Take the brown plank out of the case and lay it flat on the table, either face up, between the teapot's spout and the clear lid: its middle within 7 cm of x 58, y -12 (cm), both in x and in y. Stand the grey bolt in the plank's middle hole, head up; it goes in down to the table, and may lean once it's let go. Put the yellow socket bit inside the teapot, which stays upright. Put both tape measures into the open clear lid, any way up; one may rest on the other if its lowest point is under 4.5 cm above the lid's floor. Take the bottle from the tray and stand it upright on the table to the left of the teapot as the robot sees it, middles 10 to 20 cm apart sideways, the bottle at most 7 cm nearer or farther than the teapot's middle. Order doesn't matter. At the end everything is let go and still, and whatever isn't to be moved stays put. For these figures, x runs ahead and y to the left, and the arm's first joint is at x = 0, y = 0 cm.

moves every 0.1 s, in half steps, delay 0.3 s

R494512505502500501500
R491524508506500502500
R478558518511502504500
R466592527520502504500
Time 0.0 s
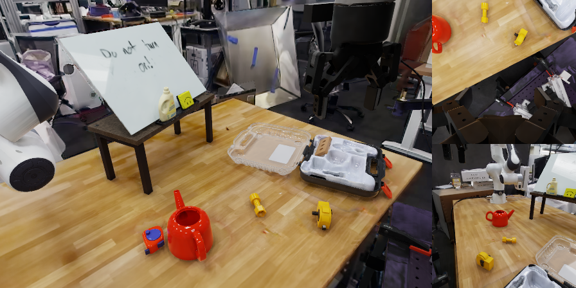C530 R551550360503600498597498525085

R453630538527502506500
R444658545533504508500
R436678551537504509500
R433690552539504510500
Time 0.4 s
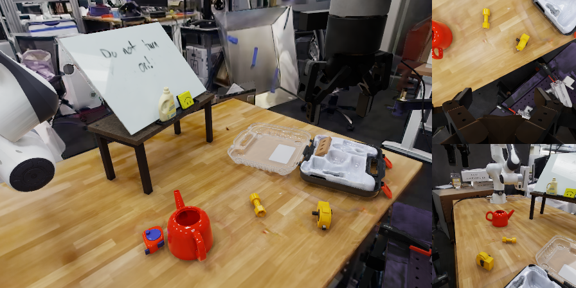C530 R548556362501600503597498525085

R433694554539504510500
R435696555541504511500
R436696556541504511500
R438698556541504511500
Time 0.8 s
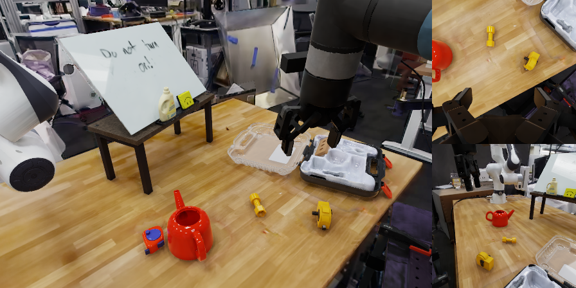C530 R540575369498598518597498523085

R445684554539504510500
R452672552535504509500
R467640540527504506500
R476610530522502505500
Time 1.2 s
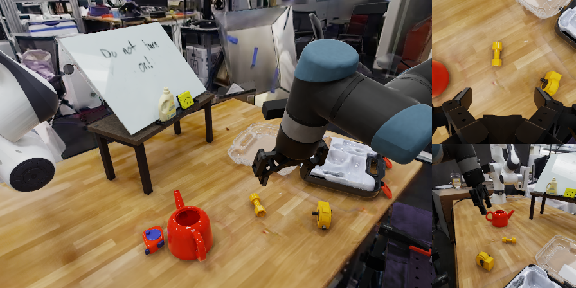C530 R531598378493593535598499521085

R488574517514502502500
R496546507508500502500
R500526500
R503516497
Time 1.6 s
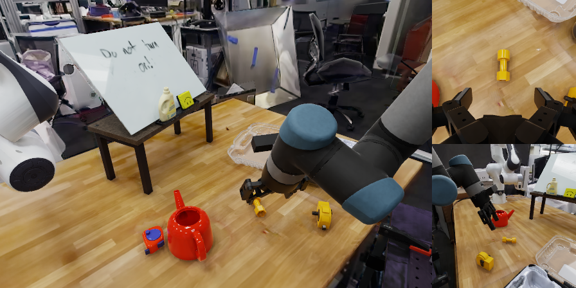C530 R526616384491588547598500520085

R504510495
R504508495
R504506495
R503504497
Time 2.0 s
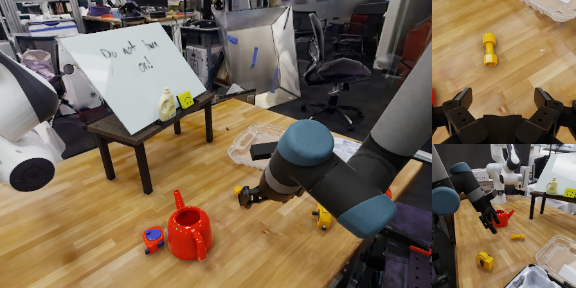C530 R525619385490586549598501520085

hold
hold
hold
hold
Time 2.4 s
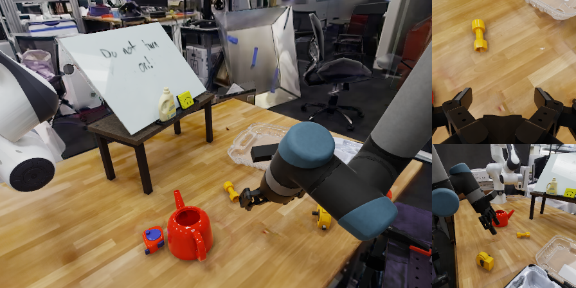C530 R526620384490586549598500520085

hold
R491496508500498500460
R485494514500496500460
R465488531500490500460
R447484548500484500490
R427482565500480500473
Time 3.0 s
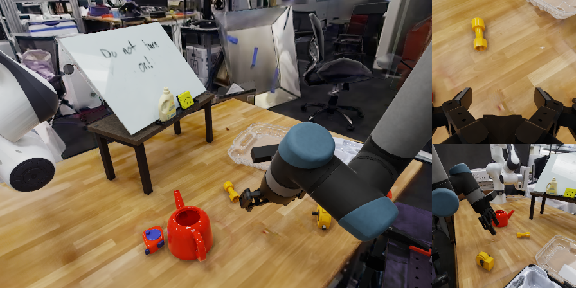C530 R526621384490587549598500520085

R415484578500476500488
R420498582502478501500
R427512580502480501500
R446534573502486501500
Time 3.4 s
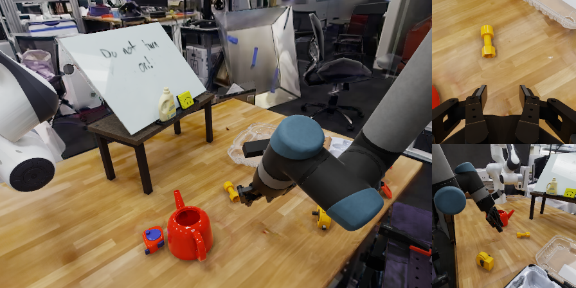C530 R520619389487587548597500526045

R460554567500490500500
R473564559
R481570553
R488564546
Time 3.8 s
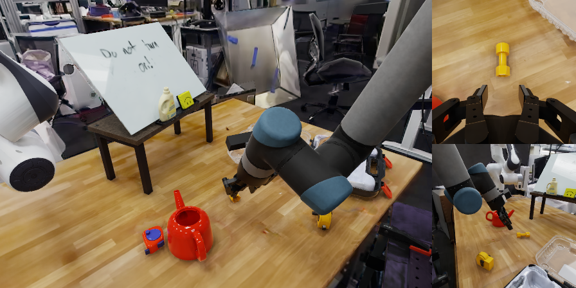C530 R512620398483587547594500534043

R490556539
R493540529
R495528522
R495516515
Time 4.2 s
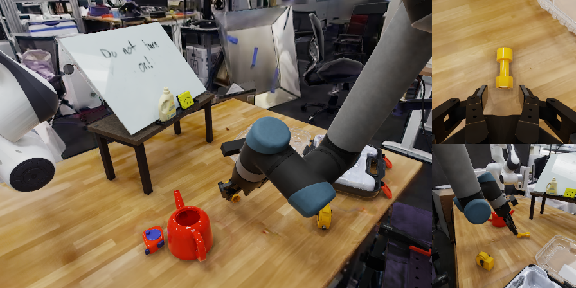C530 R509628404483587546593500536043

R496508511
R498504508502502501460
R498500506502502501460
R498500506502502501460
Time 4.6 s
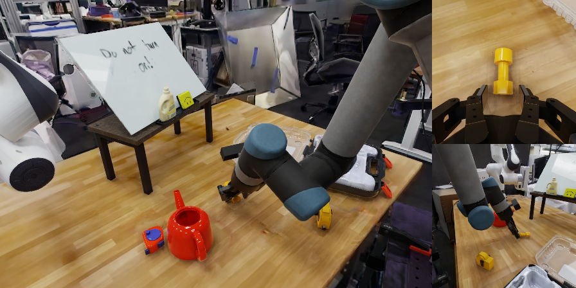C530 R509633406483587546593500536043

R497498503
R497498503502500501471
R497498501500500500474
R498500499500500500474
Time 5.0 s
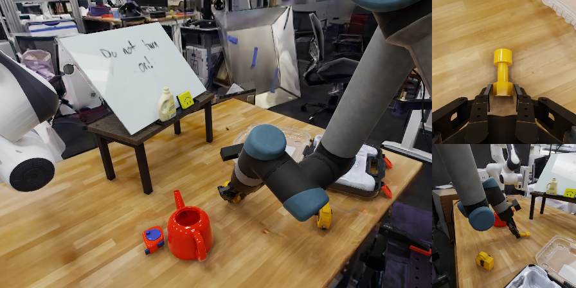C530 R509633407483587547594500535028

R500500500500500500474
hold
hold
R501494498
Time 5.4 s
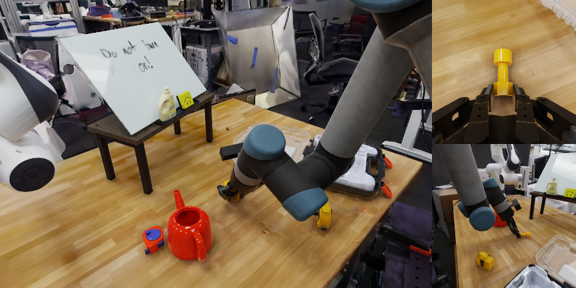C530 R508633407483587547594500535026

R501488498
R498460493488502498490
R495432490480504498490
R486392477456510494490
R477356466436516490490
R464332442414522486490
R451314422398526483490
R433314393386530481490
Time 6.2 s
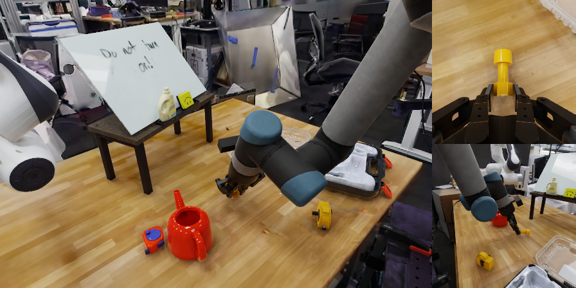C530 R507627406485591539594501533026

R417314369376534480490
R399334342368536480490
R382356322362538478490
R379396319367536477490
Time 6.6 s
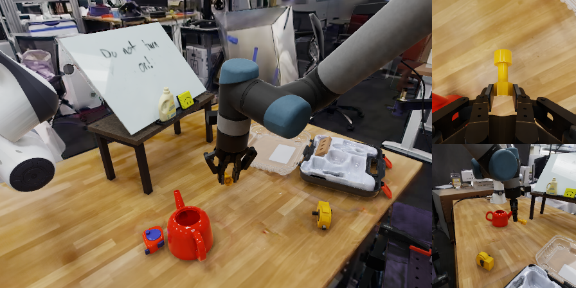C530 R502611399492599508597505525026

R379436324373534477490
R403472361397528480490
R427498399423522486490
R452506439450514491490
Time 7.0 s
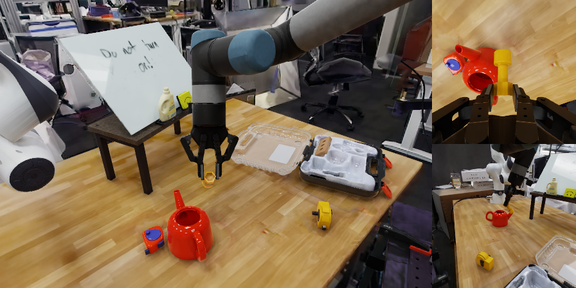C530 R490596382498591459599506509026

R473508466472508495490
R485506483486504498490
R492502491494502498490
R497502497
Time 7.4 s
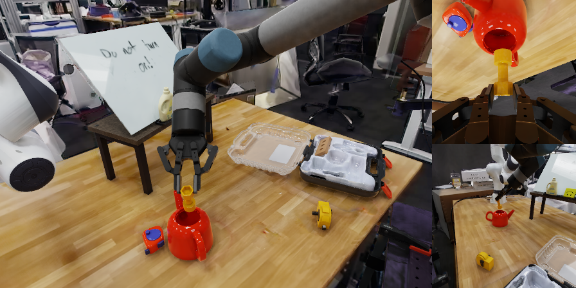C530 R481594368498571429600501498026

hold
hold
hold
hold
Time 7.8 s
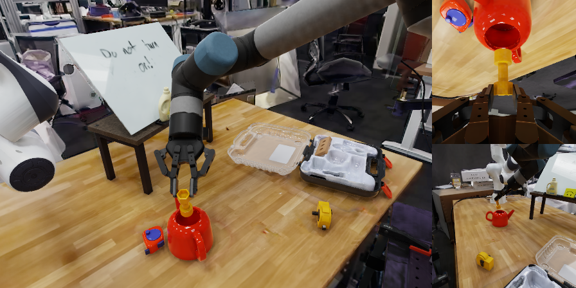C530 R479595366498568427600500497026

hold
R499508502
R501516504
R500538508
R500560513
R503580518
R504592520
R505588518
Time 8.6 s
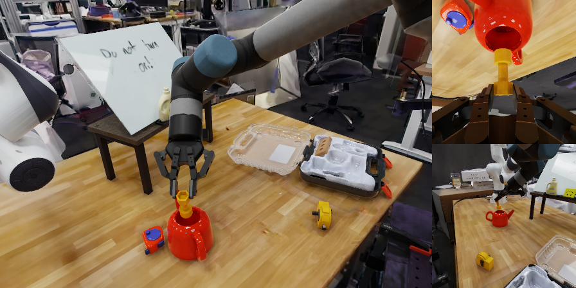C530 R479596366498568427600500496026

R505578516
R505558512
R506542508
R505526504
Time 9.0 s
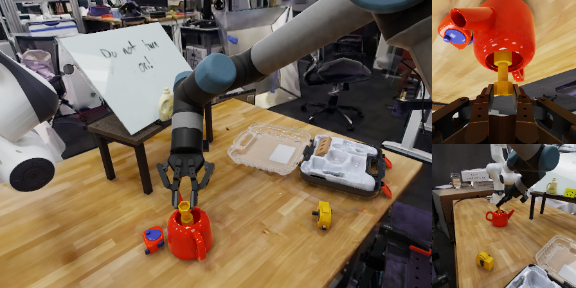C530 R479606369498568427600500496026

R506516502
R506510502498500499514
R504506501498500499506
R504504499498500499506
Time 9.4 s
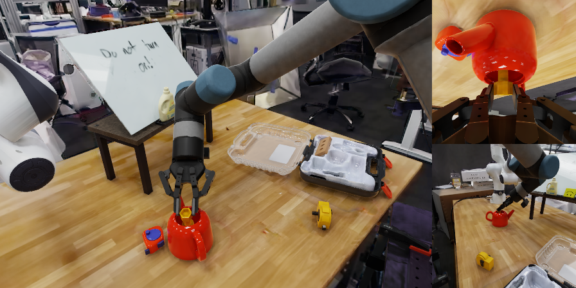C530 R479611370498568427600500496026

R503502499500500500506
hold
hold
hold
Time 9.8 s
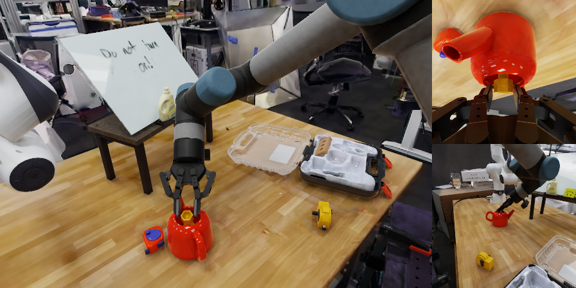C530 R479612370498568426600499496032

hold
R499496502
R499496502
R499496502
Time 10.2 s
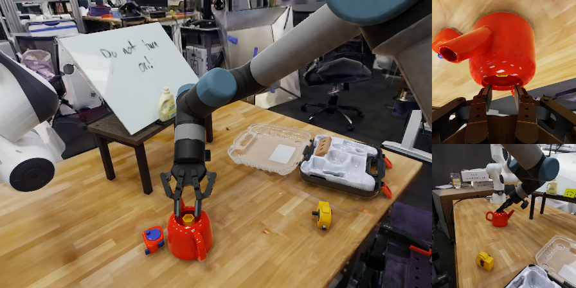C530 R479613370498567426600499496032

R499496502
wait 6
R500494500
R499488502
R494468500502496501500
R490450499506494502500
R463440492519480506500
R435434486532466510500
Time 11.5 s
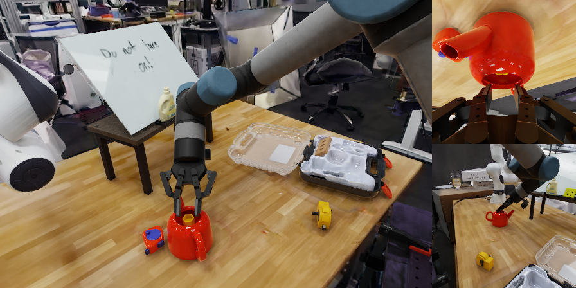C530 R480612370498568426600500496032

R397460495554444515528
R365488504569428520528
R360528525575422521528
R364562545578420520527
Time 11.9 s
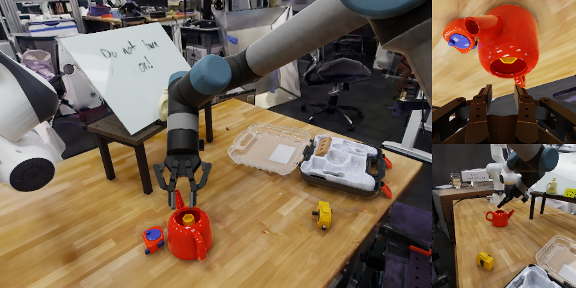C530 R476606370501572431600501503032

R395570549564434516514
R422570547550448514500
R452552533533466508500
R473538519520478504500
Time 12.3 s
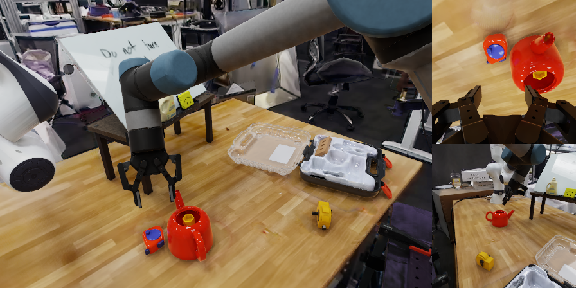C530 R461607372512590458594504534060

R485524508510488501500
R493516502504494501500
R496512499
R496512499
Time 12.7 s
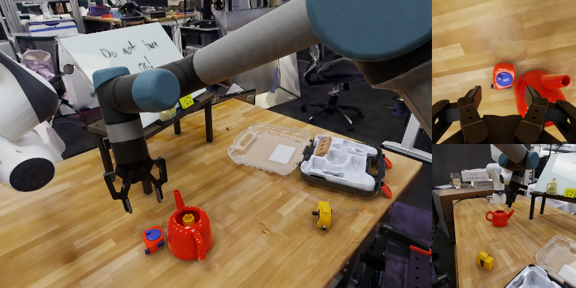C530 R454612377513596476586501550060

R499510497
R501508498
R501506498
hold
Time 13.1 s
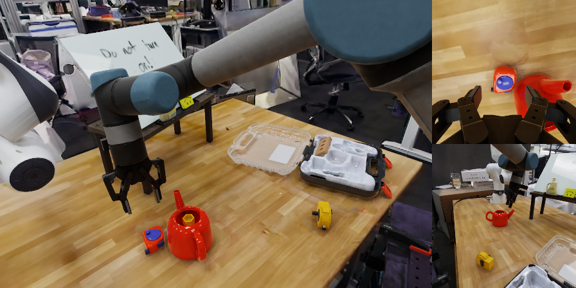C530 R453613378513597478586500552060

hold
hold
hold
hold
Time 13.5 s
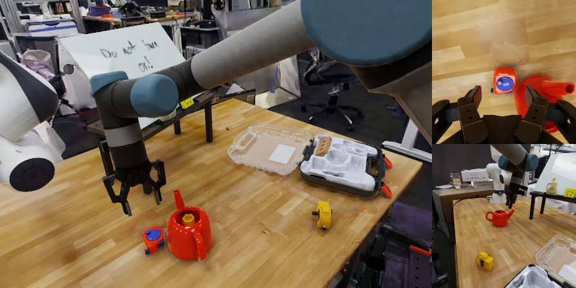C530 R453615377513596477585500552060

R503506499
R503516497
R507540492
R511562487
R514580483503502499500
R514590481
R514584481
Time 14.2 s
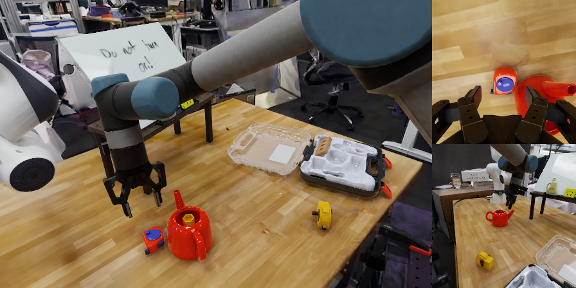C530 R453616377513596477585501552060

R511574485
R510556488
R507542492
R506526494
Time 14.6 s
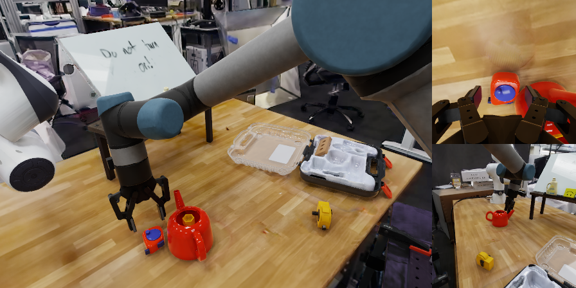C530 R455626375513597478586500551060

R503516497
R503510497500500500460
R503506499500500500460
R503504499500500500460
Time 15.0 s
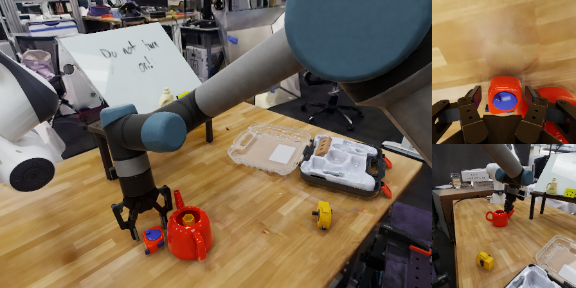C530 R455631374513597478586500551060

hold
R500502500500500500460
R502500501500500500460
R502490501500500500460
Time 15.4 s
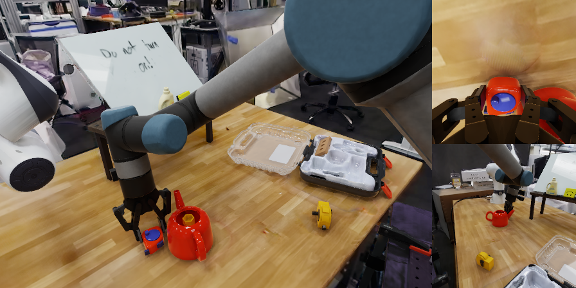C530 R455632373513597478586500551046

R502482501
R502450501
R500416500500498500490
R506374508500494500490
R510340516500492500490
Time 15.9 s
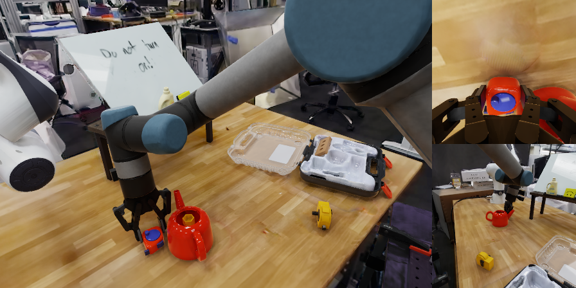C530 R456632373513597478586500551046

R531330541501490503490
R551330564501490503490
R579354596501488503490
R600378622501488503490
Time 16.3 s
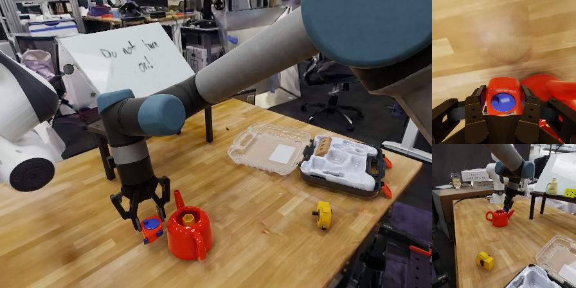C530 R457620374515596477585499553046

R619408640501488503490
R632430653502488501490
R641454659502488501490
R646470663502488501490
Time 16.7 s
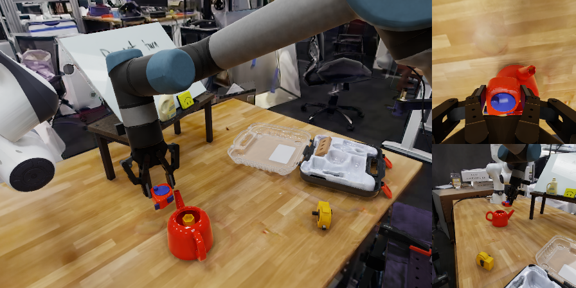C530 R465603383515596478582500557046

R648484664502488501490
R650494664502488501490
R650504664502488501490
R649510666502488501490
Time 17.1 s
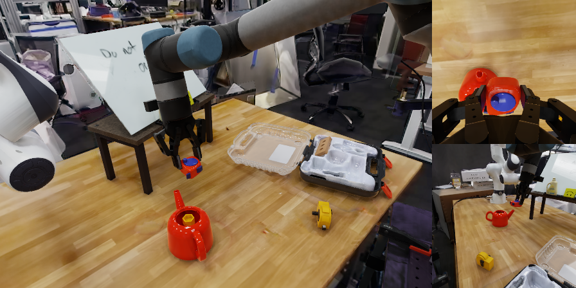C530 R481598402516596479579500561046

R650520664502488501490
R648526664500488500490
R648538662500490500490
R646548661500490500490
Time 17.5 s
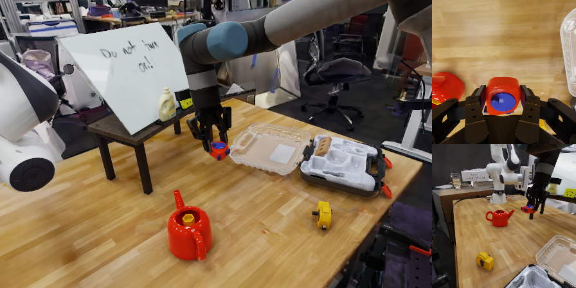C530 R498599422517597480576500565046

R643560660500490500490
R639568657502488501490
R625582642502490501490
R611594627502490501490
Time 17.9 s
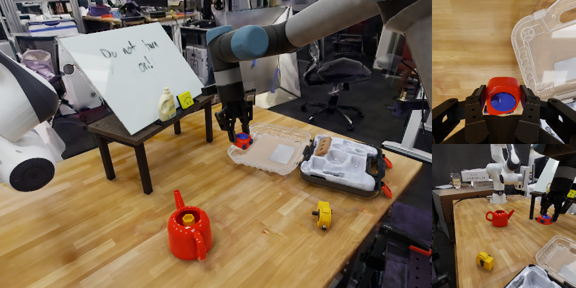C530 R516603441518597481573500568046

R585602596502492501490
R563606572
R540596546
R523586528
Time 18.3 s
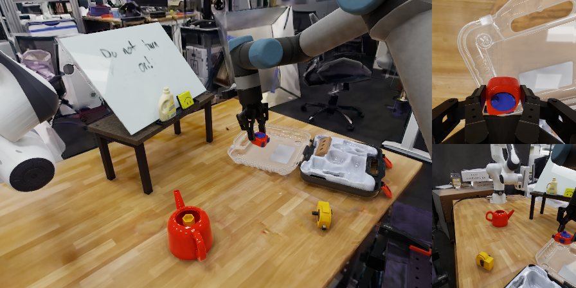C530 R531613458518597482570500571046

R514564515
R508546509
R505528504
R505516504
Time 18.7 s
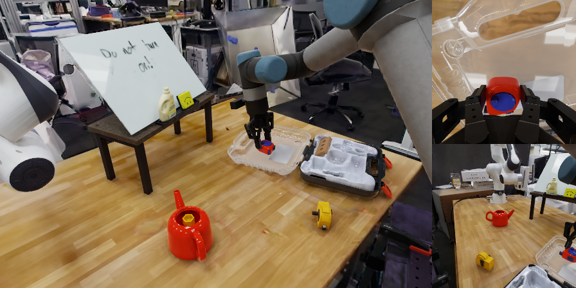C530 R537625464518597483569500573046

R503508503
R504504501
R504502501
R504500501
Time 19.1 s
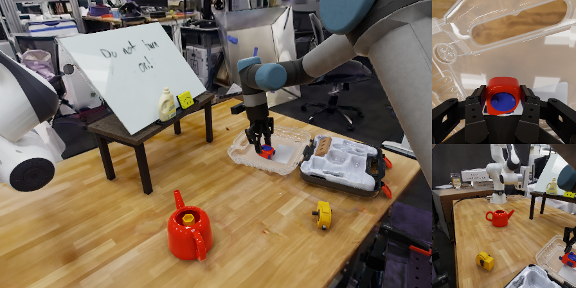C530 R537629465518597483569500573046

hold
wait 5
R500500500500500500516
R500498500500500500516
R500492500500500500516
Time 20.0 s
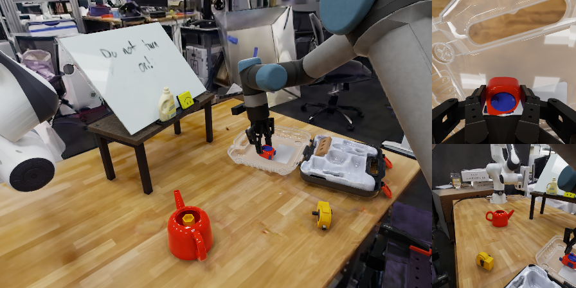C530 R537629465519597483569500573046

R500486500500500500516
R496466499500500500513
R494446500
R478412495505498506500
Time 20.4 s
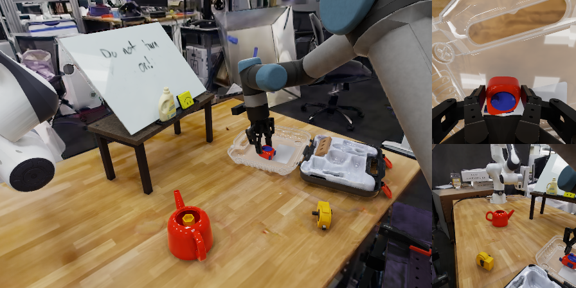C530 R538629465519597483569500573055

R463386492509496511500
R435356482515494519500
R410336472519492525500
R389324461522490530474
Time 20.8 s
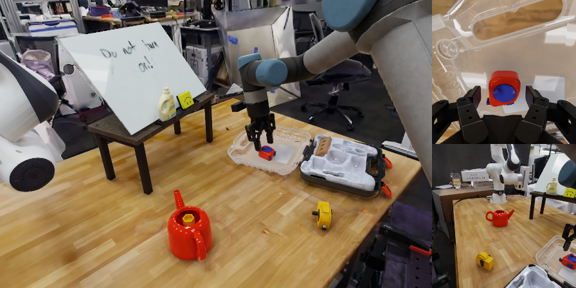C530 R537625464518597482568500573062

R373318452525488533474
R362316446527488534474
R356316444527488534490
R351318441527488536488
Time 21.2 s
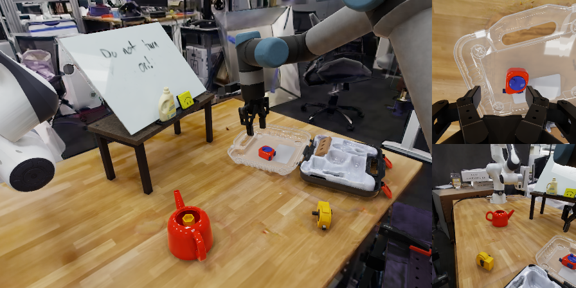C530 R528607462510599490566501575062

R347322439527488536500
R343324440527486536500
R338324441528486536500
R334328442528486536500
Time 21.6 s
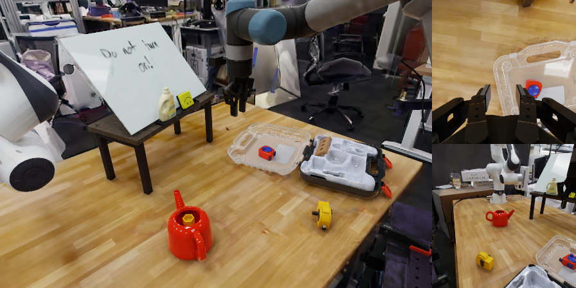C530 R511586455497600500562502578036

R329332442528488536500
R333348445527488536500
R340362450525490533500
R366392460521492527500
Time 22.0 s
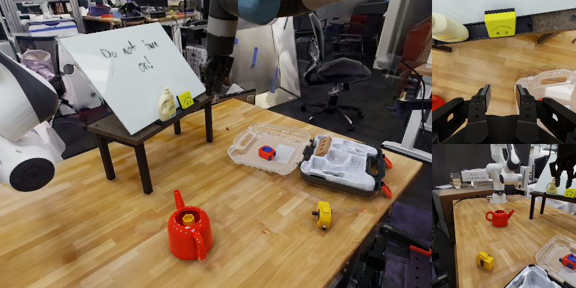C530 R492567449482598511558502582036

R393416468516494522500
R427442479510496514500
R456464488506496508500
R475478494503498505500
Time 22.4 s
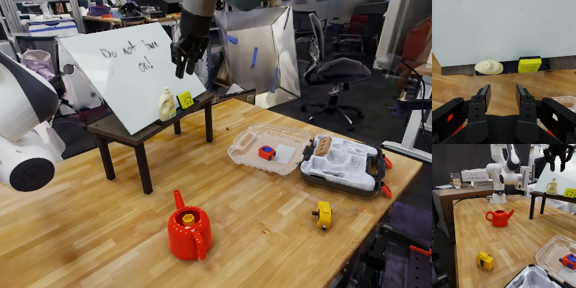C530 R474552443469593519554501584036

R484488497
R490492497
R492494498
R494496498
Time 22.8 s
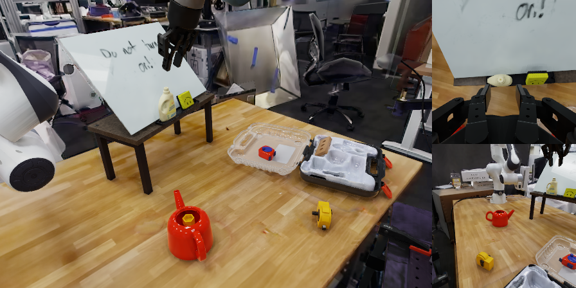C530 R468547441465591522553500585036

R496496499
hold
hold
hold
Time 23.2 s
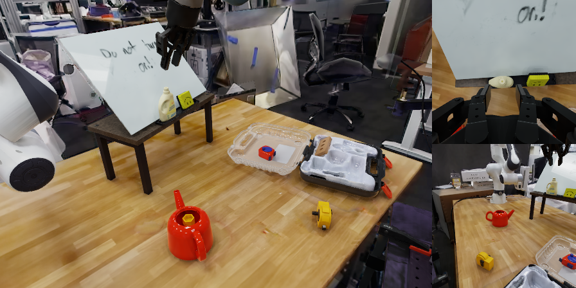C530 R467546441464591522552500585036

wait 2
R499510502
R497516503
R489536507500498500500
R482556509
R478574510501496498500
R474586511
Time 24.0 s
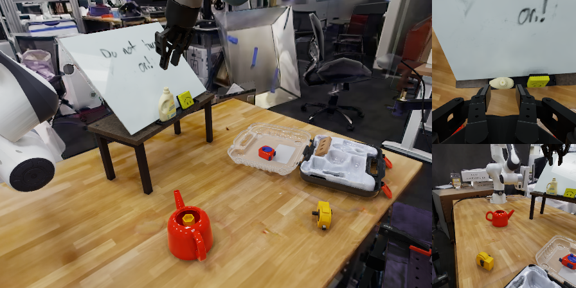C530 R466546441464591522552500585036

R476582511501494498500
R478574510
R485556508
R488542505
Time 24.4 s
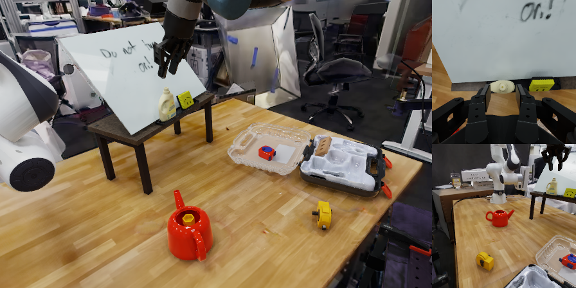C530 R463553442464591522551500586036

R493528502
R496518499
R499512497498500499464
R501508498498500499464
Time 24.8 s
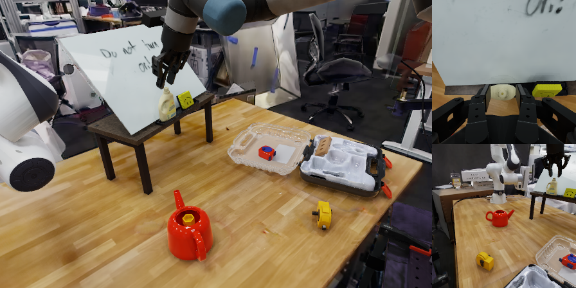C530 R461560444463591521550500587036

R501506498498500499464
R503504499
R503502499500500500479
R503500499500500500487
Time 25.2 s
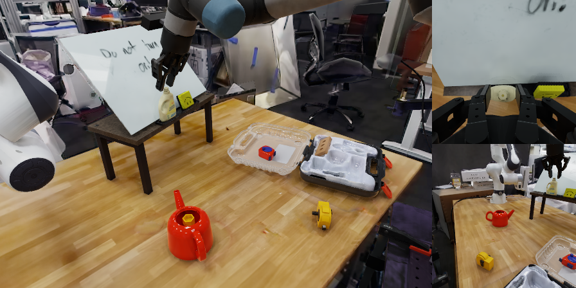C530 R461562444464591521550500587028

R503500499500500500487
R503500499500500500487
hold
R502494501
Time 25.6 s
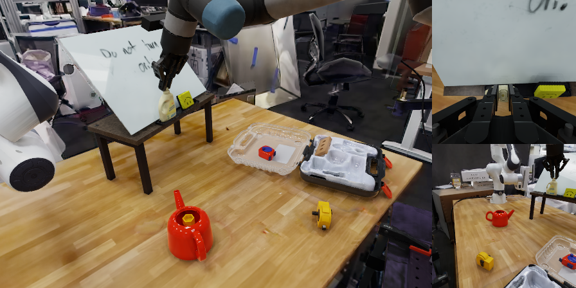C530 R461562444463591521550500587013

R502488501
R501470490
R501450484
R501434450500498500490
R499420422
R498432378502494501490
R497448344502494501490
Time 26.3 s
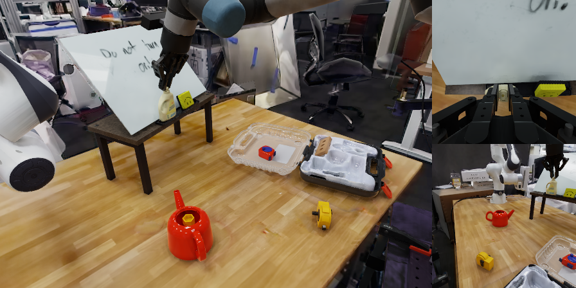C530 R461561443464591520550500587013

R496480319502492501490
R497504304502492501490
R498530298501492503490
R499548296501492503490
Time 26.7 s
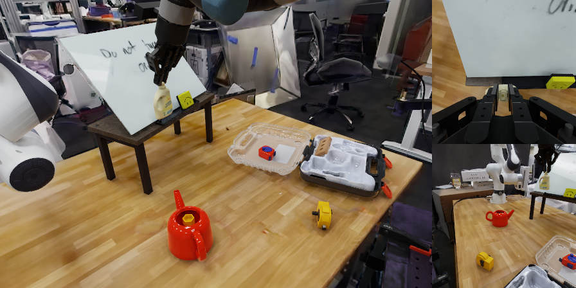C530 R460554430464591519548501588013

R498562298503490503490
R499574303503490503490
R498584306503490503490
R499592309502492501490
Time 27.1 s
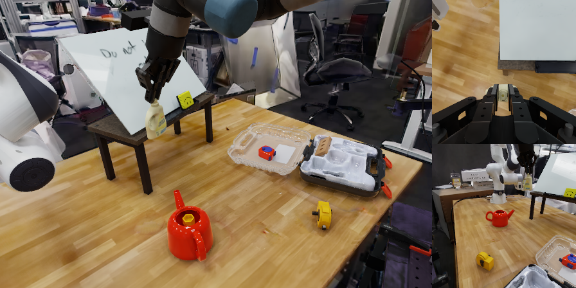C530 R460558406463591518545501589013

R499600315502492501490
R498606319502492501490
R498614325501492503490
R498622332501492503490
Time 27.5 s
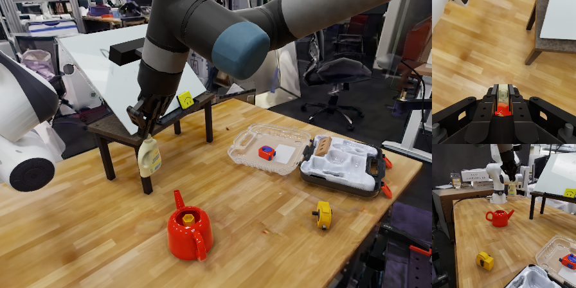C530 R459570382462591517541501591013

R499636343501492503490
R498644353501492503490
R498642380502492501490
R499638403502494501490
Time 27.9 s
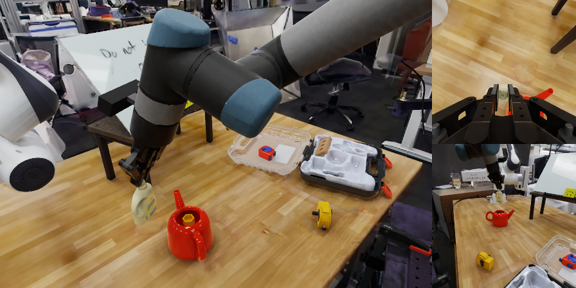C530 R459584360462591515538500592013

R499612435
R499590458
R499560477
R497538489
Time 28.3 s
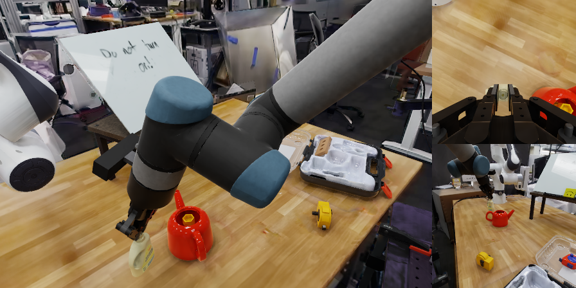C530 R459601345461591514535500594013

R497520495
R498508499
hold
hold
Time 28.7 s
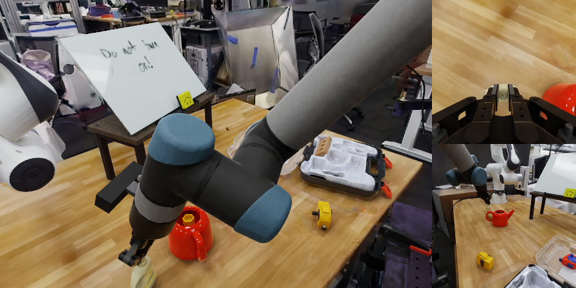C530 R459610341461591514534500594013

hold
hold
hold
hold
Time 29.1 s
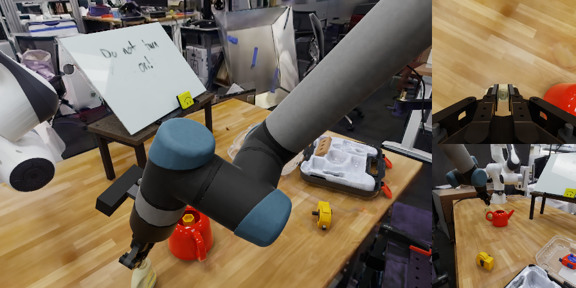C530 R459611341461591514534500594013

R498498499500500500523
R498498499500500500523
R500492500500500500523
R500486500500500500523
R513470500498502499514
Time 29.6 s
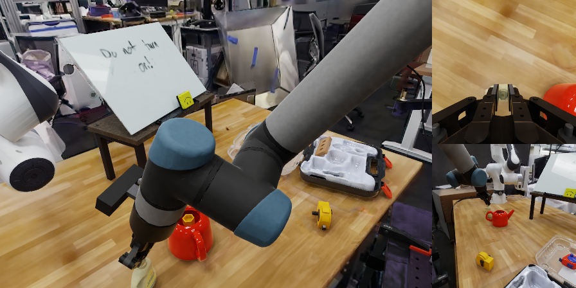C530 R459611341461591515534500594013

R525454500498506499500
R561444507494520498500
R595438511490532497500
R636444526485548493500
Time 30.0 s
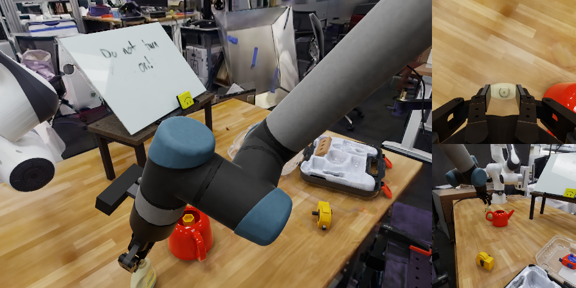C530 R460610341461591515535500594036

R670452539482560492500
R691464554480568490510
R704474566478574489510
R709484576478576489510
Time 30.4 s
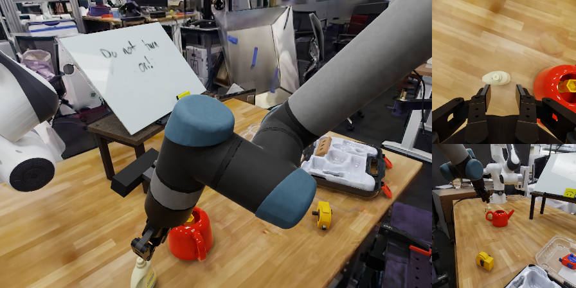C530 R469604342464592516545503589036

R711492583478578489510
R710498587478578489500
R708504591478578489500
R705508594478578489500
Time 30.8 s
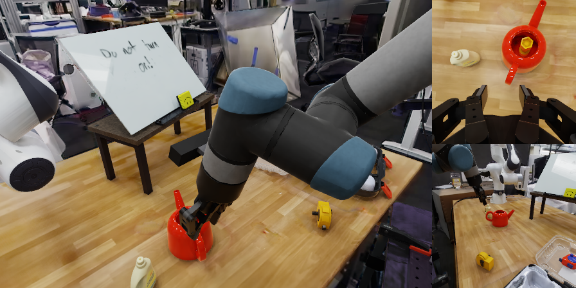C530 R493600350473595517570507571045

R702512597476578488500
R699516600476578488500
R698520604476578488500
R692528609476578488500
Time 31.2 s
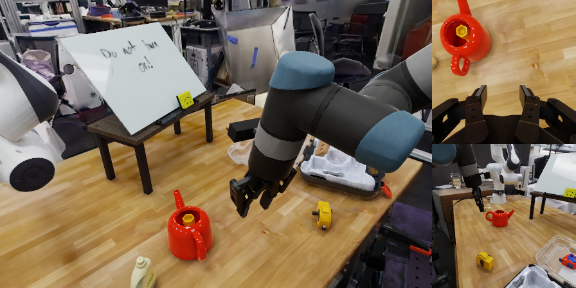C530 R518600361483597515589508545045

R689534614476578488500
R670540612478572489500
R652544609480568490500
R619540590483554493500
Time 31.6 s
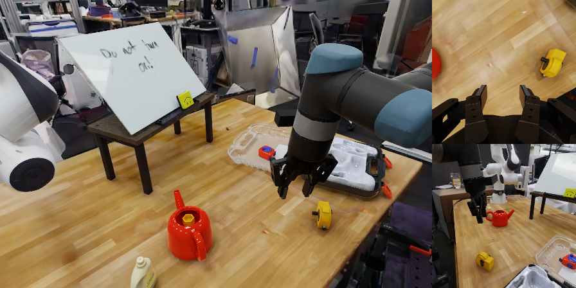C530 R541603374493599510599506513045

R589534572487542494500
R558524550493528496500
R535514530494516498500
R518508516498510499500
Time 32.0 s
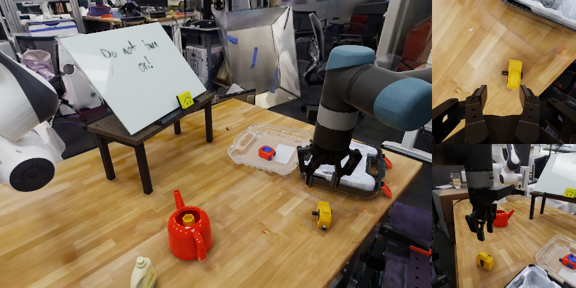C530 R560607387499600502599502484045

R510502509
R505500506
R503500505
hold
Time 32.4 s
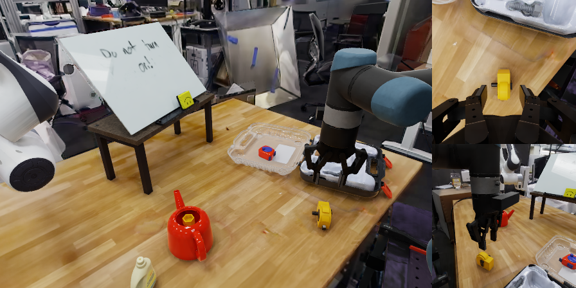C530 R565610392500600500597500476045

hold
hold
hold
hold
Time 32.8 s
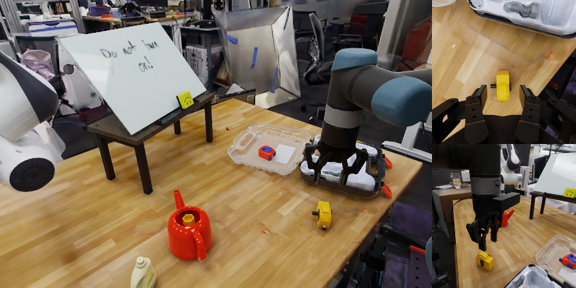C530 R566610392500600500597500474045

hold
R498508499
R499516497
R499538497500498500500
R497558497500496500500
R497578495
R498592493498494499500
R498590493
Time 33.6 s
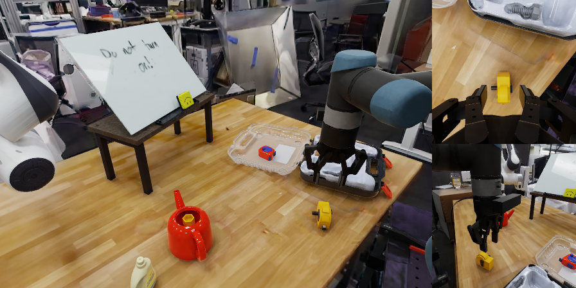C530 R565611393500600500597500474045

R499584491
R500566492
R500550492
R500532492
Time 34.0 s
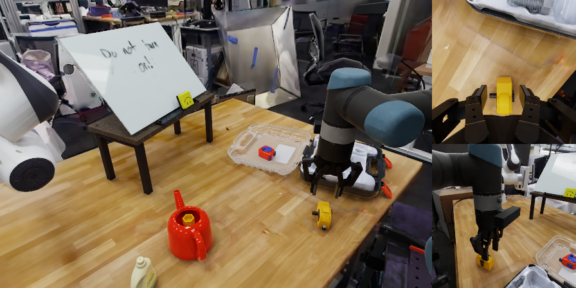C530 R565621393500600500597500476045

R500520492
R500510492498500499460
R500506492500500500460
R500504492500500500460
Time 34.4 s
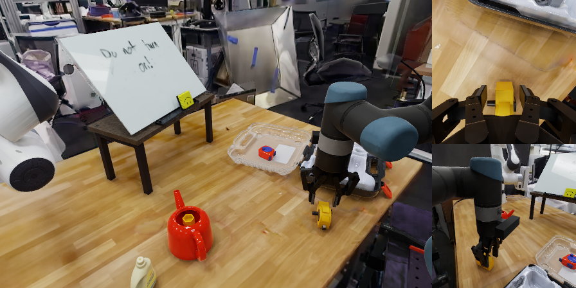C530 R565627393500600500597500477045

R500502494
R501502496500500500469
R501498496498500499474
R501498496498500499474
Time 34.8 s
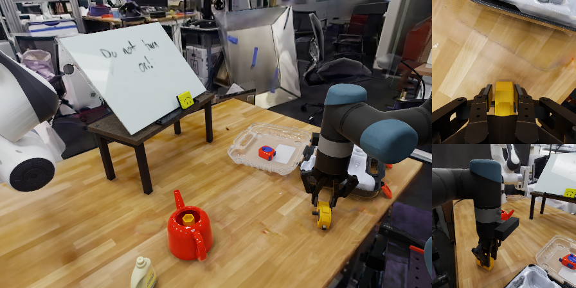C530 R565628393500600500597500477028

R501498496498500499474
R501498496
hold
hold
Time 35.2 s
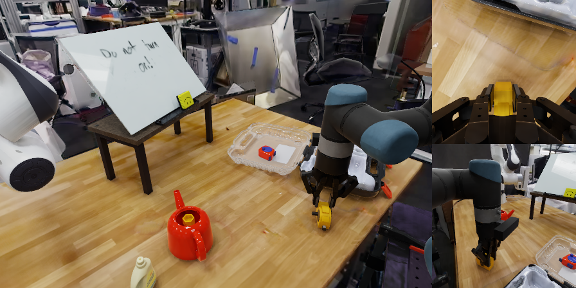C530 R565628392500600500597500477026

hold
R500488500
R501480503
R497454522500494500490
R494428544500488500490
R488404586502478501490
R483386620502472501490
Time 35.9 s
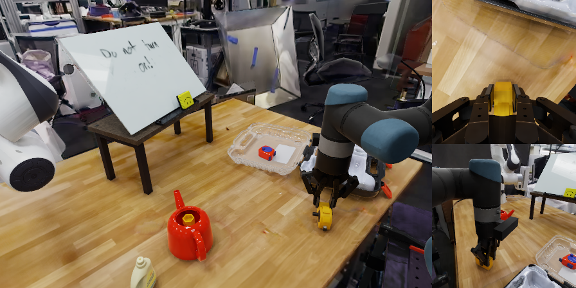C530 R565628392500600499597500477026

R478386657502466501490
R474392683502462501490
R473408701502460501490
R471422713502458501490
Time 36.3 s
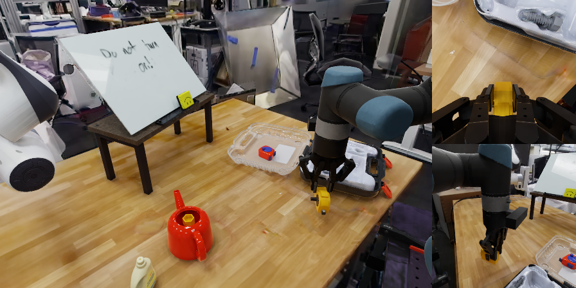C530 R564619400500600499599500484026

R470442721500458500490
R471456726500458500490
R470472730500458500490
R470486730500458500490
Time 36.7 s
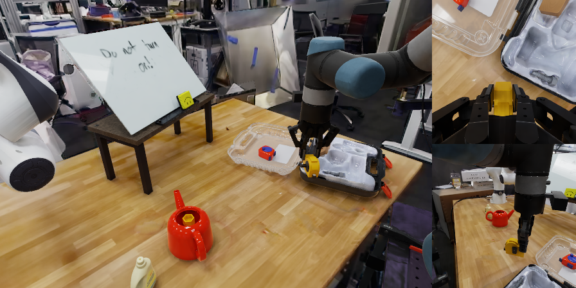C530 R560607423500600500600500501026

R470506730500458500490
R471522726502458501490
R475548706502460501490
R477570686502464501490
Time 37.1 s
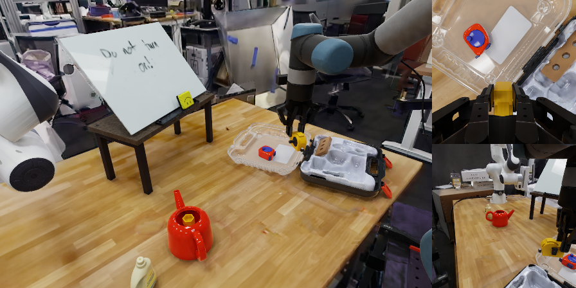C530 R556604450500600499598500519026

R482588643500472500490
R488602605500478500490
R494596567500486500490
R498588541500492500490
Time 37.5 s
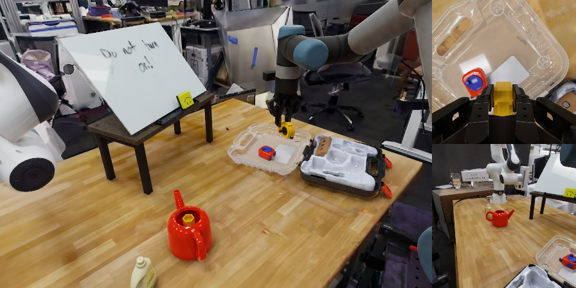C530 R553609475500600500594500535026

R501564523
R502544513
R503524509
R502512507
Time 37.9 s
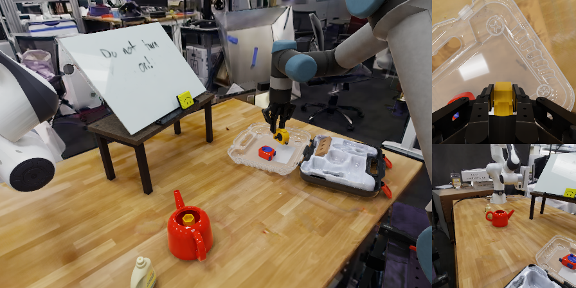C530 R551621484500600499591500542026

R502504507
R503500505
R503498505
R503496505
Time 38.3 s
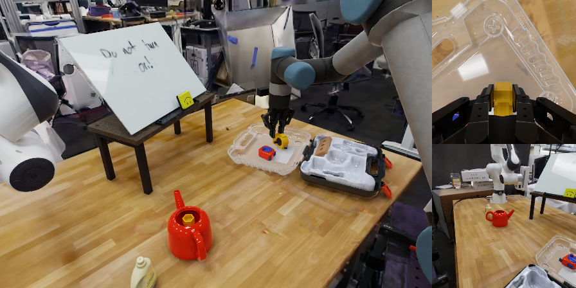C530 R551626485500600499591500542026

R503496505
R501496503
hold
hold
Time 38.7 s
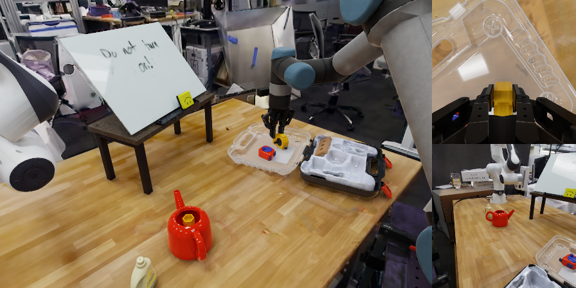C530 R552626485500600499591500542026

hold
hold
R500500500500500500516
R500498500500500500516
R500492500500500500516
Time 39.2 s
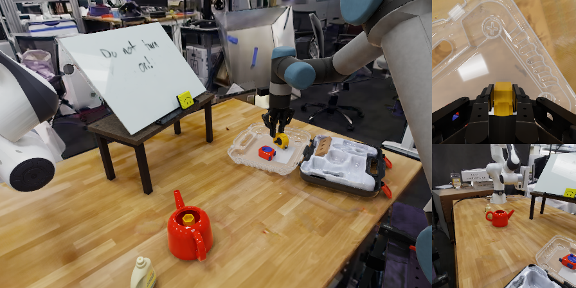C530 R552626485500600500591500542026

R500486500500500500516
R501468498500498500512
R503448499
R518424489502486501500
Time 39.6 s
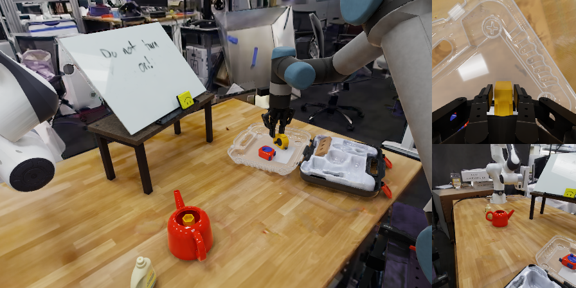C530 R552626485500600499591500542036

R536402480504476501500
R570398457505458504530
R602402436505442504530
R631434415505428506530
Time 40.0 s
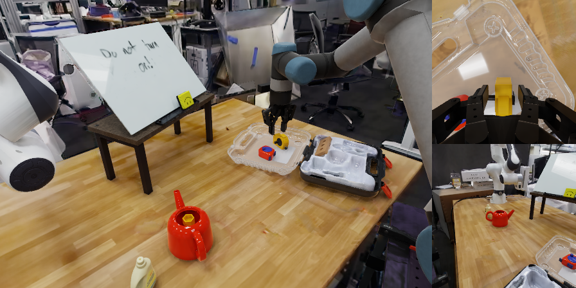C530 R552621485500600499590500544042

R651464401506420506530
R649504400506420506516
R641532406507424504500
R609544425505438504500
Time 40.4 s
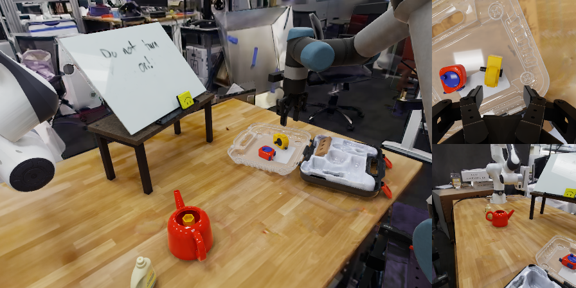C530 R563610478498600501578501562064

R581548444505452504500
R549536463504470501500
R528524477502482501500
R514512488502490501500
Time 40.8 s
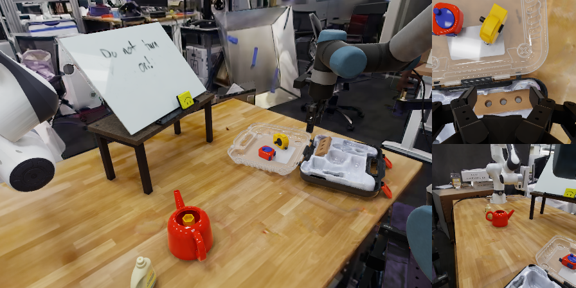C530 R580612468496600502555501583072

R506504494
R504500495
hold
hold
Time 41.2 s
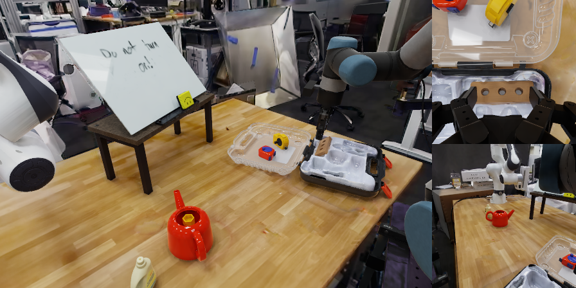C530 R585616464495600502546500589072

hold
hold
hold
hold
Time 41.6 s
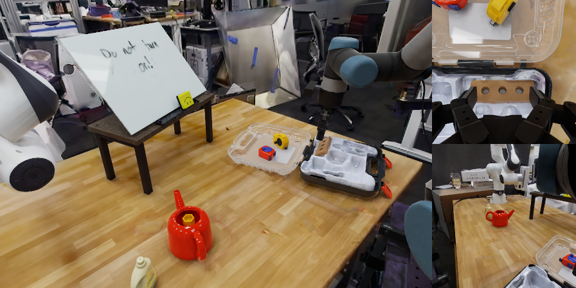C530 R585616464494600503546500589072

hold
R499504502500500500479
R497510501500500500479
R496520501500500500479
R495532503
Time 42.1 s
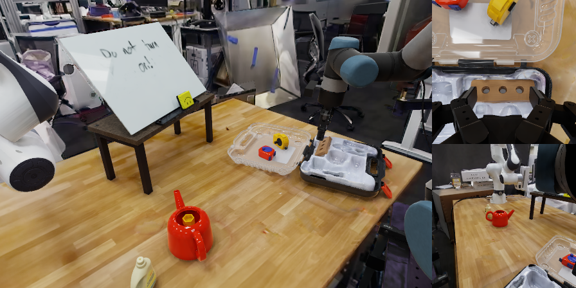C530 R585616464494600503546500589072

R494542500498500499493
R494548498
R497546495
R502540494
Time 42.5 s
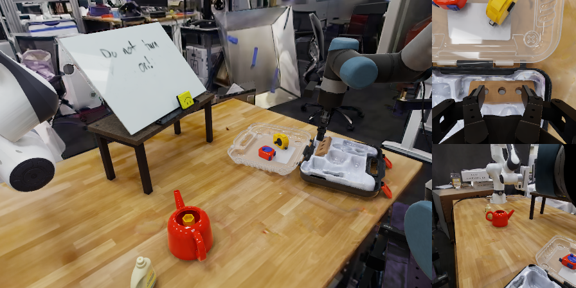C530 R585617464494600504546499589051

R502532494
R504524495
R504518495
R503514497
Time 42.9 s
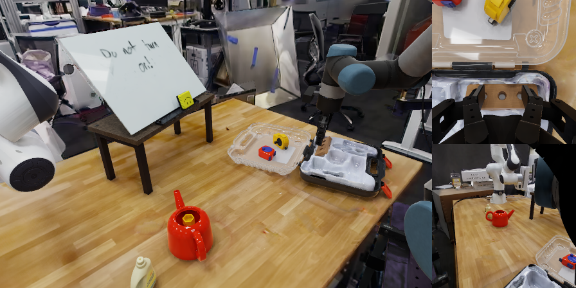C530 R585621464495600503546500589051

R503512497
R501510496
R501510496
R501508496
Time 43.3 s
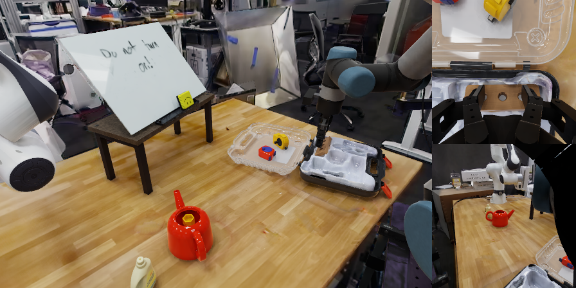C530 R585623464495600503546500589051

R501506498
R500504500
hold
hold
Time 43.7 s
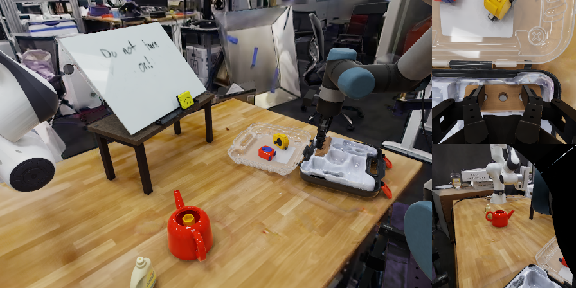C530 R585624464495600503546500589051

hold
hold
hold
hold
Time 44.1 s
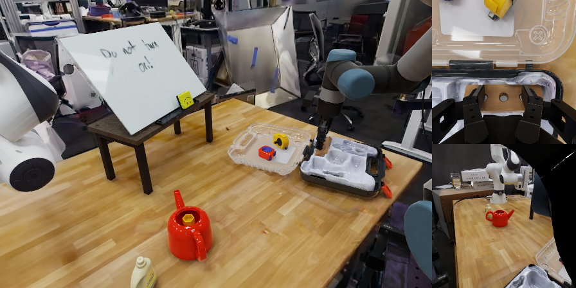C530 R585624463495600502546500589051

hold
R499494502500498500485
R500492500500498500485
R500488500500498500485
R500482500
R497468497500500500494
R493452496502500501493
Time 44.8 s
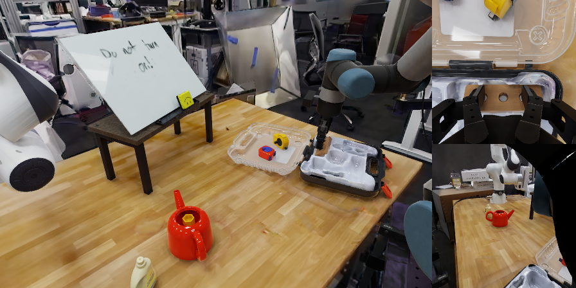C530 R585624464495600502545500589047

R470428482502500501493
R449408469
R412402445
R383400426
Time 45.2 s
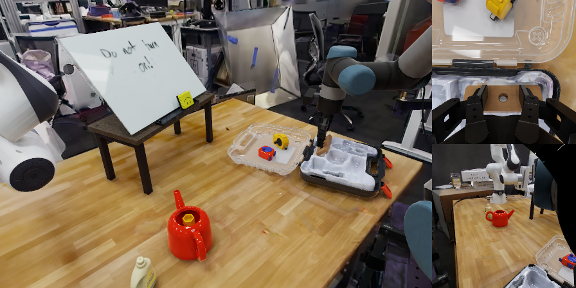C530 R585621463495600502545501589043

R354418404504500508490
R335434392507500513490
R321458381511500524490
R314476377516500535490
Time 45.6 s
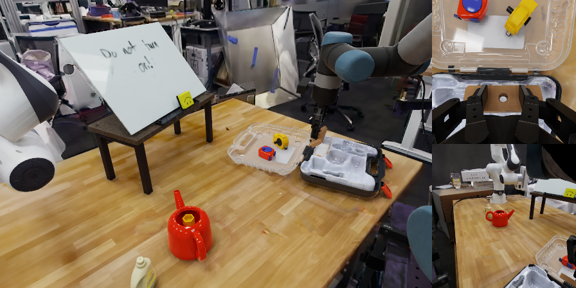C530 R576610458495600503545500589043

R311498376523500547490
R309514375527500555490
R311534376529500561490
R314548377532500565490
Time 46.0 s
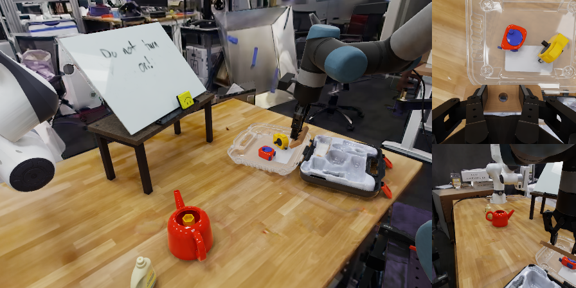C530 R555604445486599507545500589043

R330572386532500565490
R345594393530500564490
R379610412527500555490
R407620429523498547490
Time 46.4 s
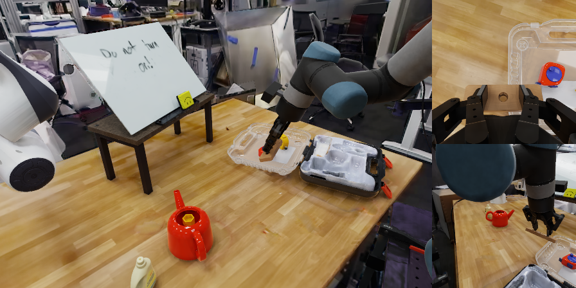C530 R532608432463591519545500589043

R441608448515498534490
R467594465510498522490
R484568476504500514490
R493546483502500507490
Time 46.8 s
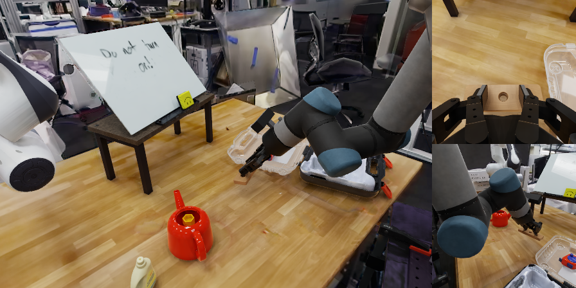C530 R516620422443577530546499589043

R497528489
R499516491
R500508494
R500504494
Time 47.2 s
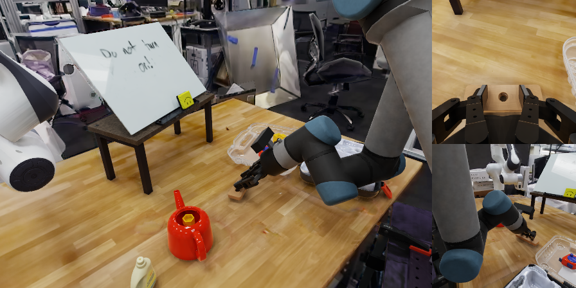C530 R513629419437571532545500589043

R499502496
R499502496
hold
hold
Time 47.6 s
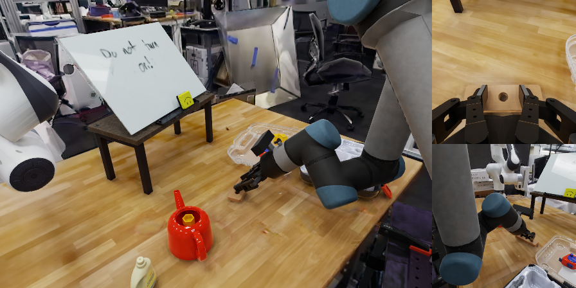C530 R513630419437571532545500589043

hold
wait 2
R502498501500500500514
R502498501500500500509
R502492501500500500509
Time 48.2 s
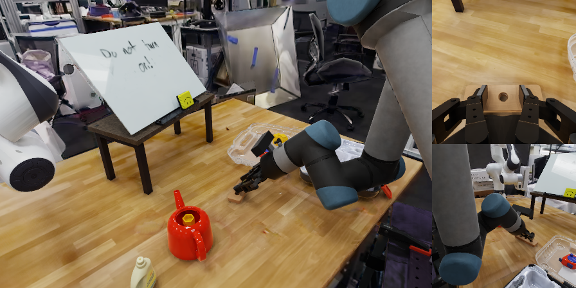C530 R512631418437571532545500589043

R501486503500500500509
R512466502496508499500
R524450503490516497500
R558430502480538492500
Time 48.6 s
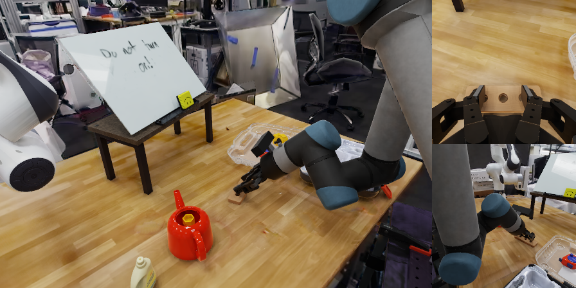C530 R513631418437571532545500589051

R588414500470556489500
R624410499459576485468
R652410497449592482468
R674416494444602478468
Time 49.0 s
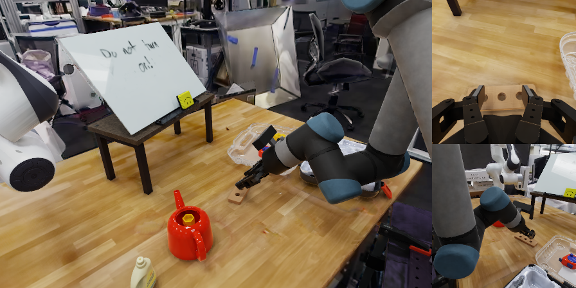C530 R515626418440573533551503586052

R687424492442608478490
R697434488440610477483
R701440488440610477500
R703452486438610476500
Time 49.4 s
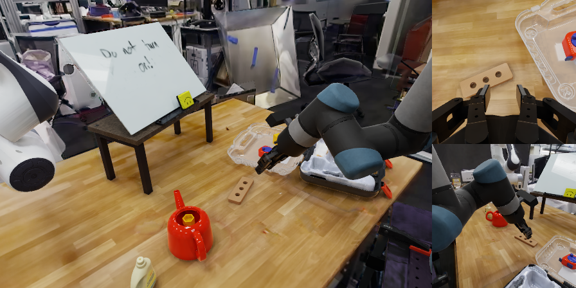C530 R532615418458584534578514561030

R705458487438610476500
R692472489442604478500
R679482489448598479500
R643492492459578483500
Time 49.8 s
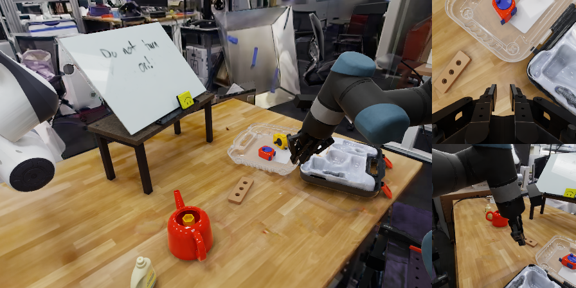C530 R556609417481595525598515516020

R611498495469560486500
R571500499480538490500
R544498501489524494500
R524498503495512496500
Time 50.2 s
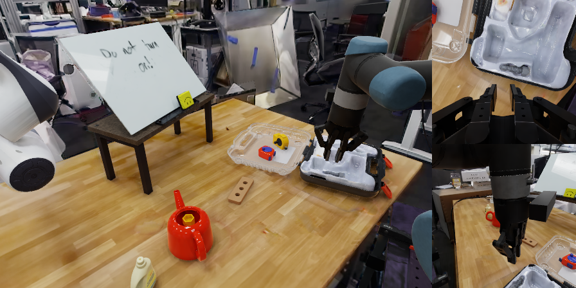C530 R577607415496600506596505473020

R511498504498506499500
R506498506
R505496506
R503496505
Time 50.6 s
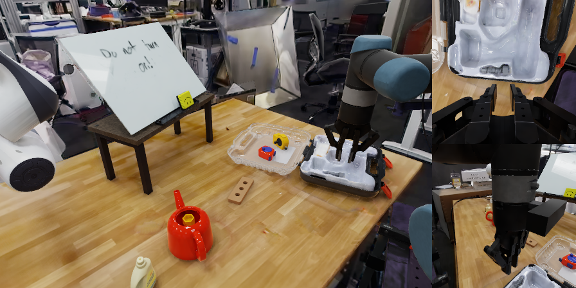C530 R583607414500600500592500461020

R501498504
hold
hold
hold
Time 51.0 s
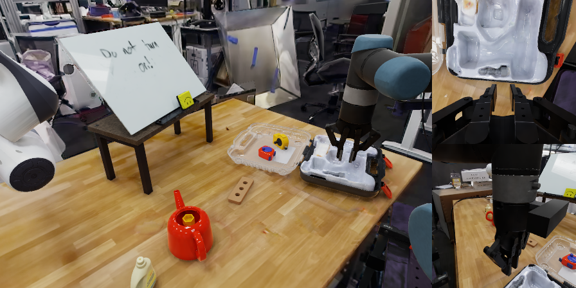C530 R584607415500600500592500460020

hold
R500506500
R499510502
R503524505
R504538508
R505552510
R507564511
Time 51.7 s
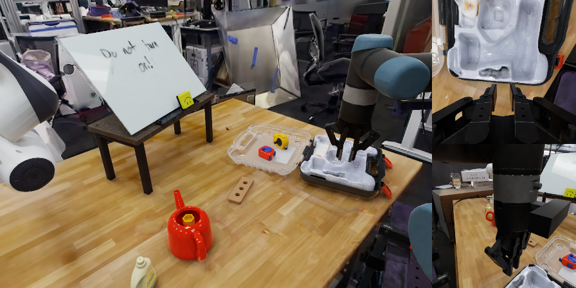C530 R584607415499600500592501460020

R507566511
R506564508
R505552504
R504542501
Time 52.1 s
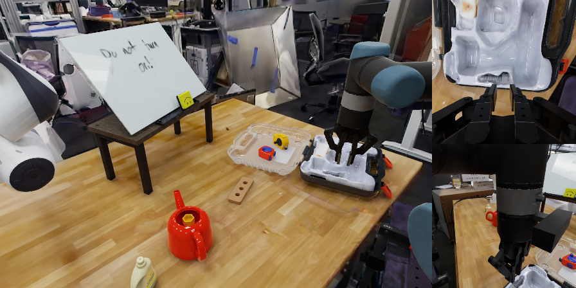C530 R585613417499600500592501461020

R503530499
R501520496
R502514494
R500508494
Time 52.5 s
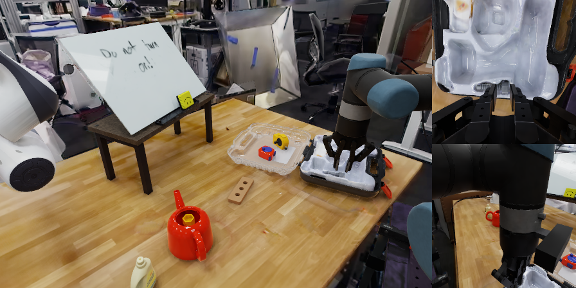C530 R585619419499600501592501461020

R500506494
R500504494
R501502496
hold
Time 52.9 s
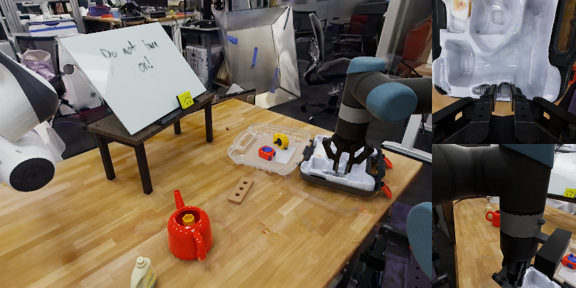C530 R585620419499600500592501461020

hold
hold
hold
R500498500501500498480
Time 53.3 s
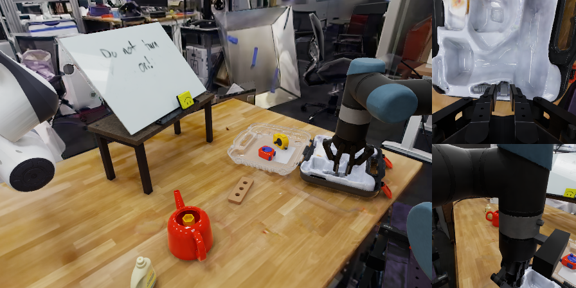C530 R585621418499600500592500461020

R500498500501500498480
R499498502501500498480
hold
R499494502500500500491
R499490502500500500490
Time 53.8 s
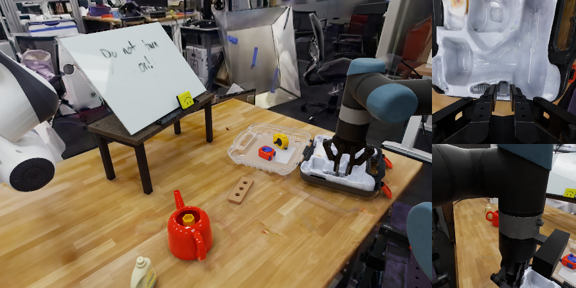C530 R586621418500600500592500461014

R492474500500506500490
R485458500500510500490
R457442491500528500490
R431432485502546501490
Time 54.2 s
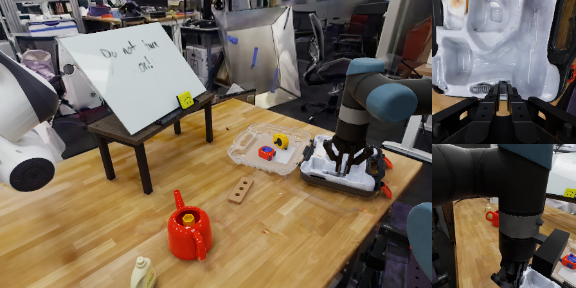C530 R586621418500600500592500460010

R391446474502568501490
R358464464502586501490
R339506458502598501490
R330542455502604501490
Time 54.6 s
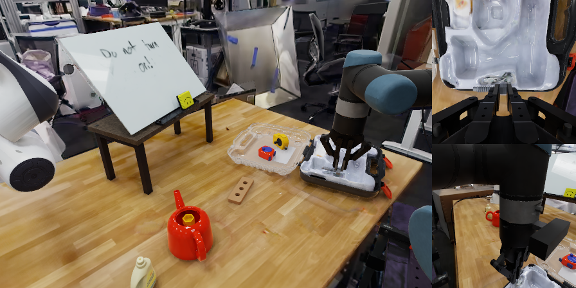C530 R581615416500600499587499451010

R347576460500598500490
R367600464500588500490
R403600476500568500490
R434592483500548500490
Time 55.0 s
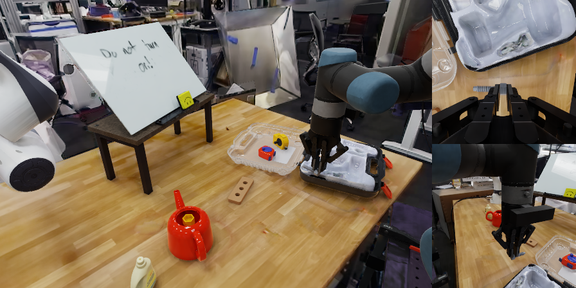C530 R563614412500600500563500422010

R461568492500530500490
R478546497502516501490
R490528499502508501490
R494514500
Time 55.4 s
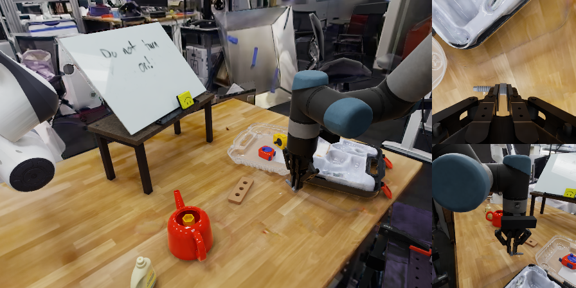C530 R550626408500600499536499407010

R498508499
R498506499
R501504498
R501504498
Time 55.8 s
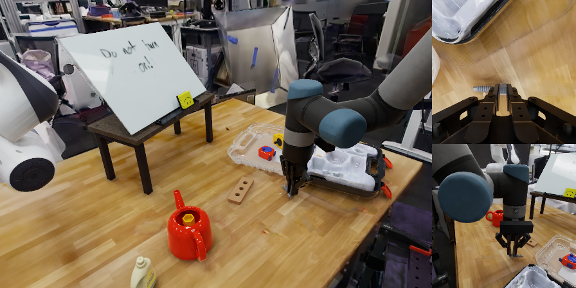C530 R548630408500600500531500405010

hold
hold
hold
hold
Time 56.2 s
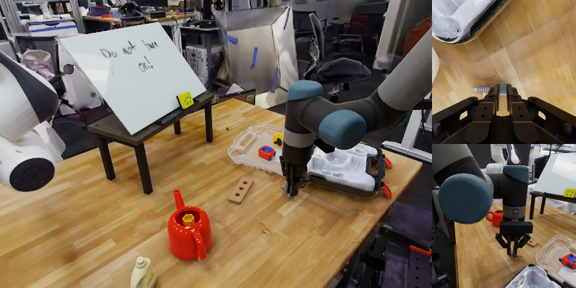C530 R548630408500600500531500405010

hold
R500498500499500502514
R500498500500500500512
R500494500500498500512
R500488500501496498512
R502480501510480495500
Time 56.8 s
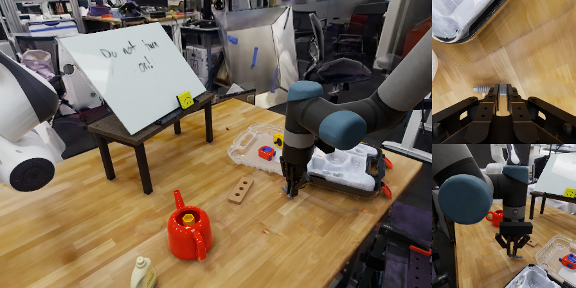C530 R548631408500600500531500405010

R503470499517464493500
R503468497529438486500
R505466491540414481500
R506470487548396475512
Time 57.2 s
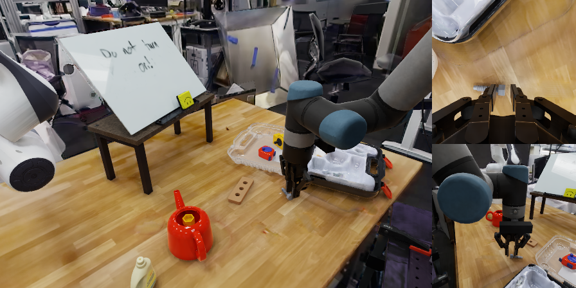C530 R549630407501600501534500406022

R505472485555384473512
R505474483557378472512
R506476481560374470512
R507480477560374469500
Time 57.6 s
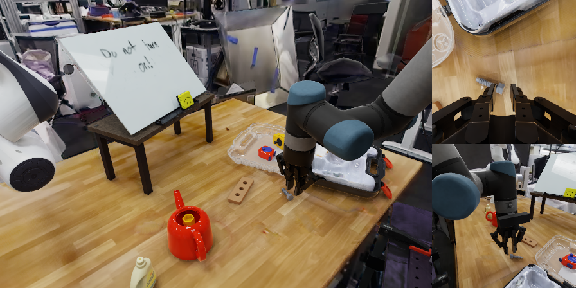C530 R549627406505599516562510422022

R508482475560372469500
R506484475558380470500
R506488475553388473500
R504490480543410478500
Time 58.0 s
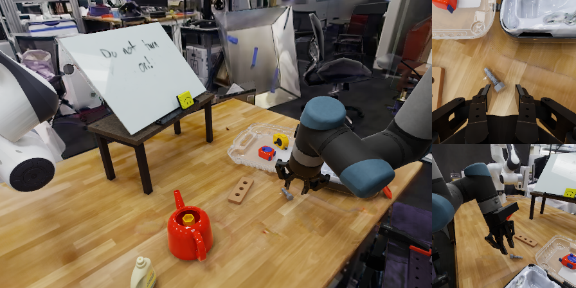C530 R550624404500591541593515467034

R503494484535432484500
R503494490523456488500
R502496494514474494500
R501498496508486496500
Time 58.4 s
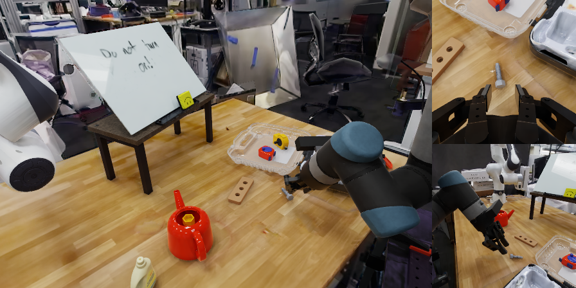C530 R550623402486581557599506516034

R501500498503494497500
hold
hold
hold
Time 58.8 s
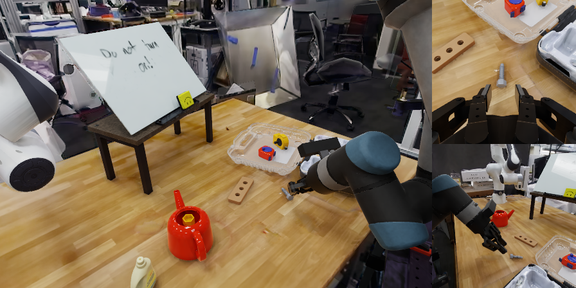C530 R551623401480577561595501530034

R498506506
R495512509
R489526522500504500500
R483538533
R480544538501506503500
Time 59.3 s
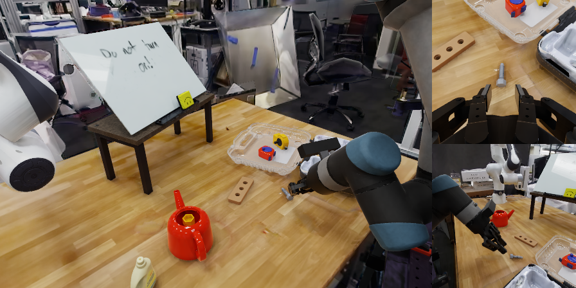C530 R551623401481577561595500531034

R479548541501506503500
R482542536
R486534531
R490524524
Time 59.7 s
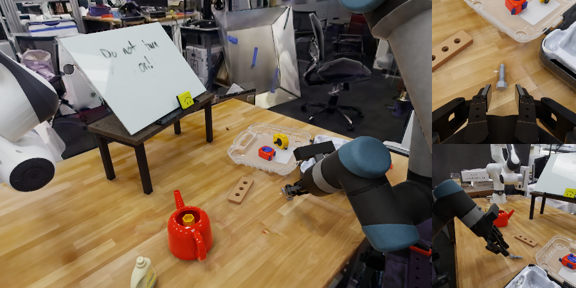C530 R549627403482577561596500529034

R493516517
R494508511
R496504507
R496500505500500500466
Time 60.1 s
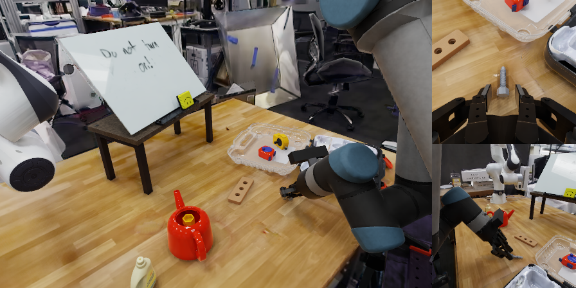C530 R548632407482577561596500528034

R498498506500500500466
R499498504500500500466
R499498504
R499496502502500501481
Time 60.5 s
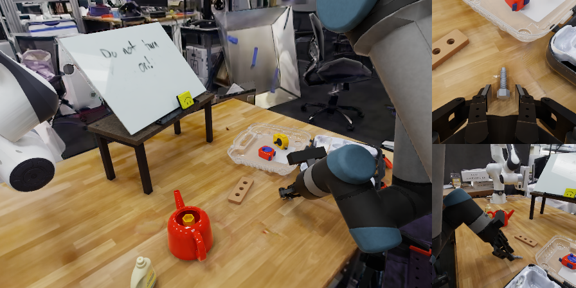C530 R547633408482577561596500528033

R499496502502500501483
R499496502502500501483
R500498500500500500483
hold
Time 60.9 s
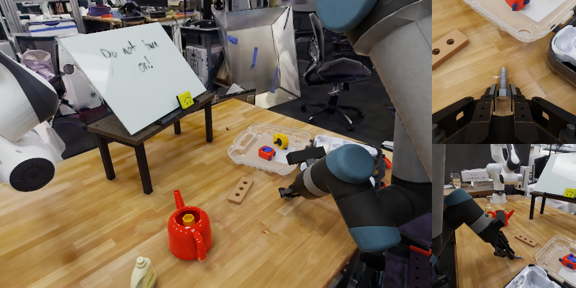C530 R547633408482577561596500528017

hold
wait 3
R500494500
R500488500
R493472502488502498490
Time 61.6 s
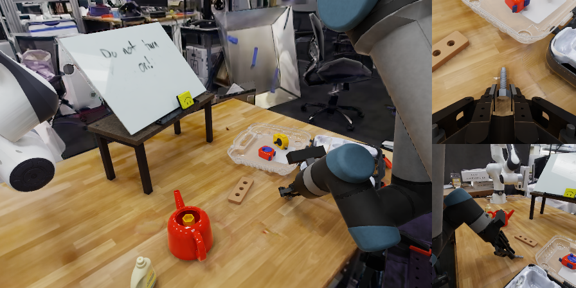C530 R547632408482577562596500528017

R486456504477502495490
R470446507459504491490
R470450507459504491490
R459444510447504490490
R466452508457504491490
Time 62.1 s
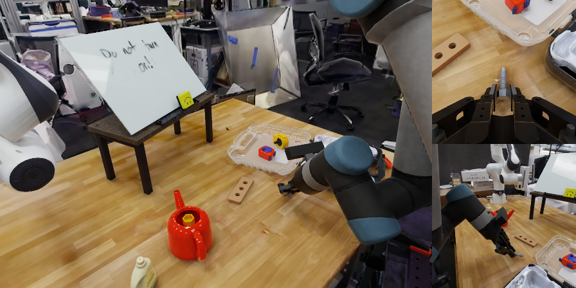C530 R546630409483580558596500527017

R452448514441504488490
R438444518427506485490
R421442524414508481490
R407440528402508480490
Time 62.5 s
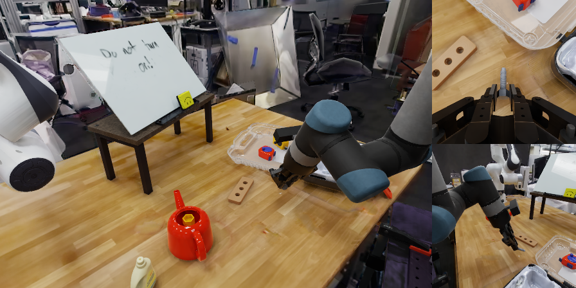C530 R542624410488590542597501526017

R396442530396508478490
R389446534390510476490
R387464534384510476490
R387480534382510476490
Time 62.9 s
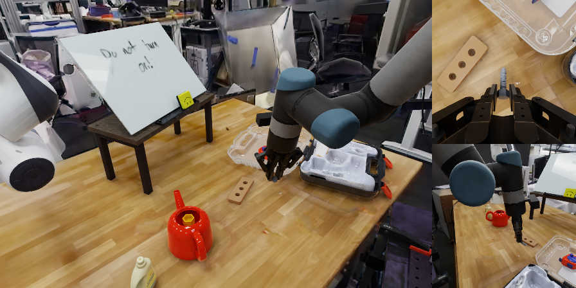C530 R534619413495599513597502523017

R401504528388510475490
R416524522394510477490
R441534513416508482490
R462538507435506486490
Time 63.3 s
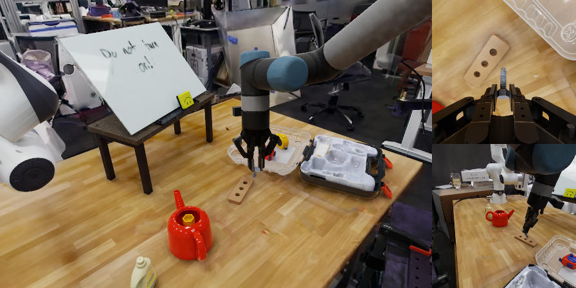C530 R522615417503595470598503519017

R480532502459504491490
R491524501475502494490
R496516501486502498490
R497512501492500498490
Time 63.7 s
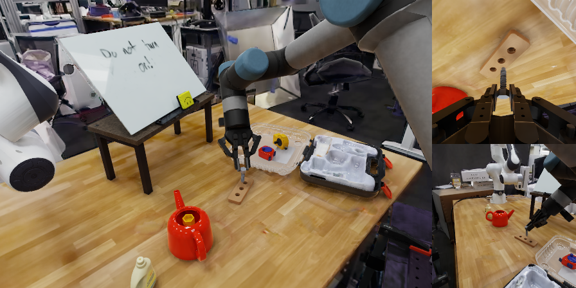C530 R514617419509577437599501515017

R499510502
R499508502
R500508500
R500506500
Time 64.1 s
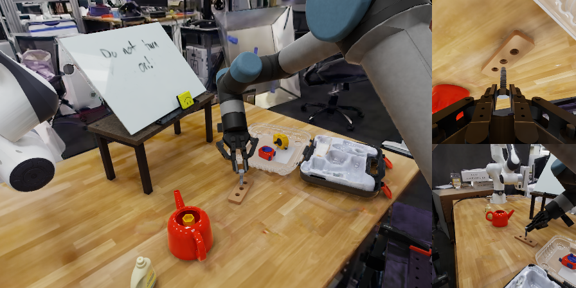C530 R513619419510572431599500514017

hold
hold
hold
hold
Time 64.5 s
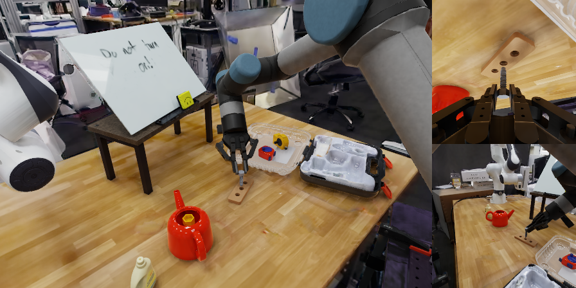C530 R513620419510571431599500514017

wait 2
R501502498
R501506498
R501510498
R501516498
R501520498
R501522498
R501522498
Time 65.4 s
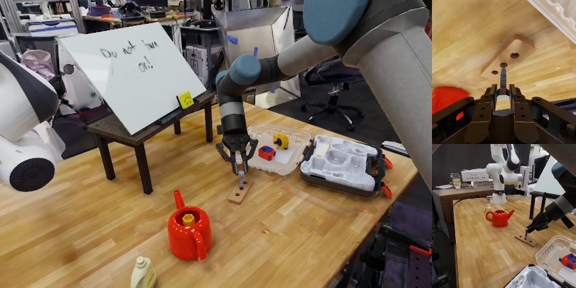C530 R513621420510572431599500514017

R501518496
R501516496
R501512496
R501508496
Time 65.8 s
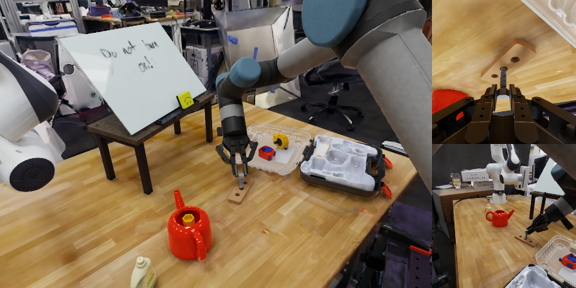C530 R513623420510572431599500514017

R501506496
R501504496
R501504496
hold
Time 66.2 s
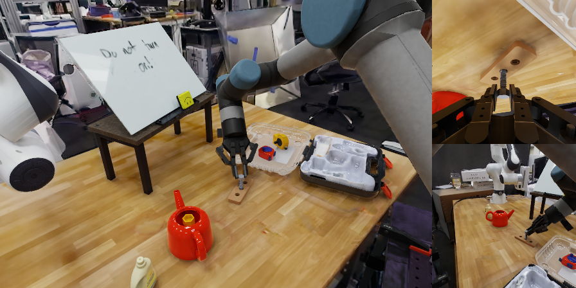C530 R513624420510572431599500514017

hold
hold
hold
hold
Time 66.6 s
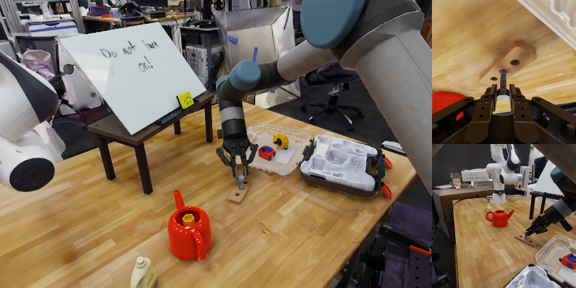C530 R513624419510572431599500514017

hold
R499498502502500501517
R499498502502500501517
R499492504502500501517
R500488508500500500517
R497472516500500500510
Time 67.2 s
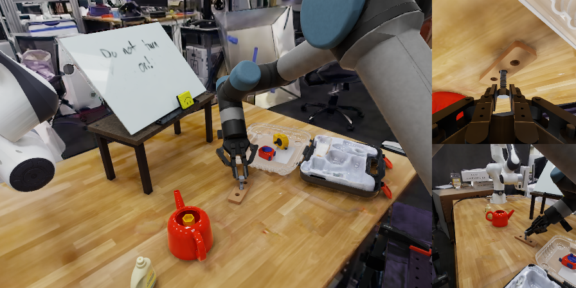C530 R513624419510572431599500514017

R497456524
R495432536
R494412544
R495398549502500501540
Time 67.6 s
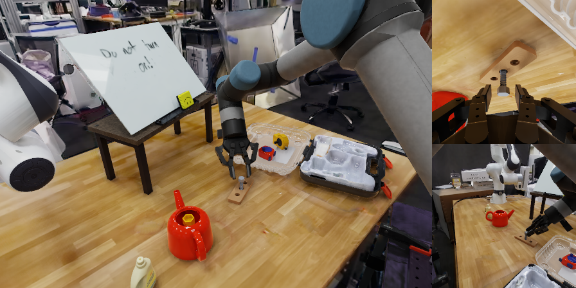C530 R513624420510571431599500514034

R495388551501500503540
R495400542501500503540
R497414537501500503540
R499438525502502501537
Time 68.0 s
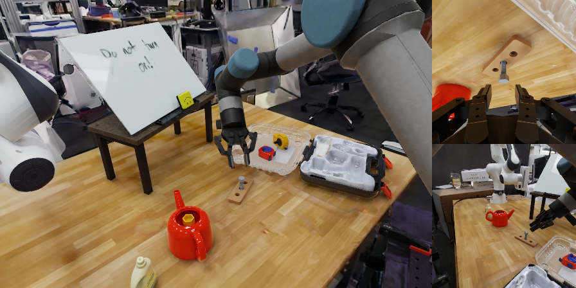C530 R512615424511571430599499514034

R498458518502502501522
R500472513502500501511
R500482508502500501511
R500486506
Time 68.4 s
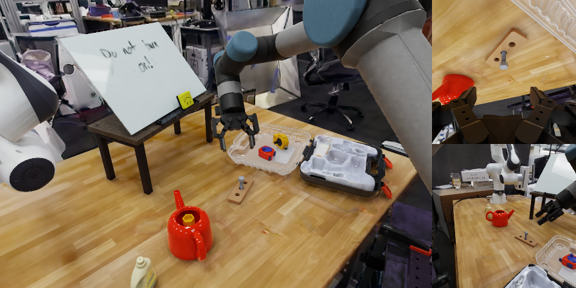C530 R512606428510571430599500514074

R500488506
R500490506
R501492504
R501494503
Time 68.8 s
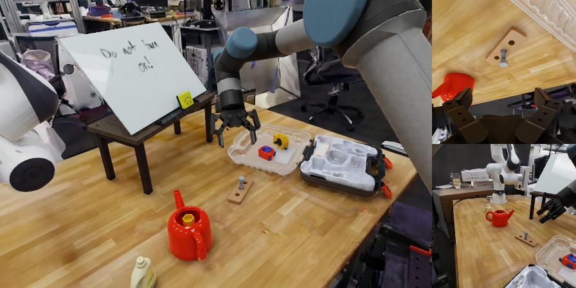C530 R512604428510571430599500514085

hold
hold
hold
hold
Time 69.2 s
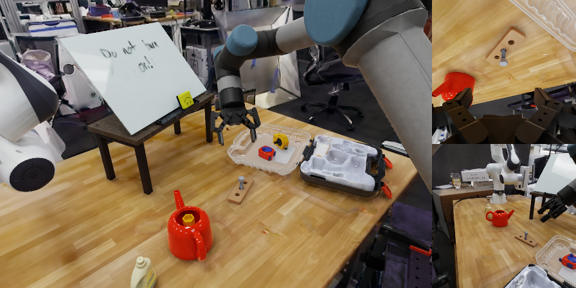C530 R512603429510572431599500514085

hold
hold
hold
hold
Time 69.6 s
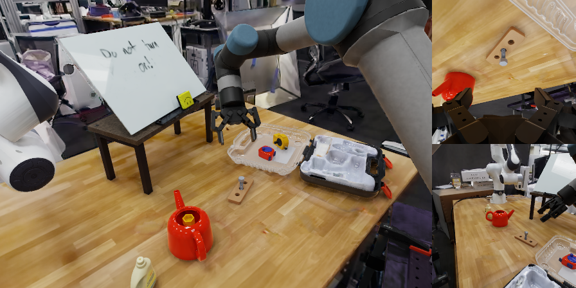C530 R512603429510572431599500514085

hold
hold
hold
hold
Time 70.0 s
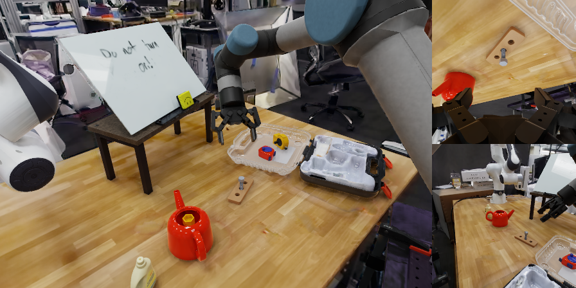C530 R512603429510572431599500514085

hold
hold
hold
hold
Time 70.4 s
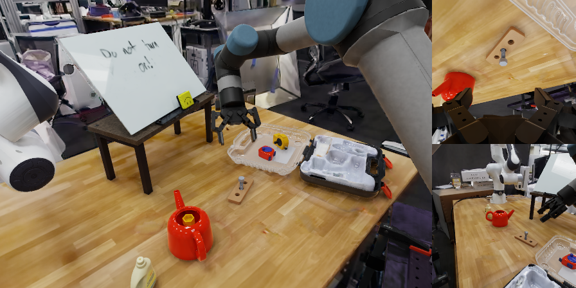C530 R512603429510572431599500514085

done
